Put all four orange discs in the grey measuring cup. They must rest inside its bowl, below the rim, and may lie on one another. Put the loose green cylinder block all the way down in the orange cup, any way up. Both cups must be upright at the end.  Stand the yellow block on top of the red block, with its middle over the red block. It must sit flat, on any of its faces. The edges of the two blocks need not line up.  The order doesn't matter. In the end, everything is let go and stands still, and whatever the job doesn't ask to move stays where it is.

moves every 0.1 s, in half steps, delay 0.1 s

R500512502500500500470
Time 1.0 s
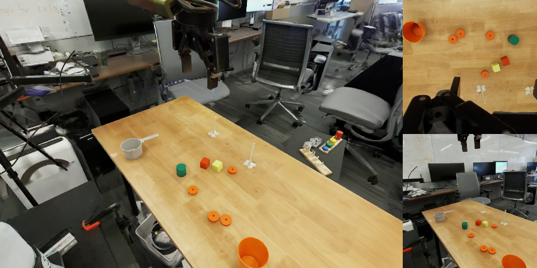C537 R498545356502600507440496580089e402473276

R500522504500500500470
R498554512500498500472
R498580522500496500481
R496618532498494500491
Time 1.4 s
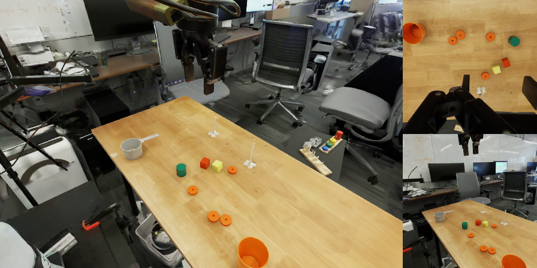C537 R498549356502600507440496580064e403472277

R494644538498492500500
R494662540498490500500
R494670540496488500500
R494672540496488500500
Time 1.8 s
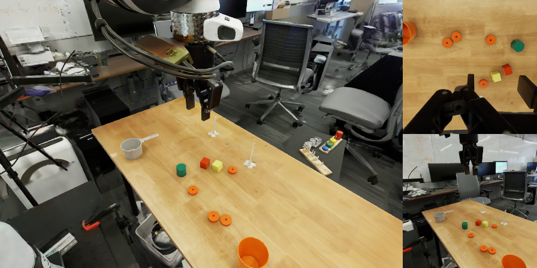C537 R497570361501600505437497578058e409472282

R494670540496486500500
R496670540496486500500
R498670538496484500500
R500670538496484500500
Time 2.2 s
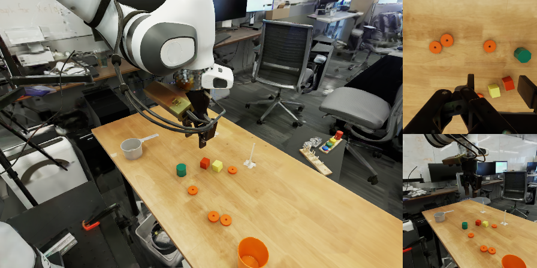C537 R495596367500600503434497575058e420472292

R502672538494484498500
R502672538496486498500
R502672538496488498500
R502654536496492500500
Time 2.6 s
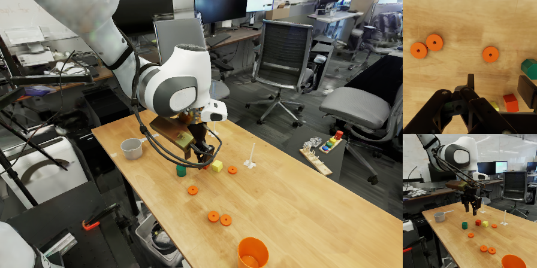C537 R493621370500600501428499570058e434478306

R506636534
R510598530
R514570522
R518536516
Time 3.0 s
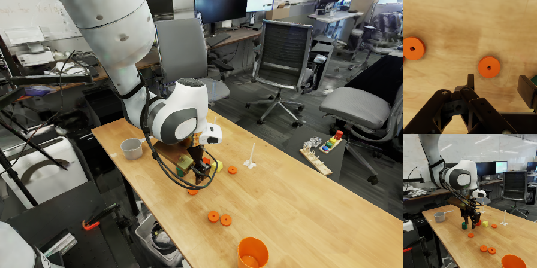C537 R491641373498600500426499568058e446486317

R518514512
R518502510
R516498508
R514498506
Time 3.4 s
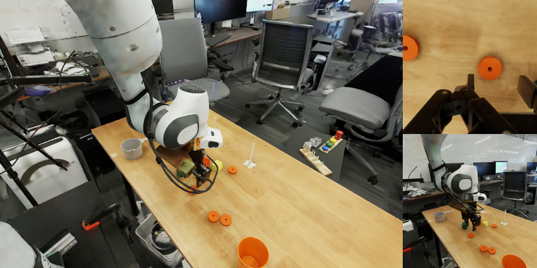C537 R492645374498600500426499568058e449489320

R510500506
R506500504
hold
hold
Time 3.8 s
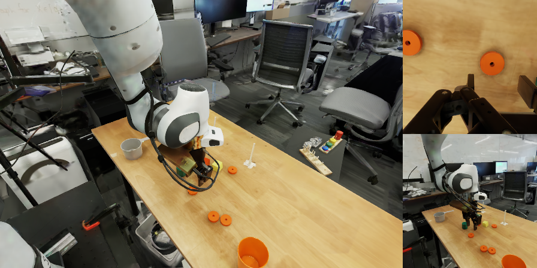C537 R493644375500600500426500568058e448489320

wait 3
R498510498
R496518498
R494532496
R492542496
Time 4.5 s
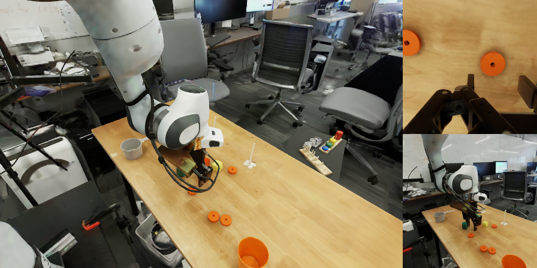C537 R493646375500600500426500568058e449490321

R490546496
R490548494
R492542496
R496536496
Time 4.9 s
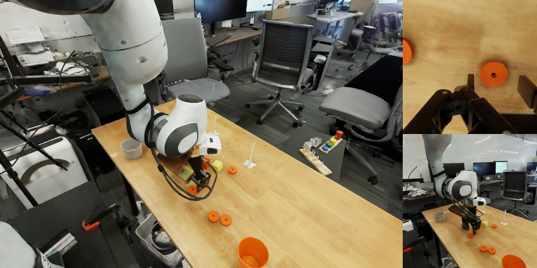C537 R492652374500600500426500568058e452493324

R498524498
R500516498
R500508500
hold
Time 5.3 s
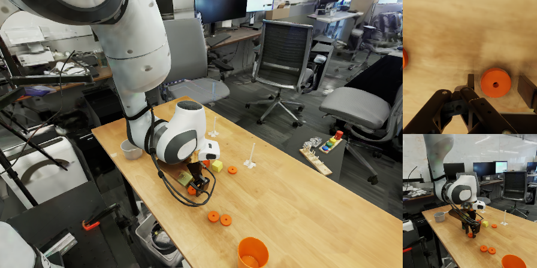C537 R491656373499600500426500568058e453496326

hold
hold
hold
R500498500500500500460
R500498500500500500460
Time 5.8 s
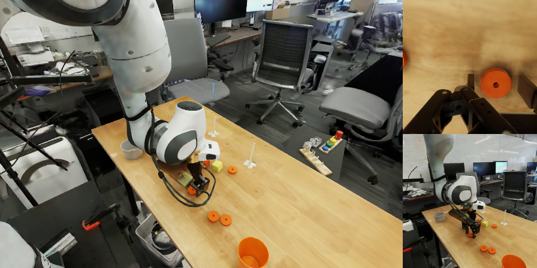C537 R491656374500600500426500568057e453496327

R500498500500500500460
R500498500500500500460
R500498500500500500462
R500498498500500500464
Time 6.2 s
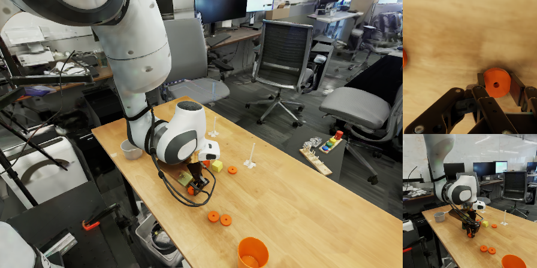C537 R491656374500600500426500568036e453496327

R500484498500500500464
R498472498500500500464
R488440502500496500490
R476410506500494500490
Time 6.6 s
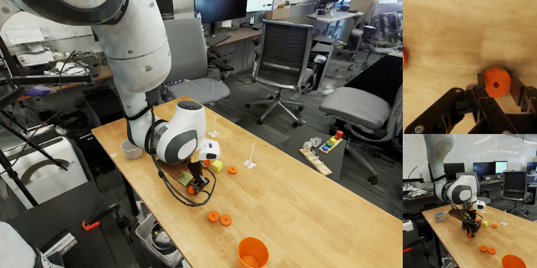C537 R492656374500600500426500568036e453495326

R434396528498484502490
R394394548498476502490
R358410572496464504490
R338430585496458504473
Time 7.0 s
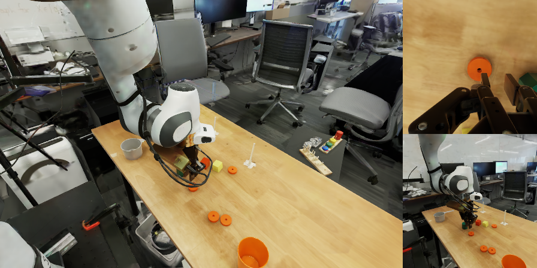C537 R486644382501600502421500562022e446489323

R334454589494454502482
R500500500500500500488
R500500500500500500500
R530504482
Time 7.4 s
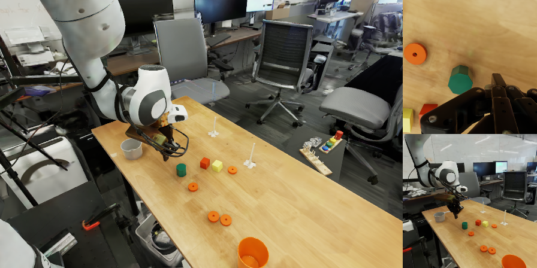C537 R468638394501600502413500549000e437486324

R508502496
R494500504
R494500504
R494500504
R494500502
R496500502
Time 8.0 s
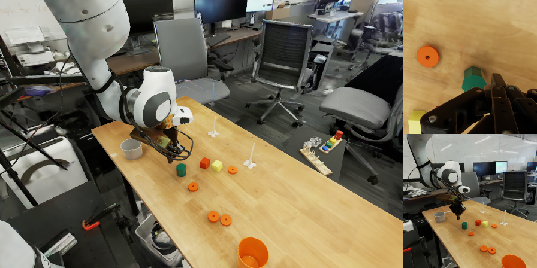C537 R471638393501600502414500551000e438486323

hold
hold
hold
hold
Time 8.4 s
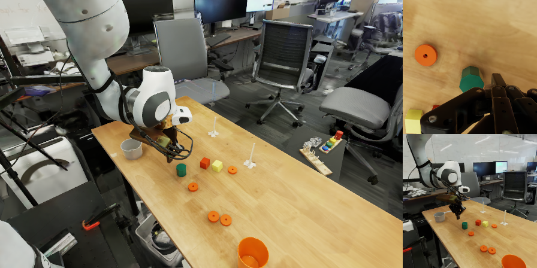C537 R470638393501600502413500549000e438486323

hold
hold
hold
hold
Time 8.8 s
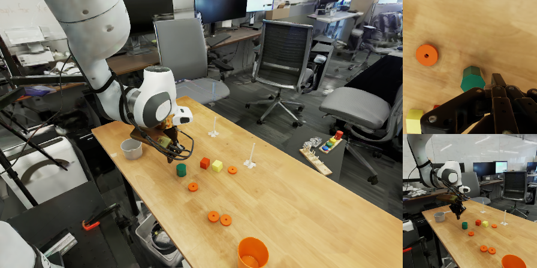C537 R471638393501600502413500549000e439486323

hold
R498490500500500500540
R500476500500500500540
R518472490500500500540
R538466480500498500540
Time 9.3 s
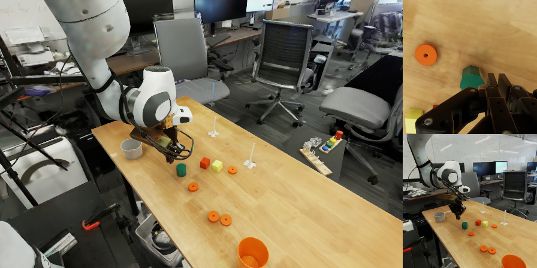C537 R471638393501600503413499549015e439486322

R574476458496494502539
R602486440494490502530
R606502436492490504521
R600514440492490504513
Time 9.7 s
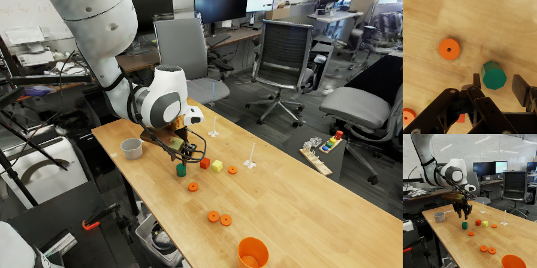C537 R482636388501600503411500546050e442485320

R566546452494492504505
R536576464494494504500
R512580478494496504500
R504572490
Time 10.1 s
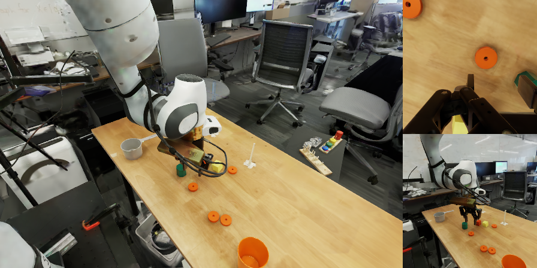C537 R492641380499600502410499543059e448488319

R504546498
R510522502
R512506502
R512498502
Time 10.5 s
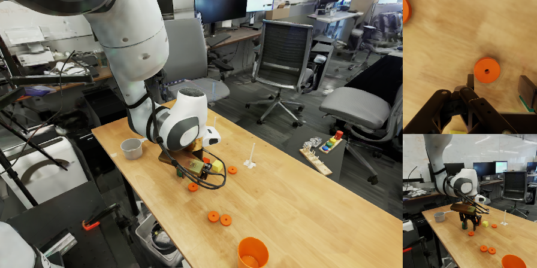C537 R491649379497600501410497543059e452492322

R510498500
R510498498
R508498496
R504498498
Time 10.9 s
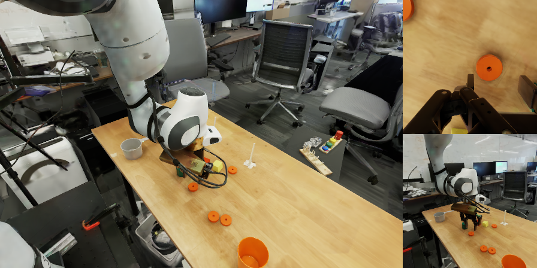C537 R492649380498600501410498543059e452492323

hold
hold
hold
R498508496
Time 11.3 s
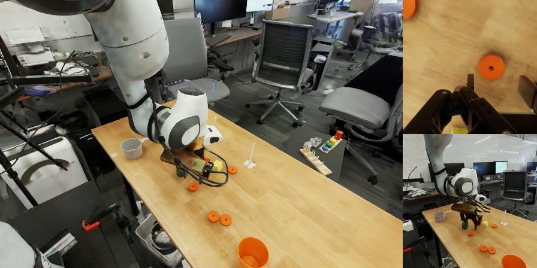C537 R492649380499600500409499541059e452492323

R498516494
R494528492
R492538492
R492540496
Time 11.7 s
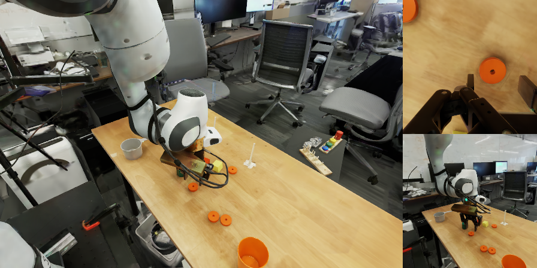C537 R492650379499600499409499542059e452493324

R494538496
R496530500
R498522500
R500514504
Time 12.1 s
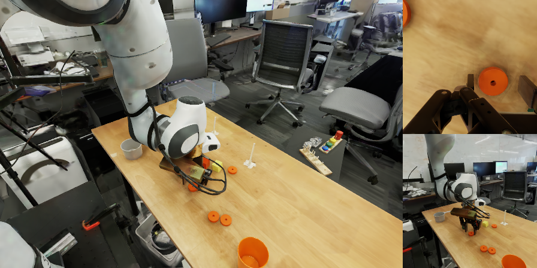C537 R491655377499600499409499541059e454496326

R500508504
R502506506
R502504506
R502504504
R500504504
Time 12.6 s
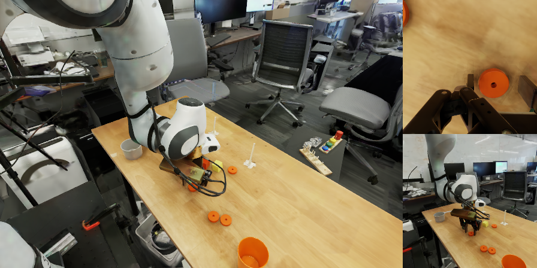C537 R491656377499600499409499542059e454496326

R500504504
R500504502
hold
hold
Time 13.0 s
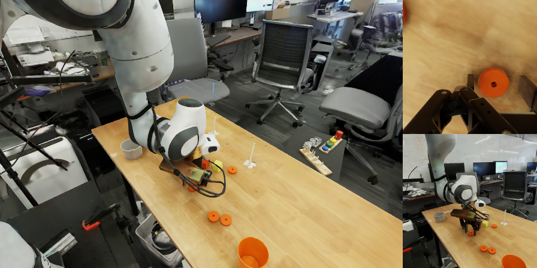C537 R491656378499600500409499542059e455497327

hold
R500498500500500500460
R500498500500500500460
R500498500500500500460
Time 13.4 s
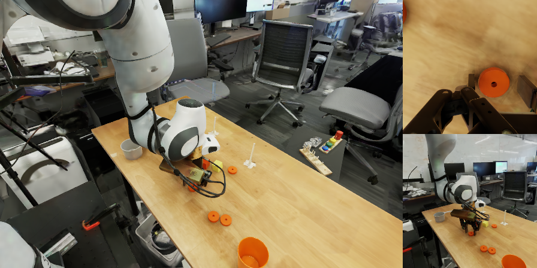C537 R491656378499600500409499542052e455497327

R500498500500500500460
R498498500500500500462
R498498498500500500464
R498486498500500500464
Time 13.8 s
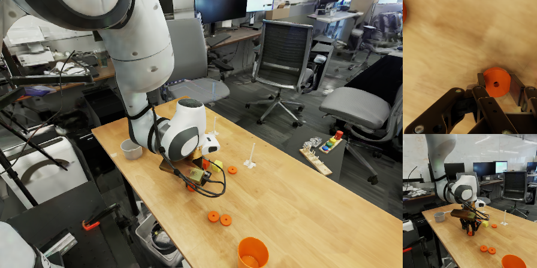C537 R491656378499600500409499542036e454497326

R496472498500500500464
R486436502
R474402504500496500490
R434378526498490502490
R396364542498486504490
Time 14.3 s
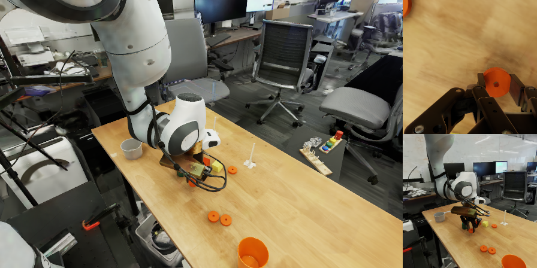C537 R491650381501600502409500541036e452494325

R362378562496482504490
R342398573496478504490
R332430579496476504490
R332454581496474504490
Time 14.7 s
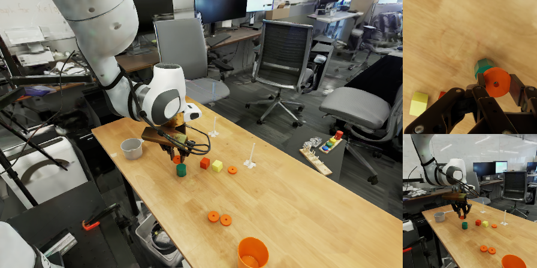C537 R474634394501600502405500531036e440485321

R336476583494476504490
R344488589494476504490
R350498595494476502490
R354512601494478502490
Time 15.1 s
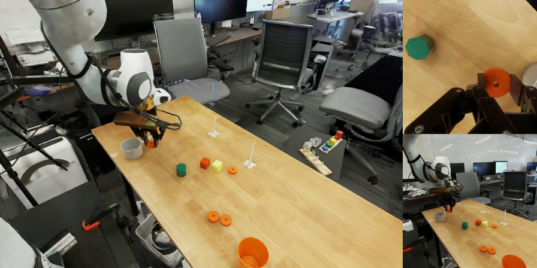C537 R449630408500600503402499518036e432484324

R372530592494484502490
R388546582492488502490
R426552552492494502490
R458554530492496502490
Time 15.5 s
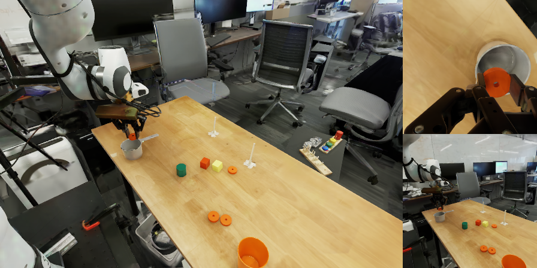C537 R428632422500600503400499509036e428489333

R488538512494498500490
R504520504
R506506504
R504500502
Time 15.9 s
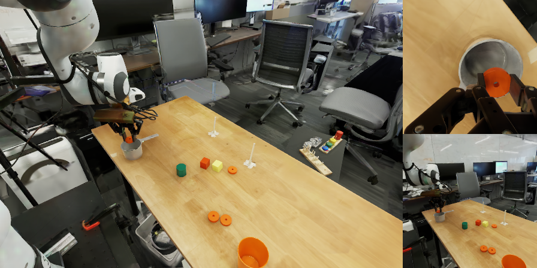C537 R424638424499600501400499508036e428493338

hold
hold
hold
R500510498
R500518496
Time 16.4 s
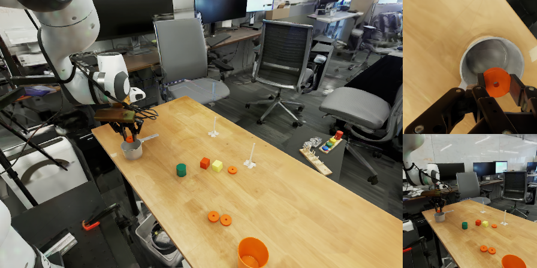C537 R425638425499600501400499508036e428494338

R500532494
R498542492
R498548494
R498550498
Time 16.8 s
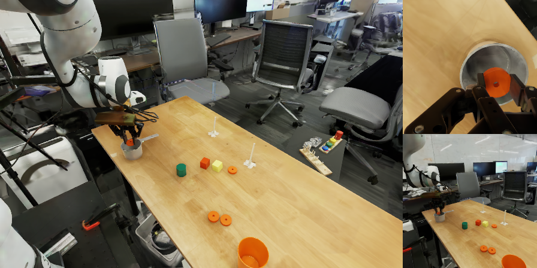C537 R425642423500600499400500508036e429495340

R498546502
R498540504
R498528506
R498518508
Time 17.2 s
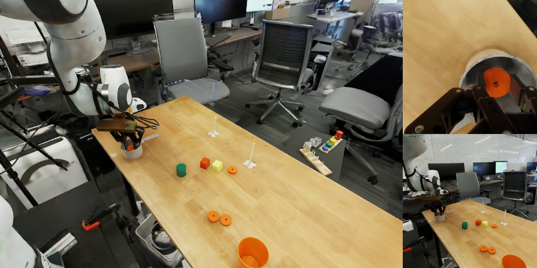C537 R425649422500600498400500508036e429498343

R498510508
R498504508
R498502508
R498502508
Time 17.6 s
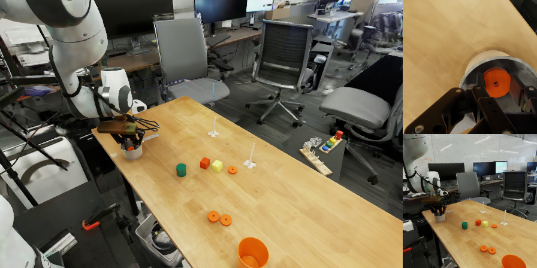C537 R425650422500600498400500508036e429500344

R498502508
R498502504
hold
hold
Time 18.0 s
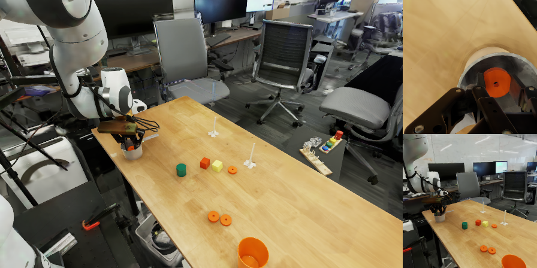C537 R425650423500600500400500508036e429500345

hold
hold
hold
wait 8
R500498500500500500514
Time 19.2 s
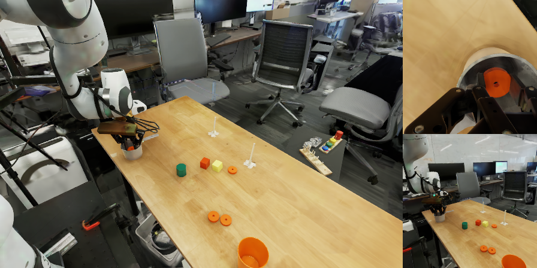C537 R424651423499600500400499508036e429500345

R500496500500500500505
R500484498500500500505
R500472498
R506440492500502500500
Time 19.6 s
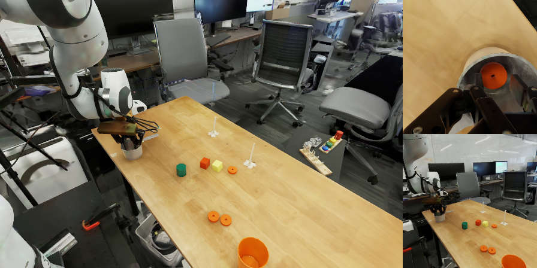C537 R424650423499600500400499508040e429499344

R508412484498504502500
R536412466496514502500
R562420450494522504500
R604448430494538504500
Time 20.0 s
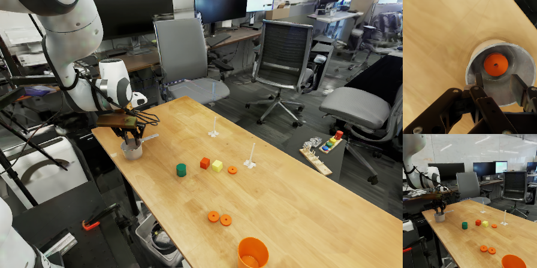C537 R428641423501600502401501511040e429494339

R632470418494550504500
R650486409494564504500
R656494411496570504500
R654496417498570506500
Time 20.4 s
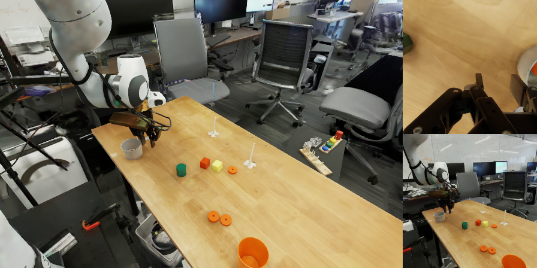C537 R449637413502600501407501536040e433489331

R652496423500568506500
R632506436500554504500
R614516444500540504500
R566528464502524504500
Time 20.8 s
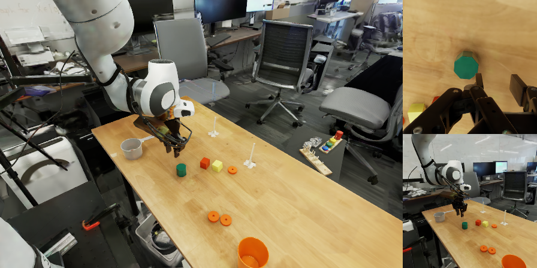C537 R474637400502600499423502563040e439488327

R530538482502514506500
R502534496502506506500
R492526504502502506500
R492516508
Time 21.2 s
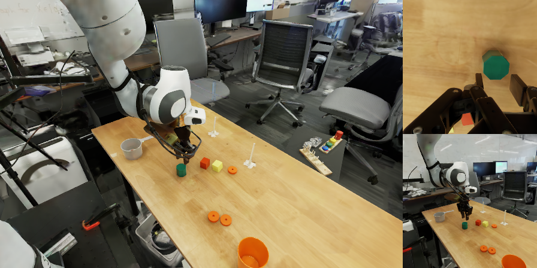C537 R481640395502600499427502569040e442489327

R494510508
R494508508
R494508508
R494508508
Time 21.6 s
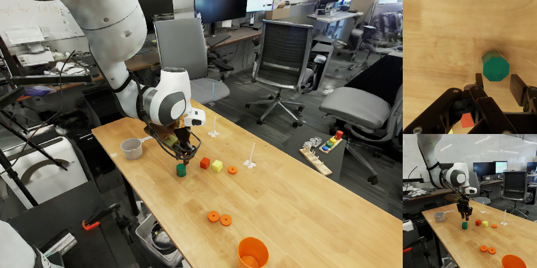C537 R481640395501600499428501569040e443490327

R496508508
R498506508
R502502506
R504500506
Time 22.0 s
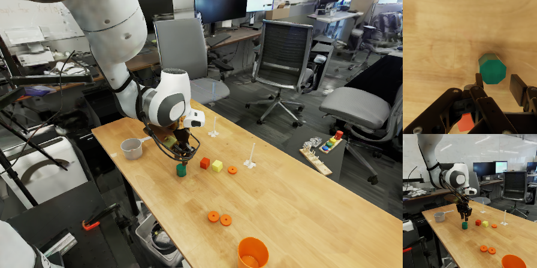C537 R480642396500600500428500569040e443490328

R506498504
R504500502
hold
hold
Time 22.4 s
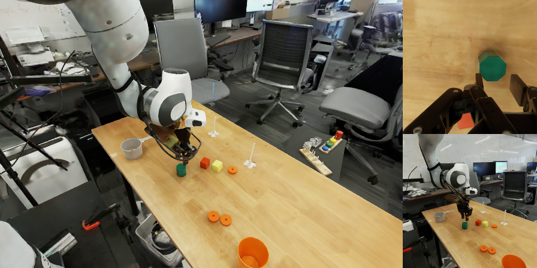C537 R481642397500600500428499569040e443491328

hold
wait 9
R498506496498500500520
R496516496498500500520
R494528494498500500517
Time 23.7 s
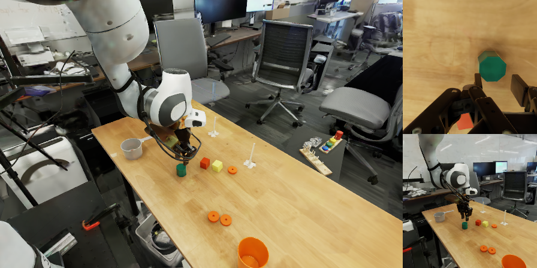C537 R481642397499600500428499569047e444491328

R494538494500500500508
R494540496
R498538498
R500530502
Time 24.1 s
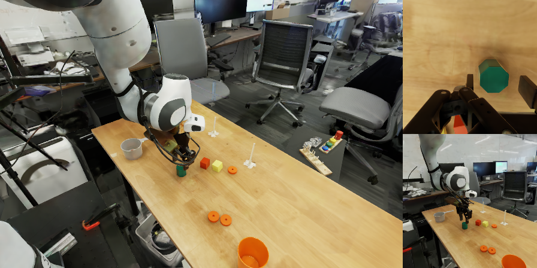C537 R479646395498600499428499569060e445493330

R504522502
R506514504
R508508506
R508504506
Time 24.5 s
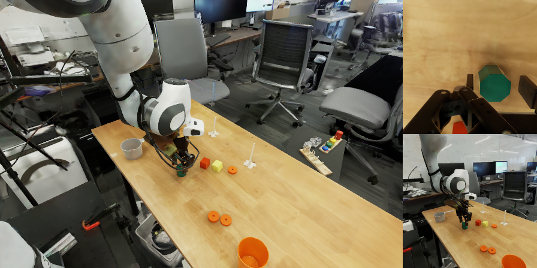C537 R478649394497600499428499569060e446494331

R508504506
R508504506
R508504506
R506504502
R504502500
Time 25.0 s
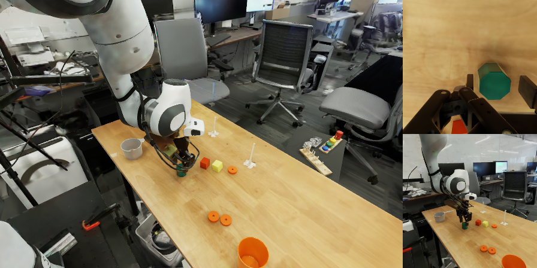C537 R479650395498600500428499569060e446495331

hold
hold
hold
R500498498498500498460
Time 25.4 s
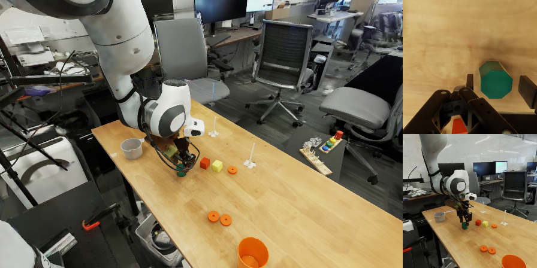C537 R479650395499600500427499569060e446495332

R500498498498500500460
R500498498500500500460
R498498498500500500460
R500498498500500500461
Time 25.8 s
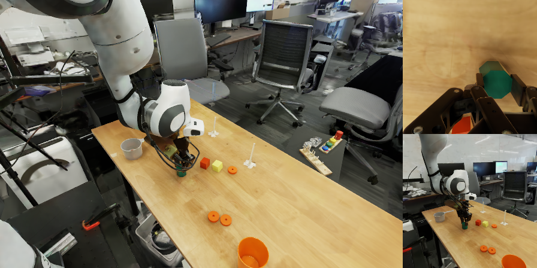C537 R479650395500600500427500569038e446495332

R500498498500500500463
R498486496500500500463
R498472494500500500463
R510442476500504500490
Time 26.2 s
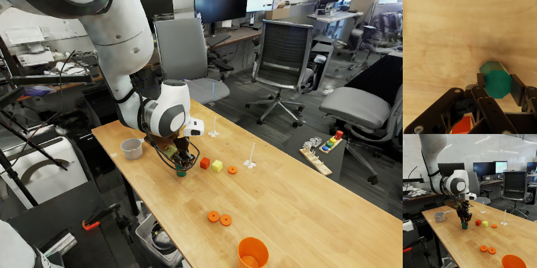C537 R479650396500600500427500569037e445495331

R518412456500508500490
R542394412498516502490
R562386376496522504490
R575398348498528504490
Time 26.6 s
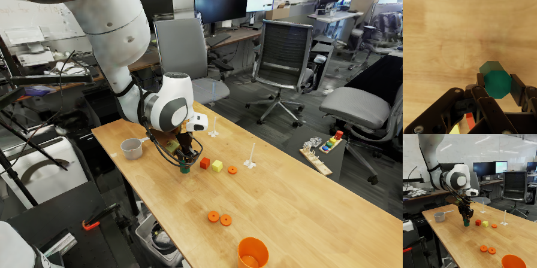C537 R485641391502600501431501572037e444489325

R579412336498532506490
R577434332500534506490
R575450334500536506490
R575462338500536506490
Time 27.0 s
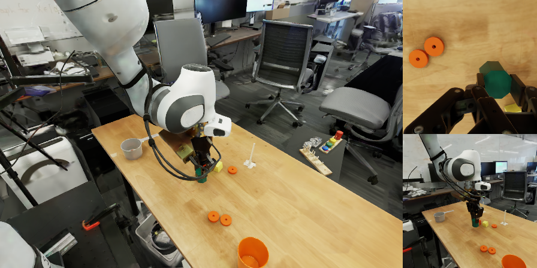C537 R501629368502600500445502584037e441481311

R577470340502536506490
R579472344502536506490
R579474346502534506490
R581472350502530506490
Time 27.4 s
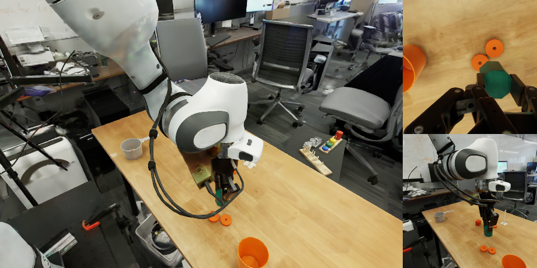C537 R516626343503600499464502593037e442479303

R583470354504528506490
R578476372504520508490
R572484388504512508490
R548502428504504506490
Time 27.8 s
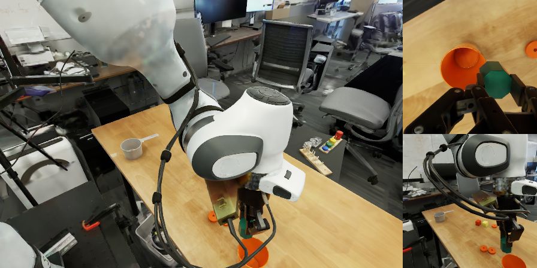C537 R529623319502600498478502598037e444479297

R528520462504500506490
R510524490504498506490
R506520506504496506490
R508510510504496504490
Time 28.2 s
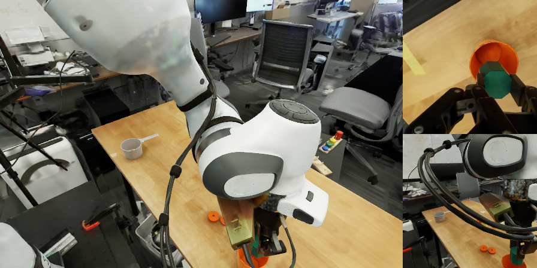C537 R533624310501600498481502598037e447480296

R510504510504496502490
R508502510506498502490
R508502510506498502490
R506502510
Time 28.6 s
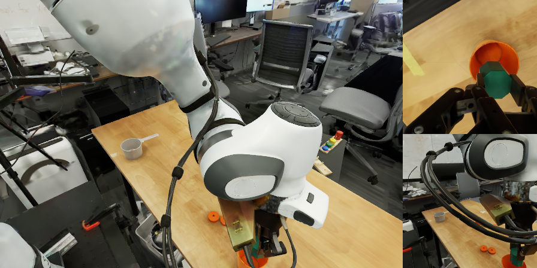C537 R533625311501600499480501598037e448480296

R504502506
hold
hold
hold
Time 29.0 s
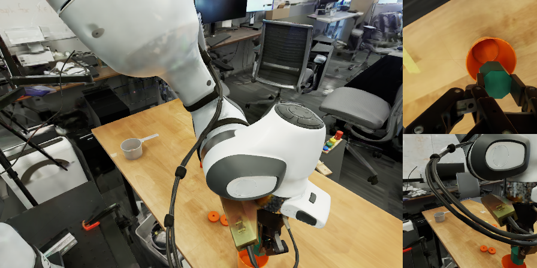C537 R534625312500600500479500598037e449481296

hold
hold
hold
hold
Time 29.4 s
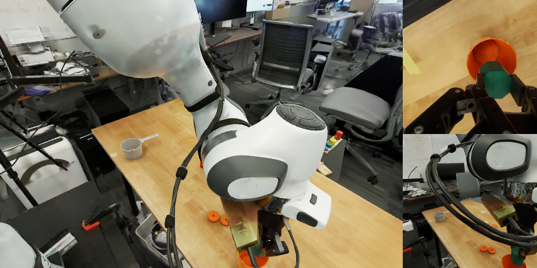C537 R534625311500600500480500598037e449481296

R496508500
R496518500
R494532500
R494546498
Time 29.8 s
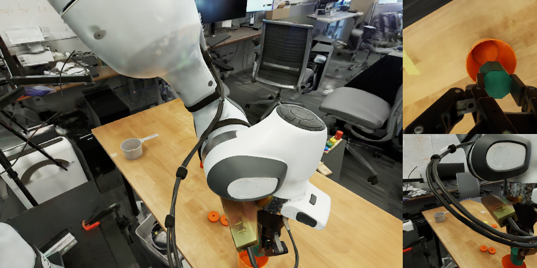C537 R534626312499600500480499598037e450481297

R496554498
R498558498
R500558496
R502554496
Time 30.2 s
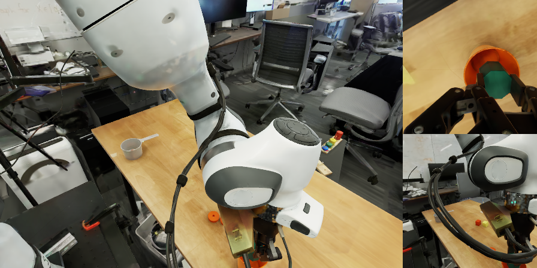C537 R532632312497600500480499598037e453483298

R502546496
R504540496500498494490
R506528498500498494490
R506520498500500494490
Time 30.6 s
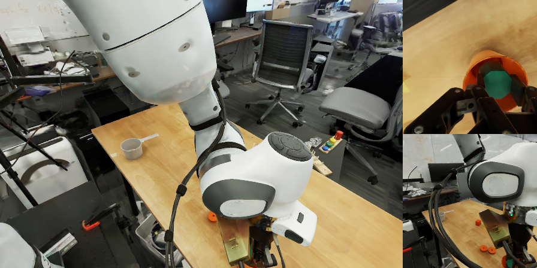C537 R531639311497600500479499598037e457486300

R508512498500500494490
R510508498500500494490
R512506498500500494490
R512504498500500492490
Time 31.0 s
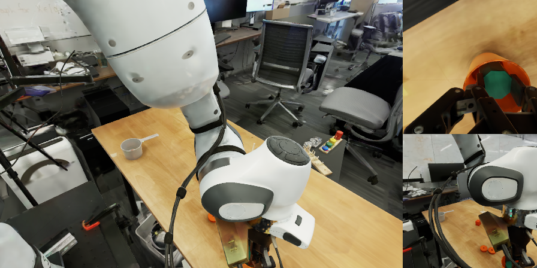C537 R530640311496600500479499598037e458487300

R510506498500500494490
R510506498500500494490
R506506498
R502504500
hold
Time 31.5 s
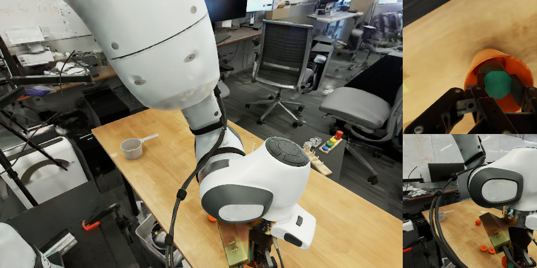C537 R532641311499600500479499598037e459487300

hold
hold
R496498498
R496498498
R496498498
R496498500
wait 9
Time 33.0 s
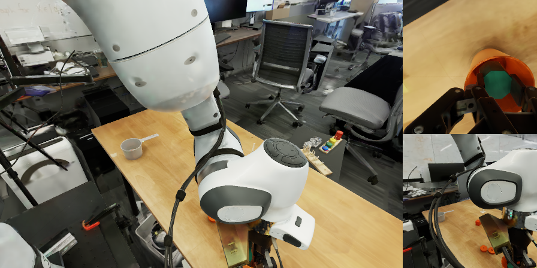C537 R532641311499600500479499598037e459488300

R500498500500500500514
R500500500500500500505
R500500500500500500505
hold
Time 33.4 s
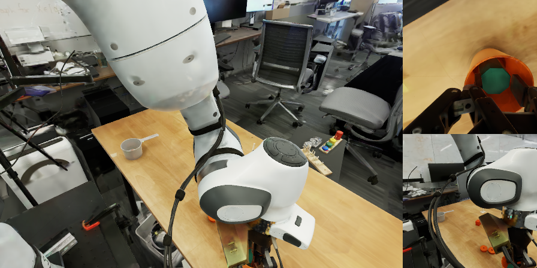C537 R532641311499600500479499598042e459487300

hold
hold
hold
hold
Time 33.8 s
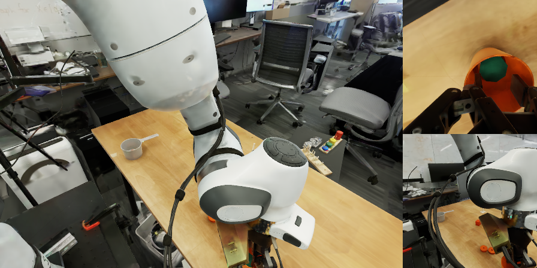C537 R532641311499600500479499598042e458487300

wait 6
R498488500
R498476500
R494444504498504500500
R488416510498506500500
R474412544498520502500
R464418576498530504500
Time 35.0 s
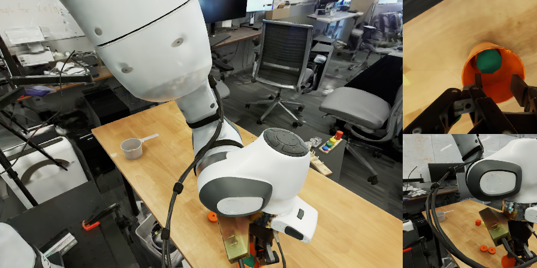C537 R533635313501600502481499598042e455485300

R454456616496546504500
R450492640496558506500
R452540636494560506500
R460576620494558506500
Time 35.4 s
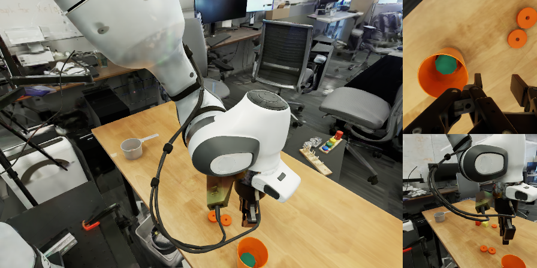C537 R527627332501600503503497600042e447481302

R474606580494546504500
R492626550494534502500
R504614520494522500500
R512594508496514500500
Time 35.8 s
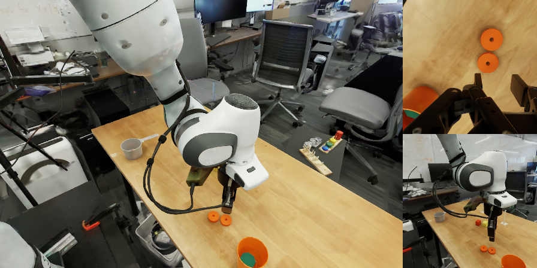C537 R519639345500600502523499597042e450486311

R516560506498508500500
R518532508498506500500
R518516510
R518510510
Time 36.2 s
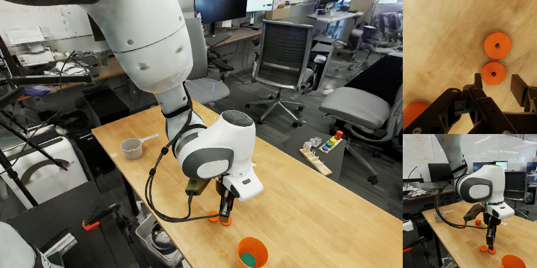C537 R519647344500600500526500597042e456491316

R514510508
R512510506
R510512506
R506510504
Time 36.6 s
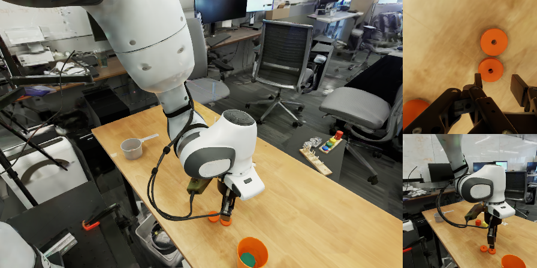C537 R520647345500600500527500596042e456491316

R504508502
hold
hold
R498496498
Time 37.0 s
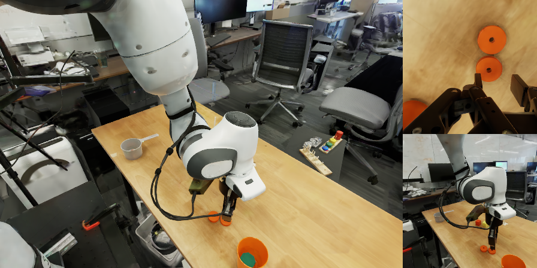C537 R521649346500600500528500596042e457493317

R496494498
R496496498
R496496498
R496496498
R498494498
R498494498
R498494498
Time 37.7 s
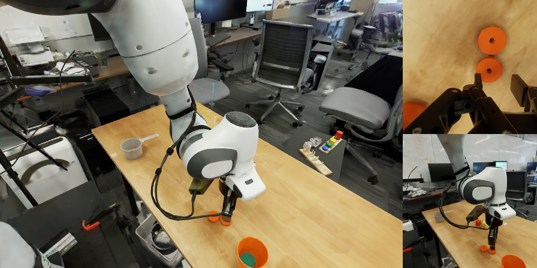C537 R521649346500600500528500596042e457493317

R498494498
R498496498
hold
hold
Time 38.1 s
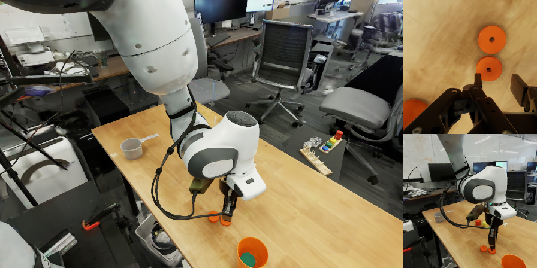C537 R521648346500600500528500596042e457492317

hold
hold
R494508498500500500516
R494516498500500500516
R492528496500500500514
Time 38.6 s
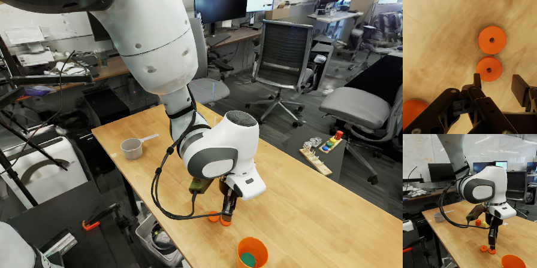C537 R521648345499600500528500596049e457492317

R494538496500500498505
R496544496
R500546498
R504542500
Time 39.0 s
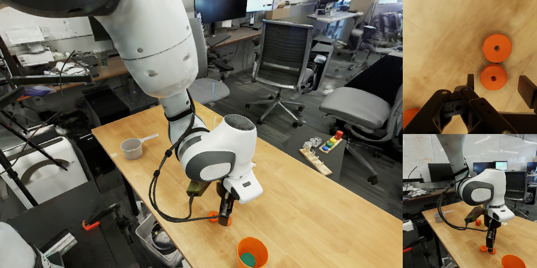C537 R518651345497600499528502596059e458493317

R508534500
R510526502
R512518502504500494500
R514516504504500494500
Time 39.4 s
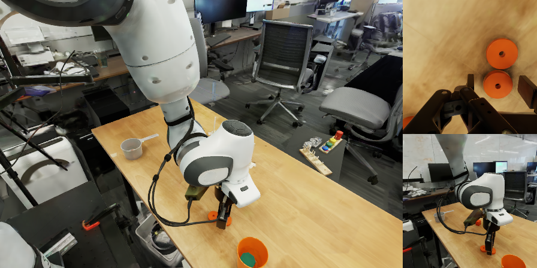C537 R517654344497600499528502596059e460495318

R514514504
R512514502
R508514502
R506512502
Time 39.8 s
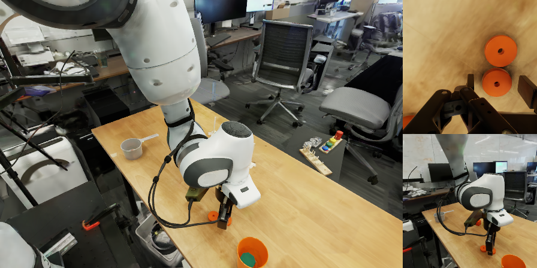C537 R518655344499600500528500596059e461496318

R504506502
R504502502
R504498502
R504496502
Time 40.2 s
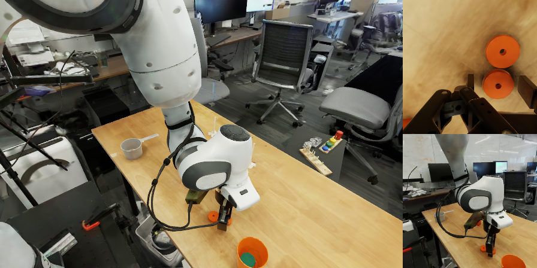C537 R518656344500600500528500596059e461497319

R502498502
hold
hold
hold
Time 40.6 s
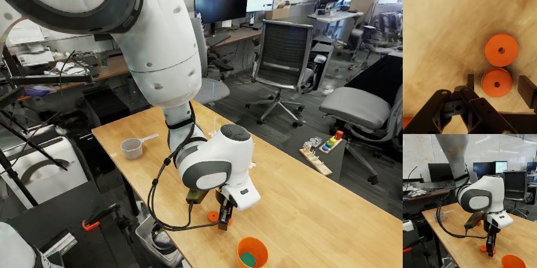C537 R519656345500600501528499596059e461497319

R500498500500502502460
R500498500500502502460
R498498500498500502460
R498498500498500502460
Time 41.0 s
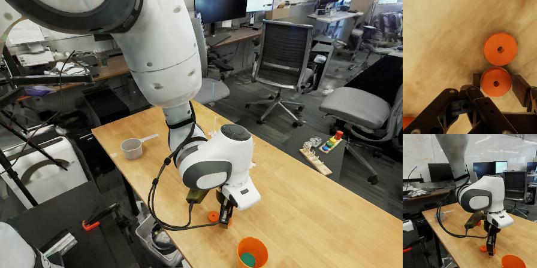C537 R519656345500600501528499596042e461497319

R496500500498500502463
R496500498498500502464
R498486498498500502464
R498474498498500502464
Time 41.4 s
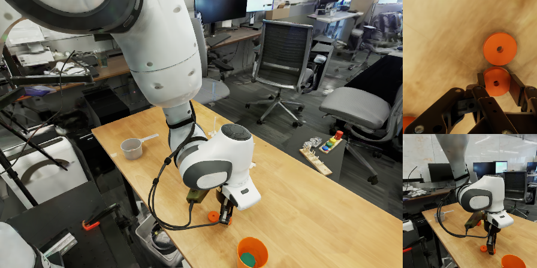C537 R519656345500600501528499596036e461497319

R492444502498496500490
R486416508498492500490
R452406534500478498490
R416404556500464498490
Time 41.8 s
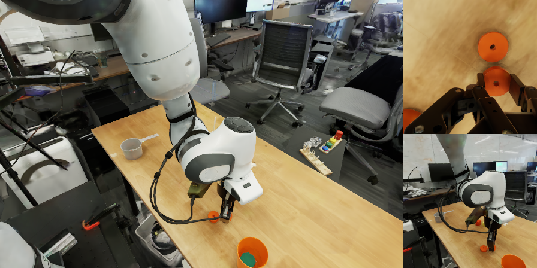C537 R519651347499600501526500597036e458494318

R376420578498446498490
R352436591498434500490
R342452599498422500490
R344462599498414498490
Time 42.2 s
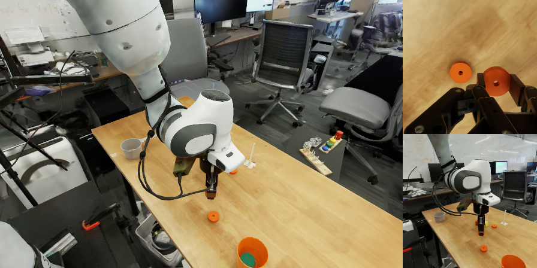C537 R504641362499600501500499600036e447486317

R350470595498408498490
R354476595500404498490
R358480596500402498490
R362482596500400498490
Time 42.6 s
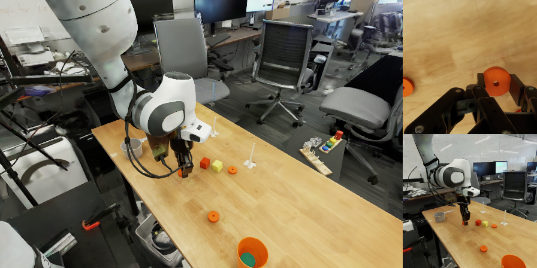C537 R481637380498600500455499589036e439484319

R364484600500402496490
R368486606500402496490
R370486612500408496490
R370492616498412498490
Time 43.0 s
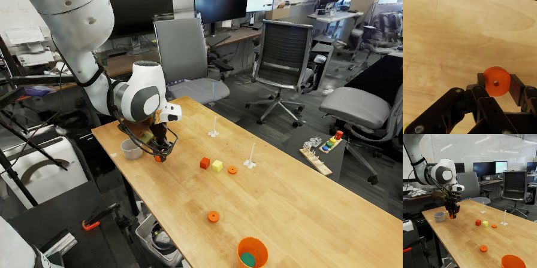C537 R458635396499600501418499557036e433484323

R372498620498422498490
R372502622498430498490
R386514612500450498490
R400524600500466498490
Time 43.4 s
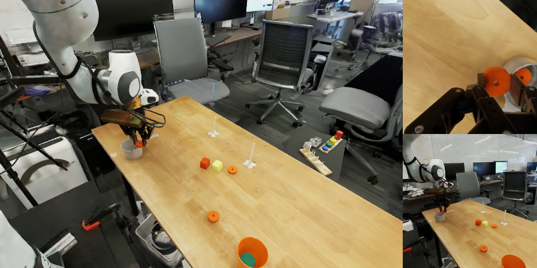C537 R437632413499600500402499522036e429486329

R434534570498480498490
R462542544498490496490
R488534526
R500524514
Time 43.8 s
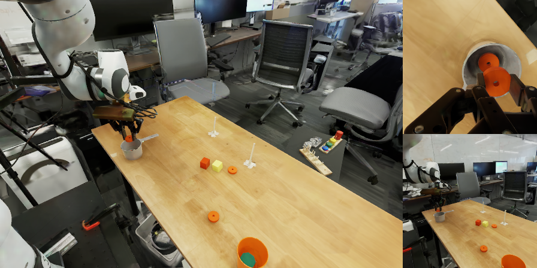C537 R425636423498600499401498510036e427491336

R506512510
R508504508
R506502508
R506502506
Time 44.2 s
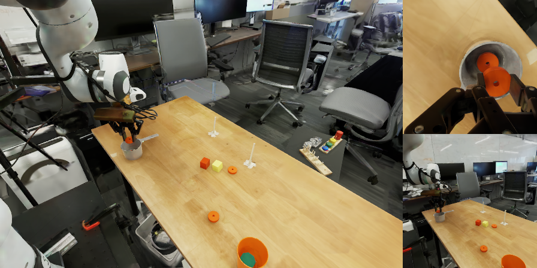C537 R425638423498600499401498510036e428493338

R504504504
R502504502
R500504502
hold
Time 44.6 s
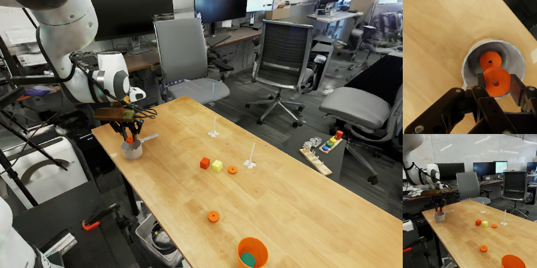C537 R425638424500600499401500510036e427493338

hold
R500510500
R500518498
R500532496
R498542496
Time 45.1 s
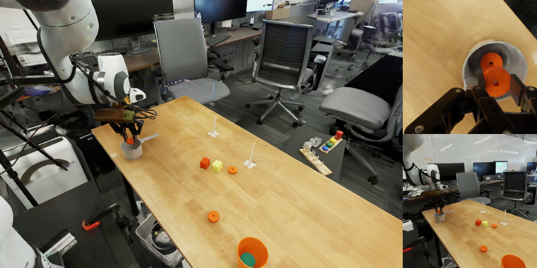C537 R425639423501600498401501510036e427494339

R496548498
R496550500
R496544502
R496538504
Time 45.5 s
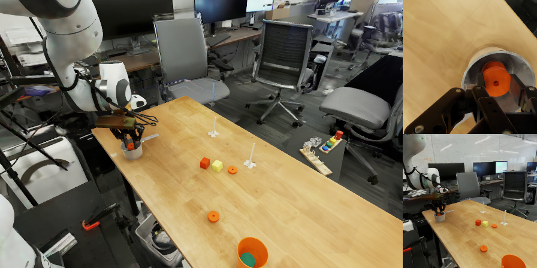C537 R425646422501600497401501510036e428497342

R498526506
R498518506
R498508506
R498504506
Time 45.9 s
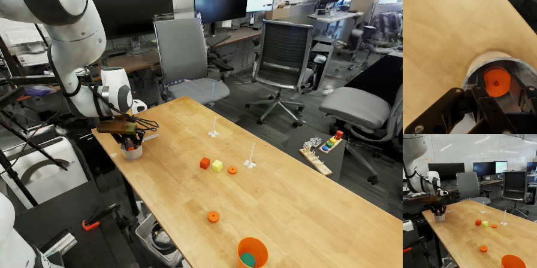C537 R425650421501600497401501510036e428499344

R498500508
R498500508
R498500506
R496500506
R498502504
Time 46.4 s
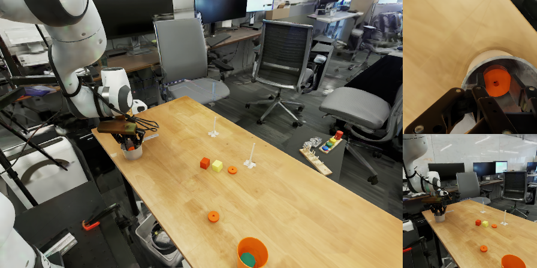C537 R425650422501600498401501510036e428500344

R498502500
hold
hold
R500498496
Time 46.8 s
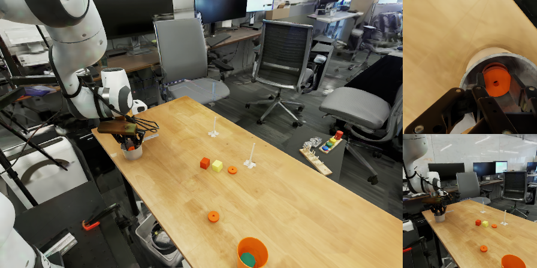C537 R425651423500600499401500510036e428500345

R500498496
R500498496
R500498496
R500498496
R500498496
R500496498
R500496498
R500496498
R500496498
R500496498
R500496500
R500496500
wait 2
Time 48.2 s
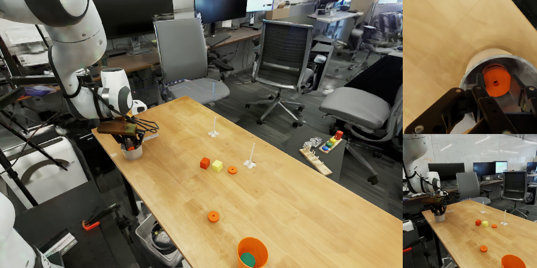C537 R425650422500600500401500510036e428500345

R500500498500500500514
R500500498500500502505
R500488498500500502505
R500476498
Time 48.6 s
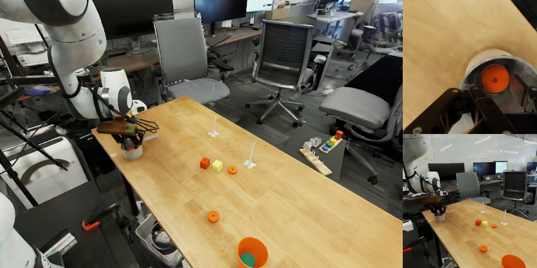C537 R425650422500600499401500510041e428499344

R506442494500504502500
R512412488500508502500
R546390478498530502500
R578380466496552504500
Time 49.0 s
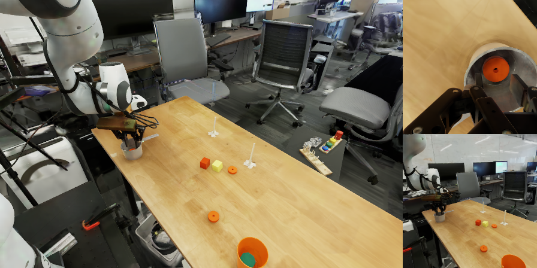C537 R427643423501600502401501513041e428495340

R608394460494574504500
R626414456496586506500
R628442458496594506500
R622464460496596506500
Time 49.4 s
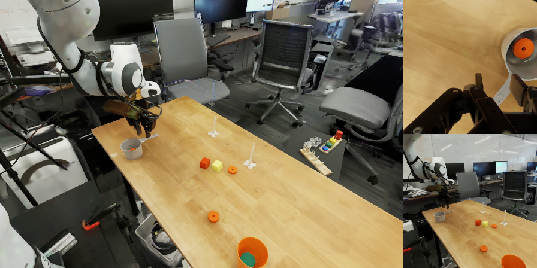C537 R445628419502600502412501547041e429487330

R614482466496598506500
R608490470496598508500
R608498476496598508500
R610502482498598508500
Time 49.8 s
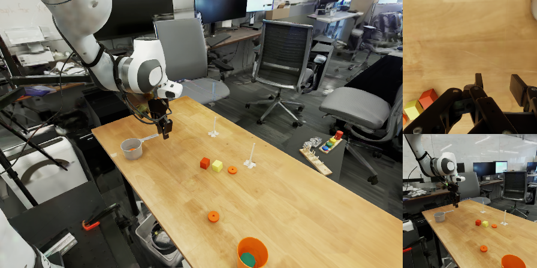C537 R464624413503600502445500584041e431485326

R614510488498598508500
R618520492498598508500
R624536492498598510500
R630548494498598510500
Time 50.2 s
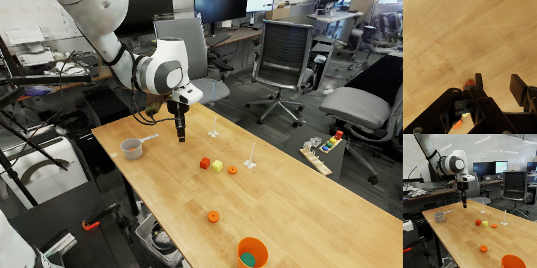C537 R483623409503600502493498600041e435486326

R640566494498596510500
R648580493498592508500
R630594498498570508500
R610602500498548508500
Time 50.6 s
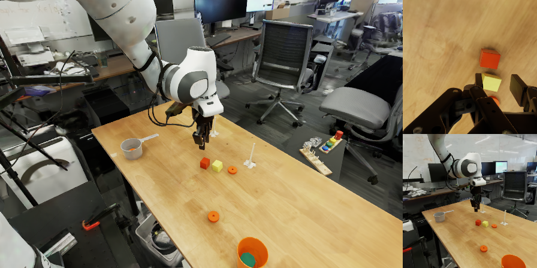C537 R504629404503600501540497592041e442492331

R570594510498526508500
R540580516498514508500
R518554522500506508500
R508534524502504506500
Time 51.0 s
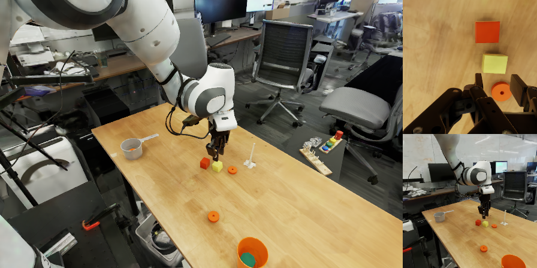C537 R515640401502600499553499585041e449501336

R504522524502502506500
R502516520502502506500
R500516518502502506500
R498518516502502506500
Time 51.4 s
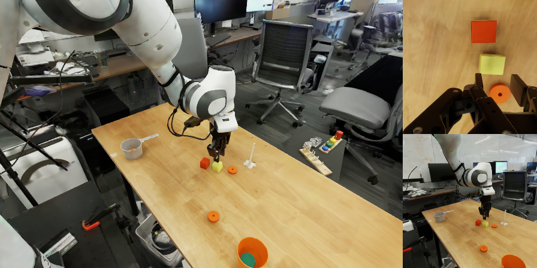C537 R516642402503600499554499584041e450503338

R498518514502500506500
R496514510
R496508506
hold
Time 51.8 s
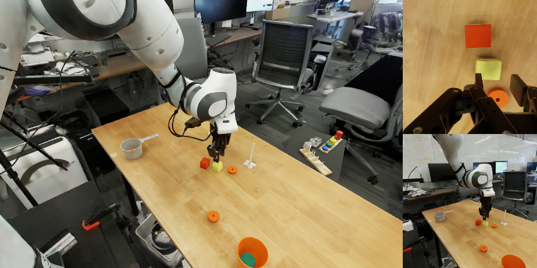C537 R516644404501600500555499584041e450505339

R500496498
R500494498
R498496498
R496496498
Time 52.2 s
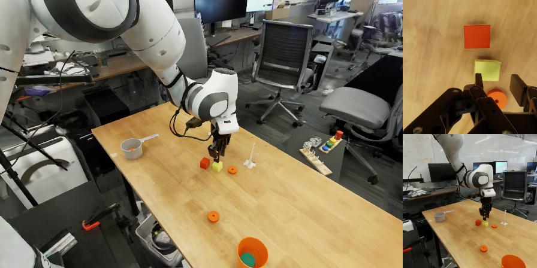C537 R517644404500600500554500584041e451505339

R496496498
R496496498
R498496496
R498496496
R498496496
R498496496
R498498496
R498498496
R498498496
R498500496
R498500496
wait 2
R500508498500502500517
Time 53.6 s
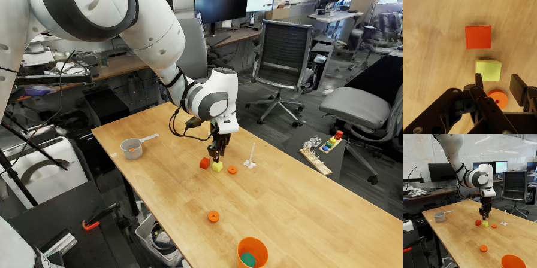C537 R516644404500600500554500584041e451505339

R500516498500502500517
R500528498500502500514
R500540500500504500505
R502548502
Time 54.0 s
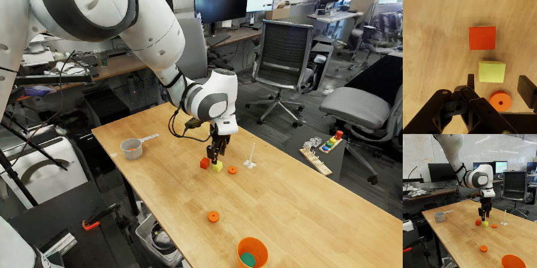C537 R515645403498600499554501584057e451505339

R504554504
R506552508
R508548512504502496500
R510540514504502494500
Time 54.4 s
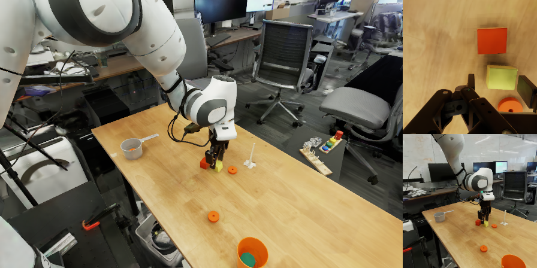C537 R514650401497600498555503583057e452507340

R512532516504502494500
R512524516504502496500
R512520516504502496500
R512516518504502496500
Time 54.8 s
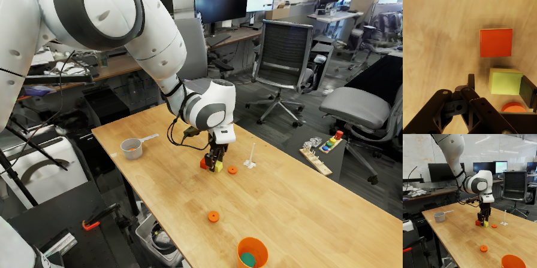C537 R514652401498600498555503583057e452509341

R512516518504502496500
R512516518504502496500
R512516516
R510512514
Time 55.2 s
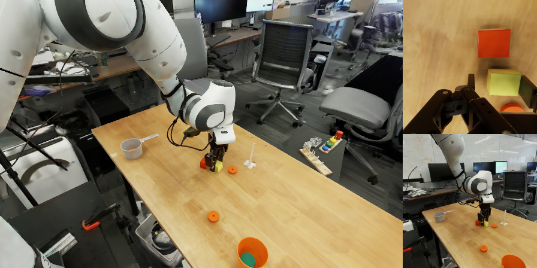C537 R514653401499600499555502583057e452509341

R508508510
R506502506
R502500502
R500498500
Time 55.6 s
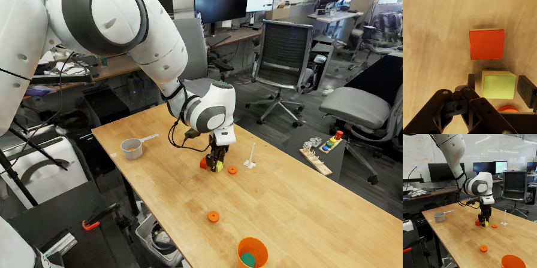C537 R515655403499600500556500583057e453511342

hold
hold
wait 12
R498498498500498500460
R498498498500498500460
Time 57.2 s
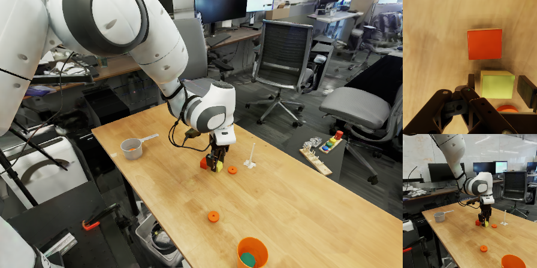C537 R515655403499600500556500583056e453511342

R498498498500498500460
R498496496500498500460
R500496496500498500464
R500496496500498500466
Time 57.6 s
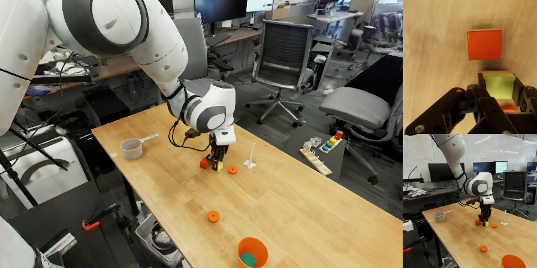C537 R515655403499600500556500583035e453511342

R498486496500498500466
R498474496500498500466
R498450496500490500490
R496430494500480500490
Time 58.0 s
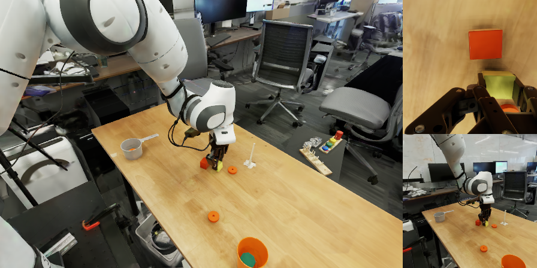C537 R515653403500600500556500583035e453510341

R492428492498454500490
R488432490498430500490
R486446492496414502490
R484456492496408502490
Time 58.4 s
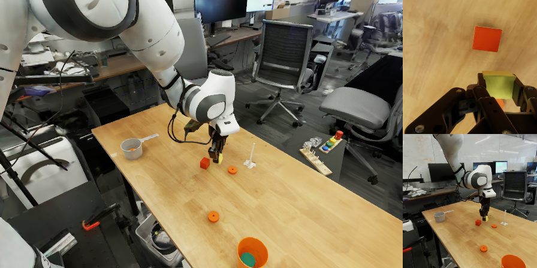C537 R515644404501600501535498594035e451504337

R482464494496406502490
R480470498496404500490
R476476502496404500490
R474480506496404500490
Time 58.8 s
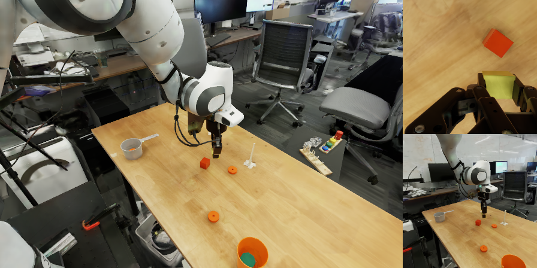C537 R512639405500600501488499599035e452500333

R472484508496404500490
R470486508496404500490
R470496506496410500490
R470504504496416500490
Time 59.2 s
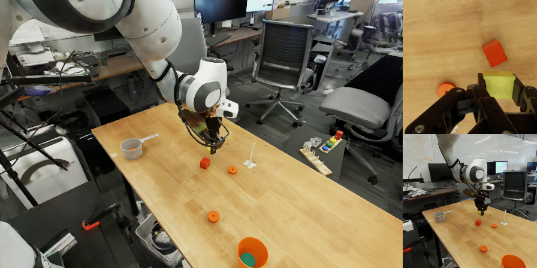C537 R507636407500600501442499582035e453499331

R478518498496444500490
R488528494496468500490
R498524494498484500490
R504520498498492500490
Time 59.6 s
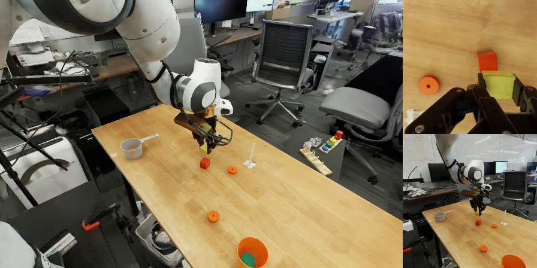C537 R503638407499600500422499563035e453498330

R508514502
R510512504
R510512506
R510512506
R510510506
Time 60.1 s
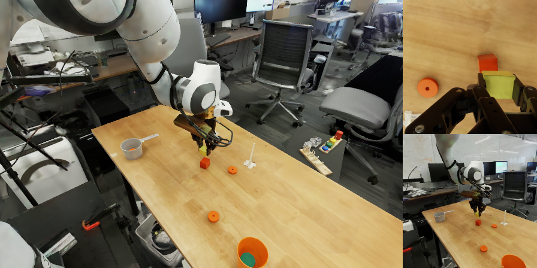C537 R502639406499600499421500561035e453499330

R510508508
R510504510
R508502510
R504500508
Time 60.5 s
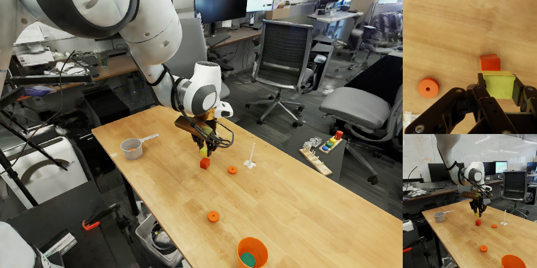C537 R503640407499600499421500561035e454500331

R502500504
hold
hold
hold
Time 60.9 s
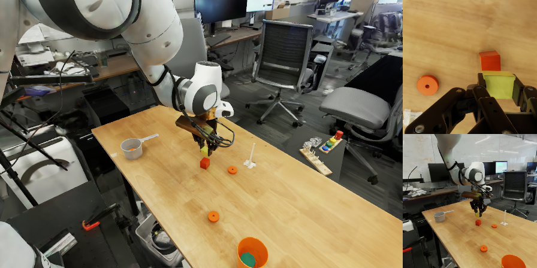C537 R504640407499600499421500561035e454500331

hold
R498506496
R496512494
R496520492
R494528490
R494528488
R494528488
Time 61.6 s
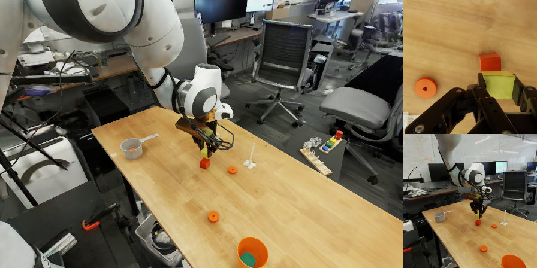C537 R503643407499600500420500561035e455501332

R496520488
R498514488
R498506488
R500502490
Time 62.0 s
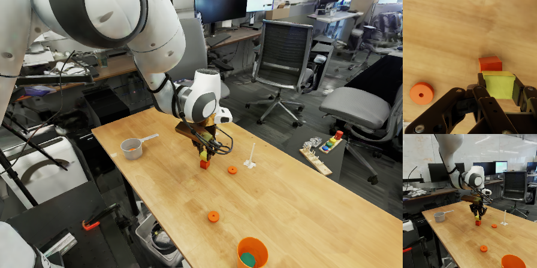C537 R503646407499600500420499560035e456503333

R500500490
R500500490
R498500490
R498500490
R498498490
R498498492
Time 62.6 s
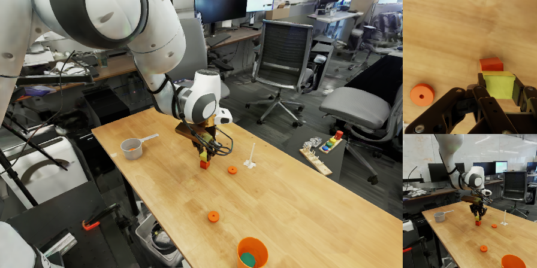C537 R503646407499600500420499560035e456503333

R498496494
R496496494
R496496496
R496496496
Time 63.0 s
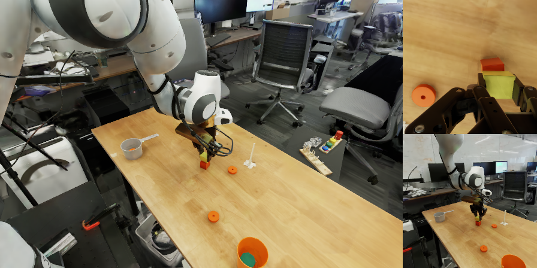C537 R503647406499600500420499561035e456503333

R498496500
hold
R500496502
hold
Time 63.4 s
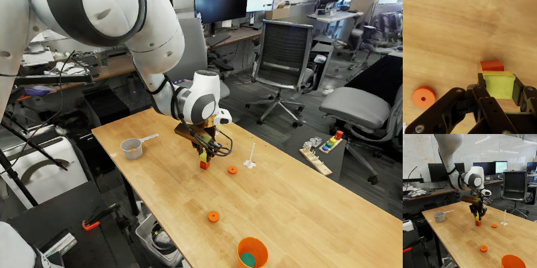C537 R502646406499600499420500561035e456503333

hold
hold
R500500500500500500520
R500500500500500500520
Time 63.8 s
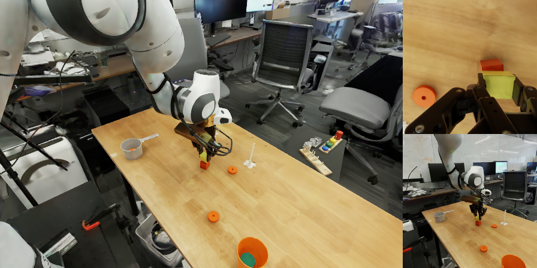C537 R503646406499600499421500561035e455502333

R500500500500500500520
R500500500500500500514
R500488500500500500505
R498476498
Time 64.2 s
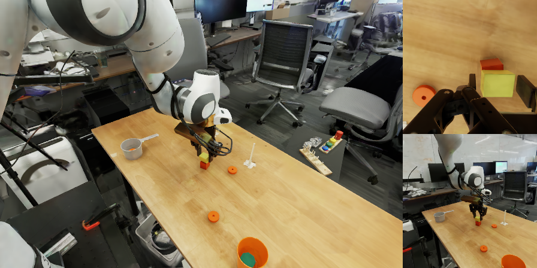C537 R503646406499600499421500561055e455502332

R504446494
R510420490500502500500
R544422484498508502500
R578434478498512504500
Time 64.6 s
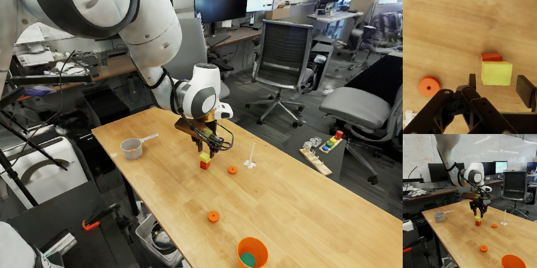C537 R504639406501600500421501561055e454499330

R618482474498520506500
R646526479500524506500
R630572488500520508500
R606606500502516508500
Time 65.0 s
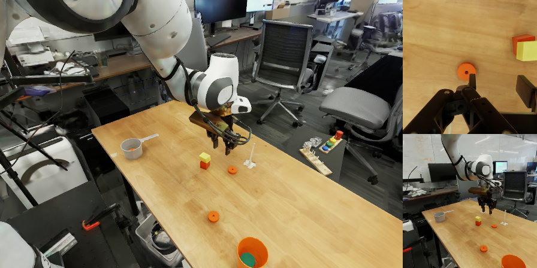C537 R524634399504600499429503570055e457500328

R562608512502508510500
R534592520502502508500
R518560526504500508500
R514532528506498506500
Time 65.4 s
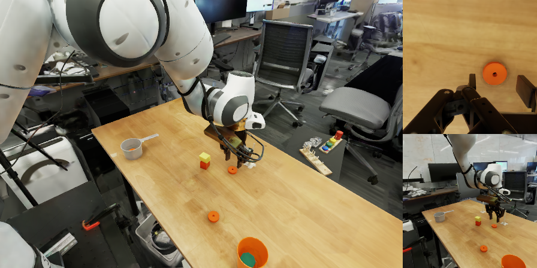C537 R530645397501600497432503573055e464508330

R512516526506498504500
R510512522506498504500
R506512520506498504500
R504514518506498504500
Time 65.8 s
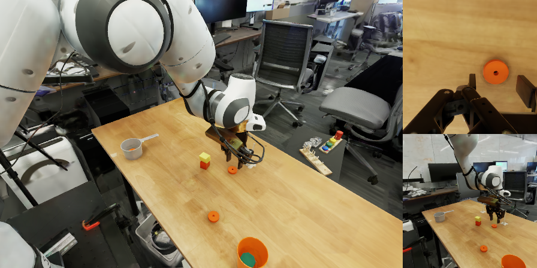C537 R531647398501600498432503573055e465511331

R504514516504498504500
R504512512
R502508510
R500504506
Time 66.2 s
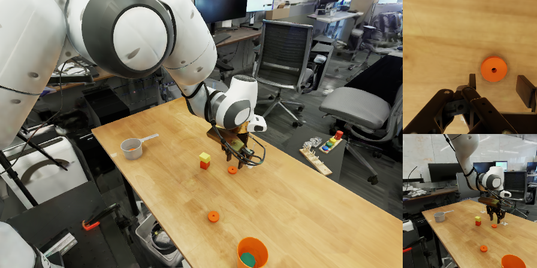C537 R532648400500600499431501573055e466512332

hold
R498496498
R498496496
R498496496
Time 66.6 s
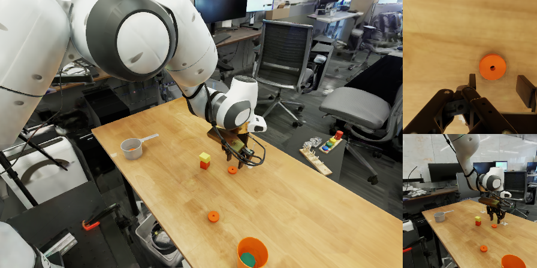C537 R532649401500600500431500572055e466513332

R498496496
R498496496
R498496496
R498496496
R496496496
R496496496
R496496496
R496496496
R498496496
R498498496
hold
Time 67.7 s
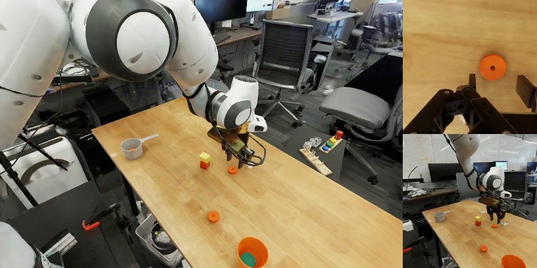C537 R532649401500600500431500572055e466513332

hold
R496508496
R496516494
R494528492
R494538494
R496542496
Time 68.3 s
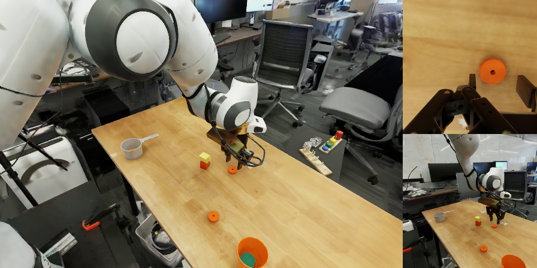C537 R530650400499600499431500572055e466513332

R500544498
R504540502
R508534504504500496500
R510526506504500494500
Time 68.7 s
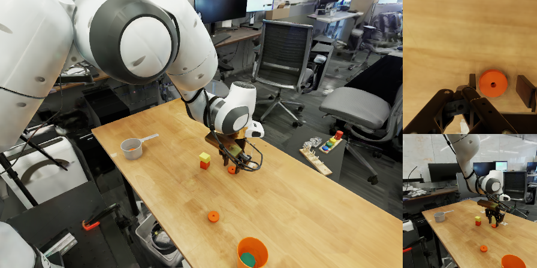C537 R529654398497600498431500572055e467514332

R512518508504500494500
R514516508504500494500
R512514508504500494500
R512514508504500494500
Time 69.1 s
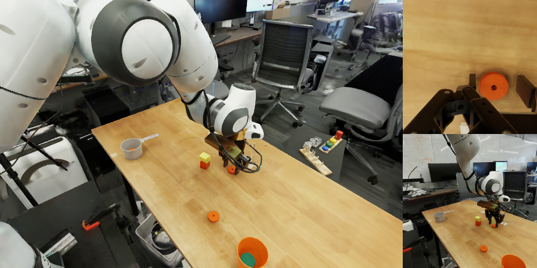C537 R529655398497600498431500572055e467515333

R510514506
R508512502
R506506500
R506502500
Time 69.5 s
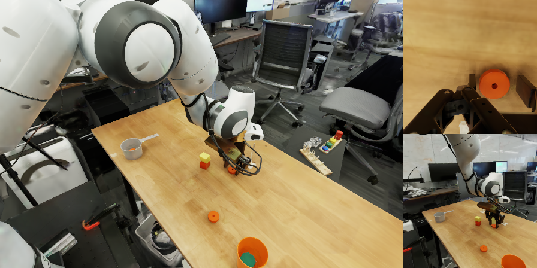C537 R529656399499600500431499573055e467516333

R504498500
R502496502
R502498502
hold
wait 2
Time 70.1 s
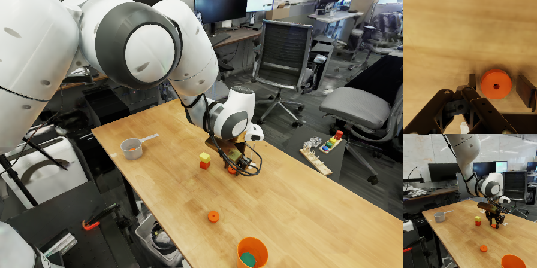C537 R530657399499600500431500572055e467516333

hold
hold
R500498500500500500460
R500500498500502500460
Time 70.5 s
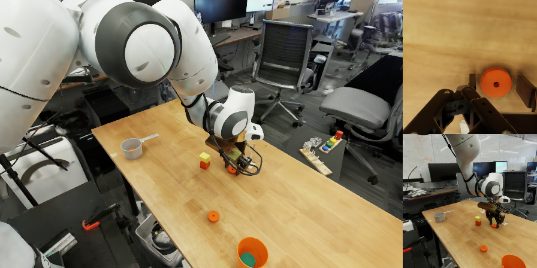C537 R530656399500600500431500572054e467516333

R500500498500502502460
R498498498500502502460
R498498500500500502464
R498498500500500502464
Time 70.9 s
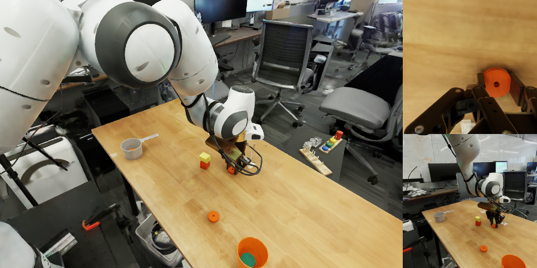C537 R530656399500600500431500572036e467516333

R498488498500500502464
R496476498
R490442496
R482412494
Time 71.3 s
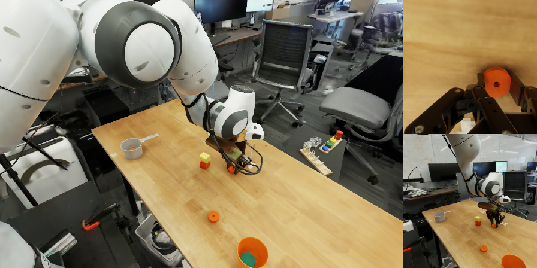C537 R531655400500600500431500572036e467515333

R448380498498492502490
R412362502498486504490
R368366508498478504490
R340376511498470504490
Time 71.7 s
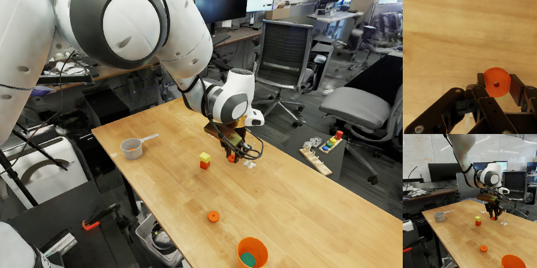C537 R527641403501600501429500570036e462507330

R320402509496464502490
R314422507496462502490
R312444507496458502490
R314458507496456502490
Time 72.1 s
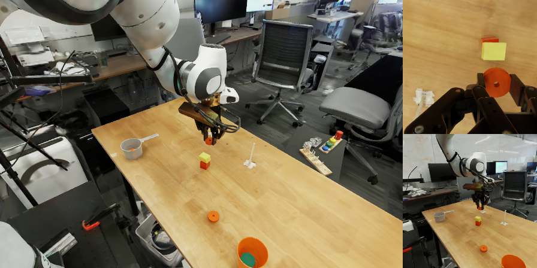C537 R504626410500600501419499559036e450494327

R318472509496456500490
R320480511498454500490
R324492515498456500490
R326500519500456498490
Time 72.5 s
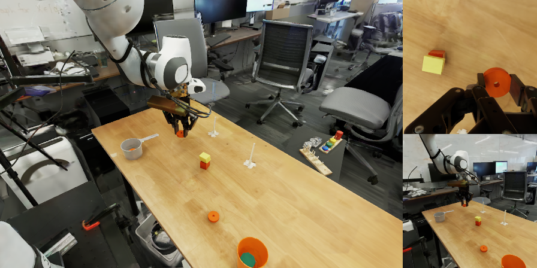C537 R476623415499600499409499541036e441489326

R332512523502458498490
R334522527504462498490
R338536527504468498490
R342548529504472500490
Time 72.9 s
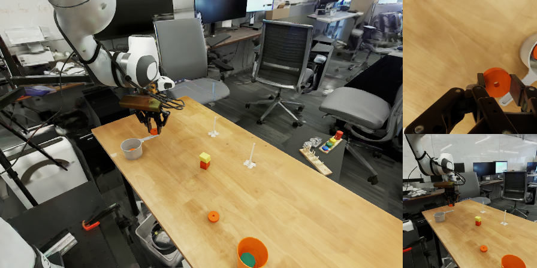C537 R447625421500600498402500519036e433488329

R364562524502480500490
R386572520502488500490
R426566514502494500490
R458556510
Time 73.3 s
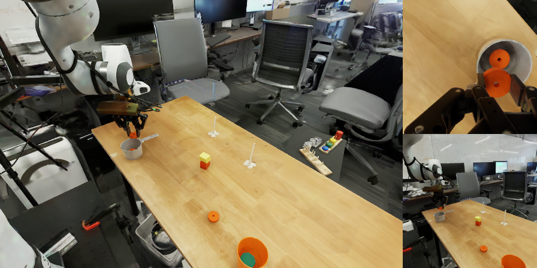C537 R429632423500600498401500511036e430490334

R488536510
R502518512
R504508512
R500502512
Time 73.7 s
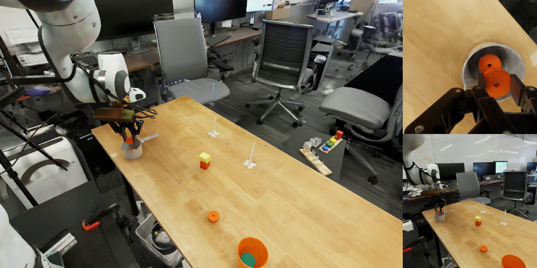C537 R425638423500600498401500511036e429493338

R498502510
R498504508
R498504506
R498504504
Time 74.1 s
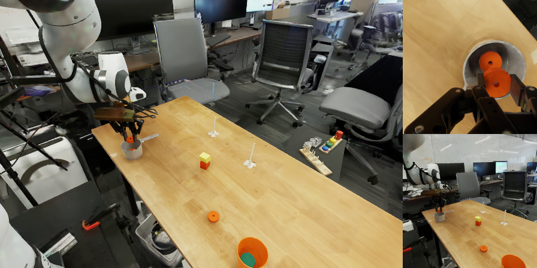C537 R425638424500600499401500511036e429493338

R498502502
hold
hold
hold
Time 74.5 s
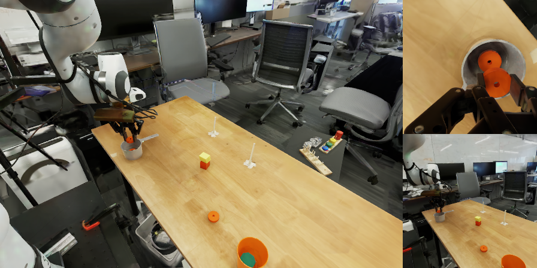C537 R425638424500600499401500510036e429494338

R502508500
R500518498
R500532494
R498542492
R498546492
R498548492
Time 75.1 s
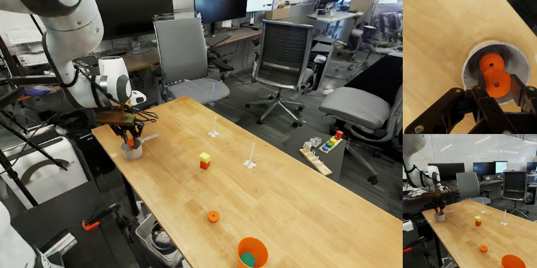C537 R425642424500600499401500510036e430496340

R498542494
R498536494
R498524498
R498514500
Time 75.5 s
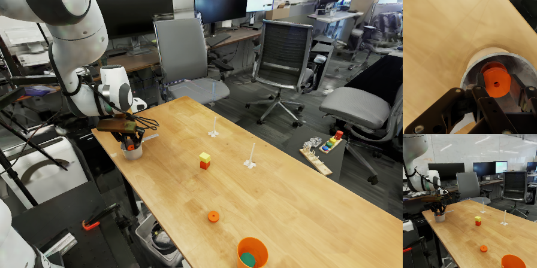C537 R425649422500600499401500510036e430499343

R500506502
hold
hold
hold
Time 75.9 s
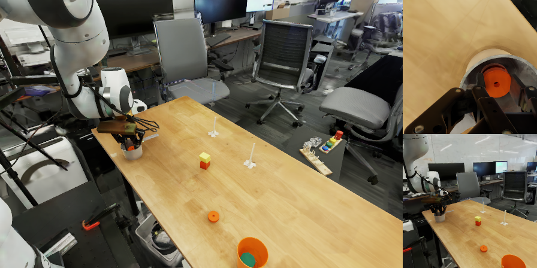C537 R425650422500600499401500510036e430500344

hold
R500500500500500500514
R500500498500500500505
R500488498500500500505
R500476496
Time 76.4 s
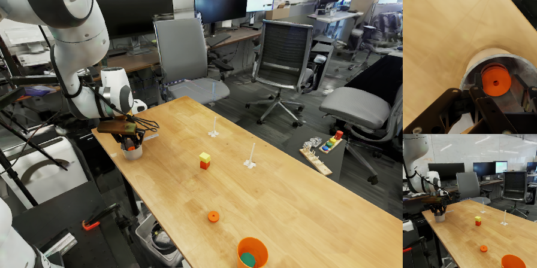C537 R425650422500600499401500510041e430499344

R504442490
R510410480500502502500
R538388450500510502500
R566380414496518502500
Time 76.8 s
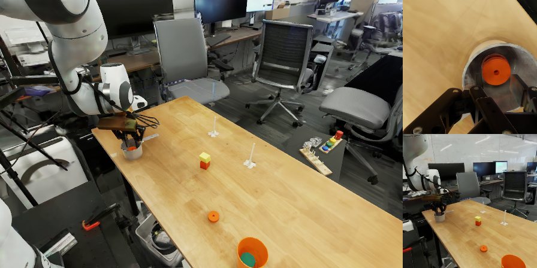C537 R426645424501600502401501512041e430497341

R596392378494526502500
R614408358494532504500
R619432346494536504500
R621448342494540504500
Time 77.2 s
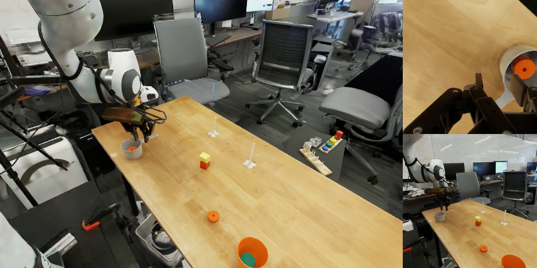C537 R442631414501600502404501526041e431487328

R619466344494544504500
R619478348496546504500
R617490354498546504500
R618498360500548504500
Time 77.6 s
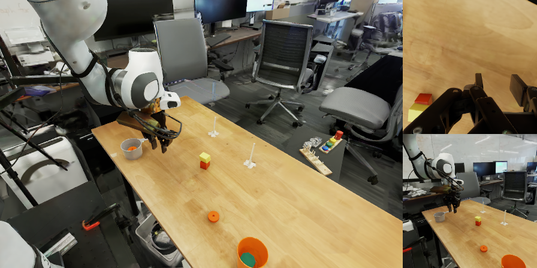C537 R464627394501600500413501549041e433481317

R618508366502546504500
R616516370502546504500
R614528374502544504500
R614538380502540504500
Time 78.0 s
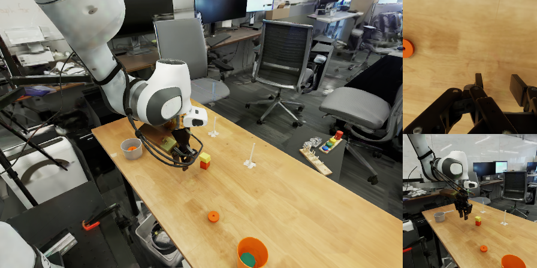C537 R485629375501600499428502570041e437480312

R610556388502536504500
R608572392502532504500
R592582410502522504500
R578586428504512504500
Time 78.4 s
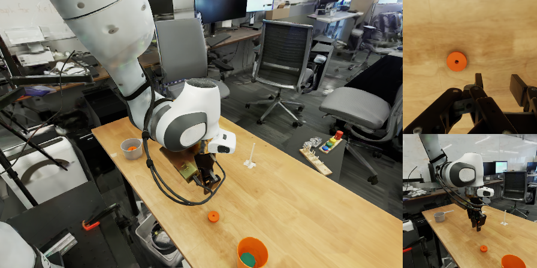C537 R503636357501600498443502582041e445483310

R550576456504504504500
R526562478
R510538494
R502520502
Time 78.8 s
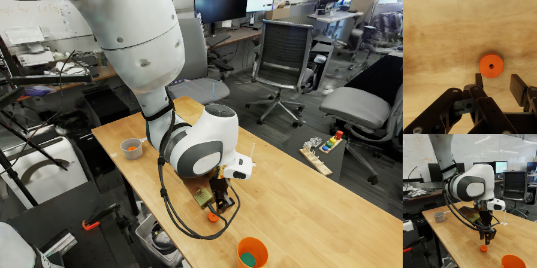C537 R511648349501600499447501585041e455489312

R500506502
hold
hold
R496500500
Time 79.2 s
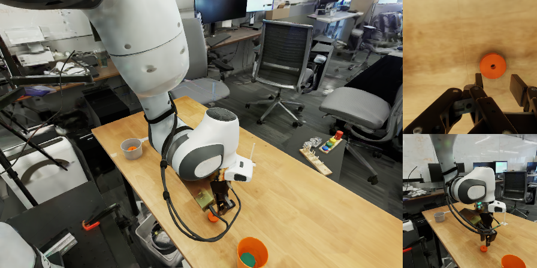C537 R512648349501600499447501585041e457490313

R496500500
R496500500
R496500500
R496500500
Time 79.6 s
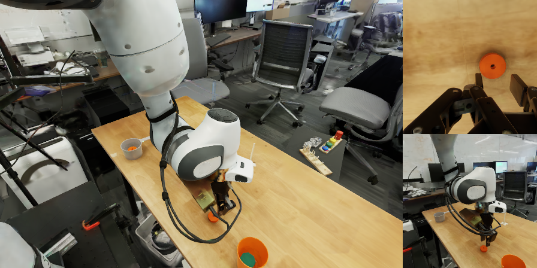C537 R512648349500600500446500584041e457490313

R496500500
R496500500
hold
hold
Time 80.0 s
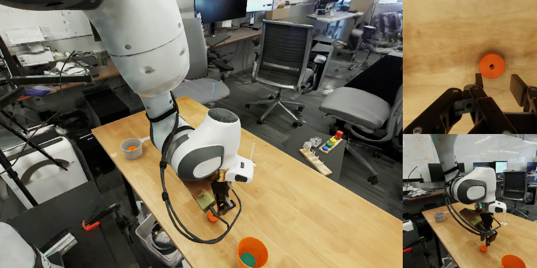C537 R511648349500600500446500584041e457490313

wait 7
R496508496498502500518
R496516494500502500518
R494526492500502500515
R494534492500502500506
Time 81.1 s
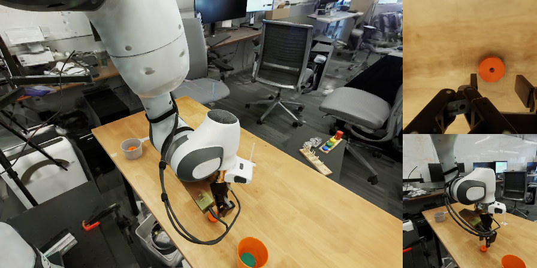C537 R510649349499600500446499584056e457491313

R498536494
R500536496
R504528500
R506522502
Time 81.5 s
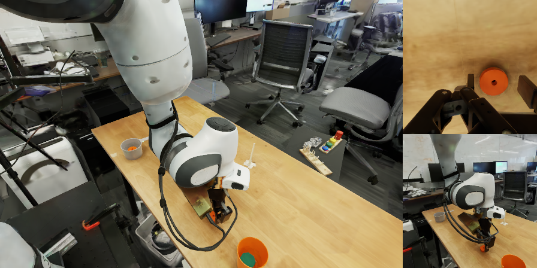C537 R508654347497600499446499584058e459493314

R508512504
R510506504
R512504506
R512502506
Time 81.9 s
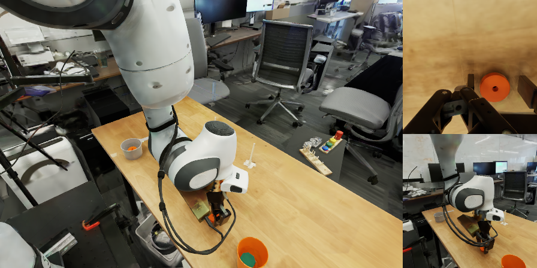C537 R508656347497600499446499584058e461494315

R512502506
R510502504
R508502502
R506502500
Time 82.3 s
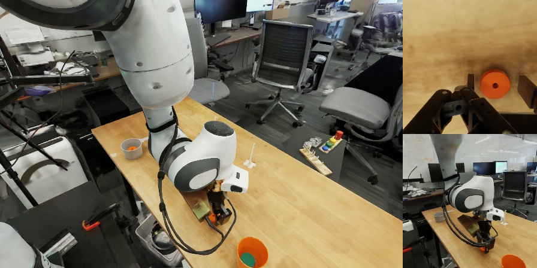C537 R509656347499600500446499584058e461494315

R504502500
hold
hold
hold
R502500500500500500460
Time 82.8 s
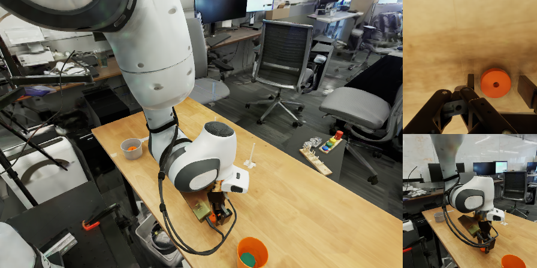C537 R509656348499600500446499584058e461495315

R500500500500500500460
R500498500500500500460
R500498500500500500460
R500498500500500500463
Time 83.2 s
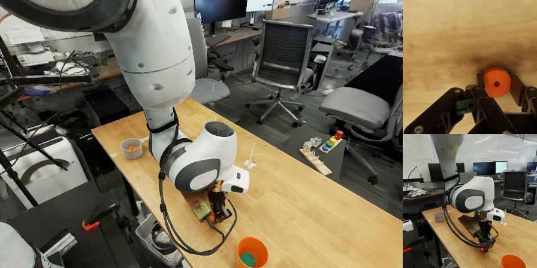C537 R509656348499600500447499585037e461495315

R498498498500500500464
R498486498500500500464
R496474498500500500464
R480448512500496500490
R462422524498492500490
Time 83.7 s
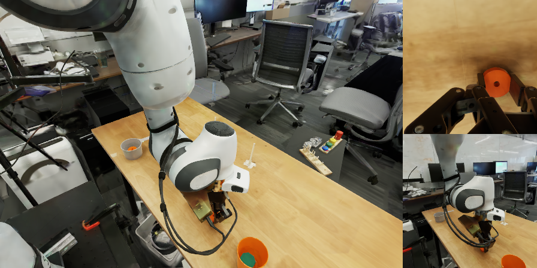C537 R510656348500600501447499585036e460494315

R420410556498482500490
R380406582498474502490
R352416601496464502490
R340428605496456502490
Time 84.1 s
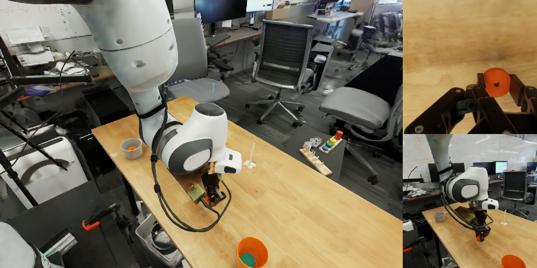C537 R502646358501600502440499580036e452489315

R342444603494450502490
R346456599494448502490
R354466599494446500490
R358474598494444500490
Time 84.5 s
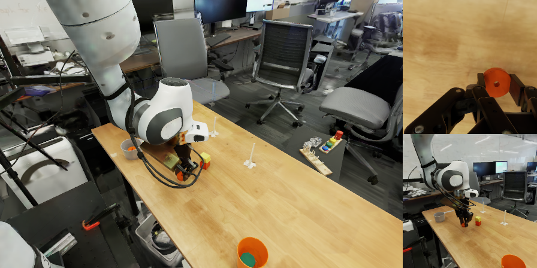C537 R480639378499600502422498563036e441484318

R362478604494444498490
R366480608494444498490
R368482614494446498490
R370486616494448498490
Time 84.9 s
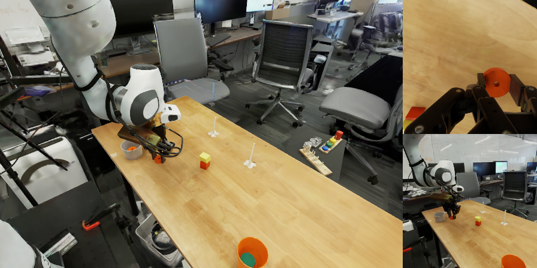C537 R458636395499600503408498539036e435484322

R372492618494454498490
R374494620492458498490
R386504608492470498490
R400514598494480498490
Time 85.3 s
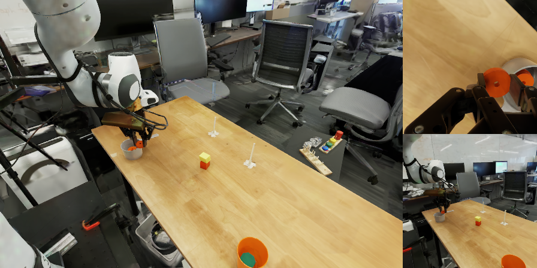C537 R437633413499600502402498518036e430487329

R434526566494488496490
R462536538494492496490
R486530516494496496490
R502518504494496496490
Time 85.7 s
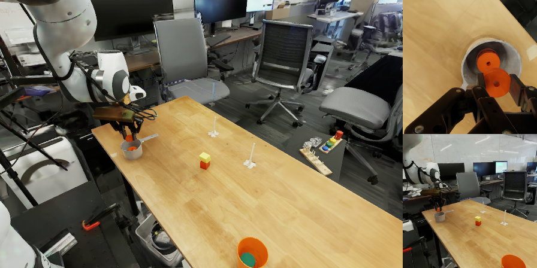C537 R425636424498600502401497512036e428492336

R508506502494496494490
R508500500496496494490
R506498498496496494490
R506498496496496494490
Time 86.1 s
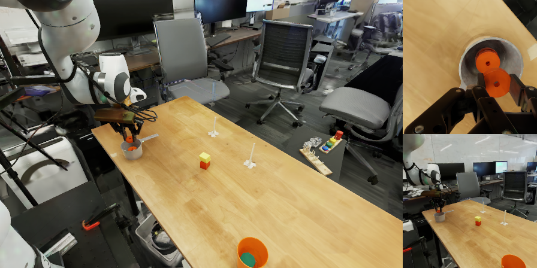C537 R425638425498600502401497512036e429493338

R504498496496498496490
hold
hold
hold
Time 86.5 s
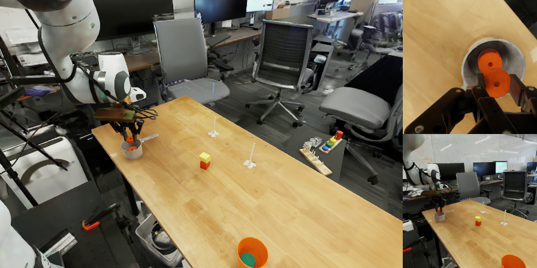C537 R425638424499600500401499510036e429493338

R500510498
R500520496
R500532492
R498544492
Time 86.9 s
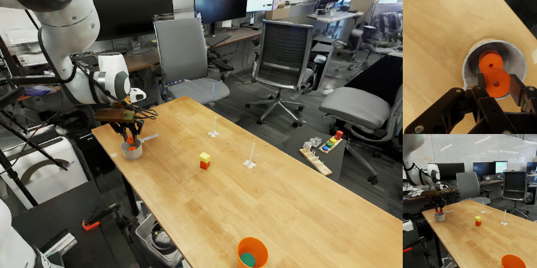C537 R425639424500600499401500510036e428494339

R496546494
R496544500
R494534504
R496524506506500502490
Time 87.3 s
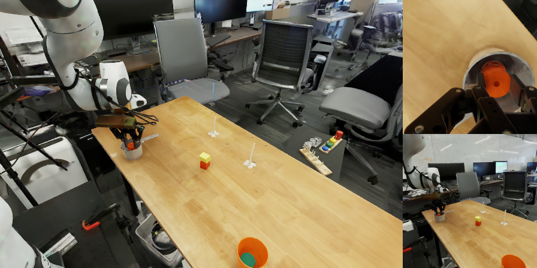C537 R426645421500600497401501510036e429496341

R496514510506500502490
R496508512506500502490
R496504512508500502490
R496504510506500502490
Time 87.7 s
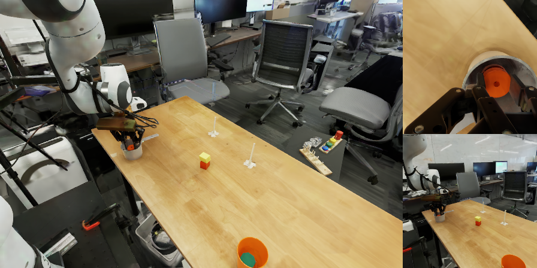C537 R425647421500600497401501510036e429497342

R496504510506500502490
R496504508506500502490
R498504506
R498502502
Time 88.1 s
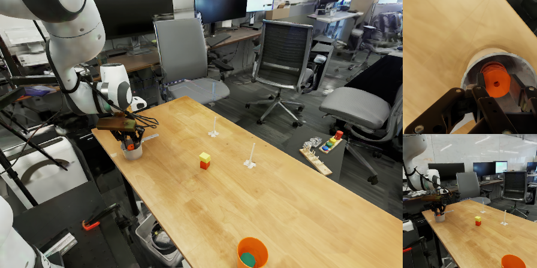C537 R425647422500600498401500510036e429498343

hold
hold
hold
R500498496
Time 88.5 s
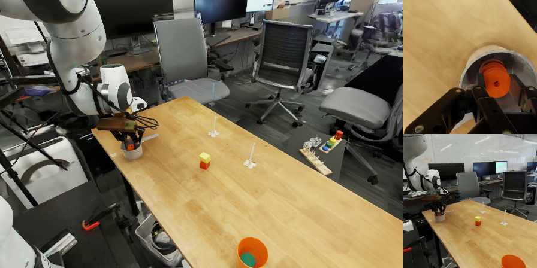C537 R425648423500600499401500510036e429498343

R500498496
R500498496
R500498496
hold
hold
hold
R502496500
R502496500
R502496500
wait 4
R498500498500500500514
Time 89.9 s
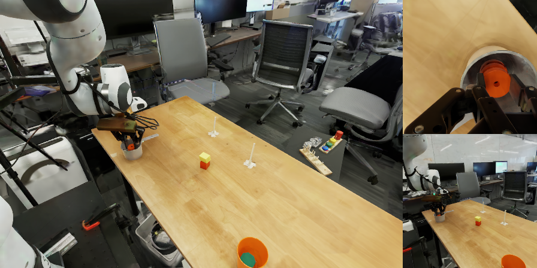C537 R425647423500600500401500510036e429498343

R498500498500500500505
R498490498500500500505
R498482498
R498456496
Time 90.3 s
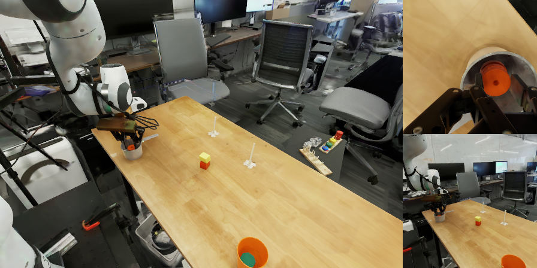C537 R425647422500600500401500510040e429497342

R498434492
R496418488
R494408482
R494422480
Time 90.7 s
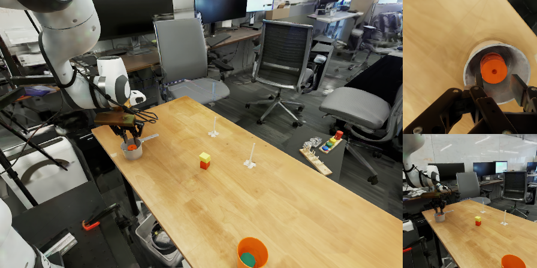C537 R426639423501600502401501510040e428493338

R492440480494500502500
R492466482494500504500
R490484484494500504500
R490496488494500504500
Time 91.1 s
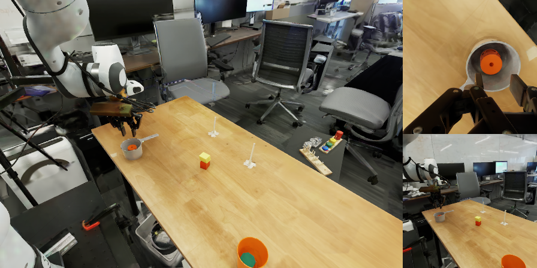C537 R426630422502600502401501510040e426488332

R490500490494500504500
R490500492494500504500
R492498494496500504500
R494498498
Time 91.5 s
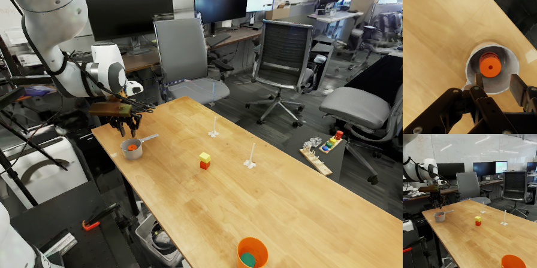C537 R425630421501600501401501510040e426487332

R496496500
hold
hold
hold
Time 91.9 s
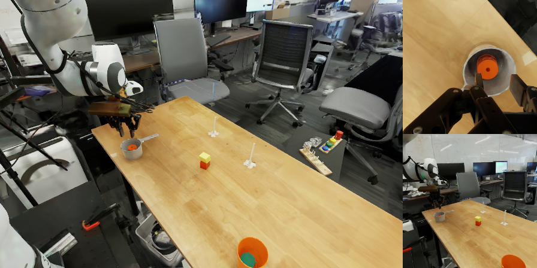C537 R425630420500600500401500510040e426487331

hold
hold
hold
hold
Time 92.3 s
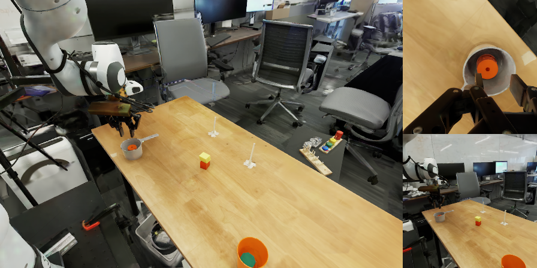C537 R425629420500600500401500510040e426487331

hold
hold
hold
hold
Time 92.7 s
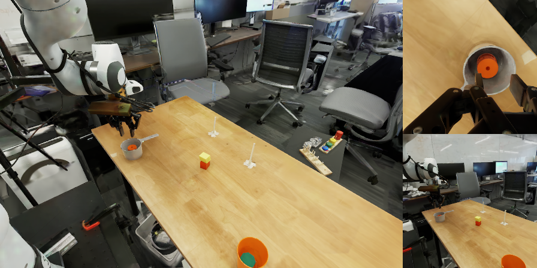C537 R425629420500600500401500510040e426487331

hold
hold
hold
hold
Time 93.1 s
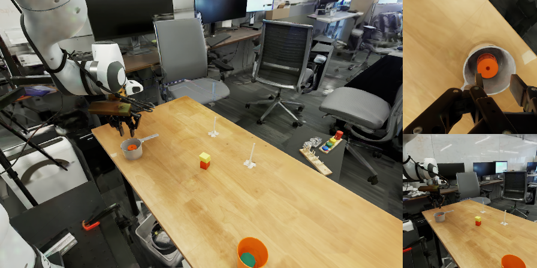C537 R425629420500600500401500510040e426487331

hold
hold
hold
hold
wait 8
done
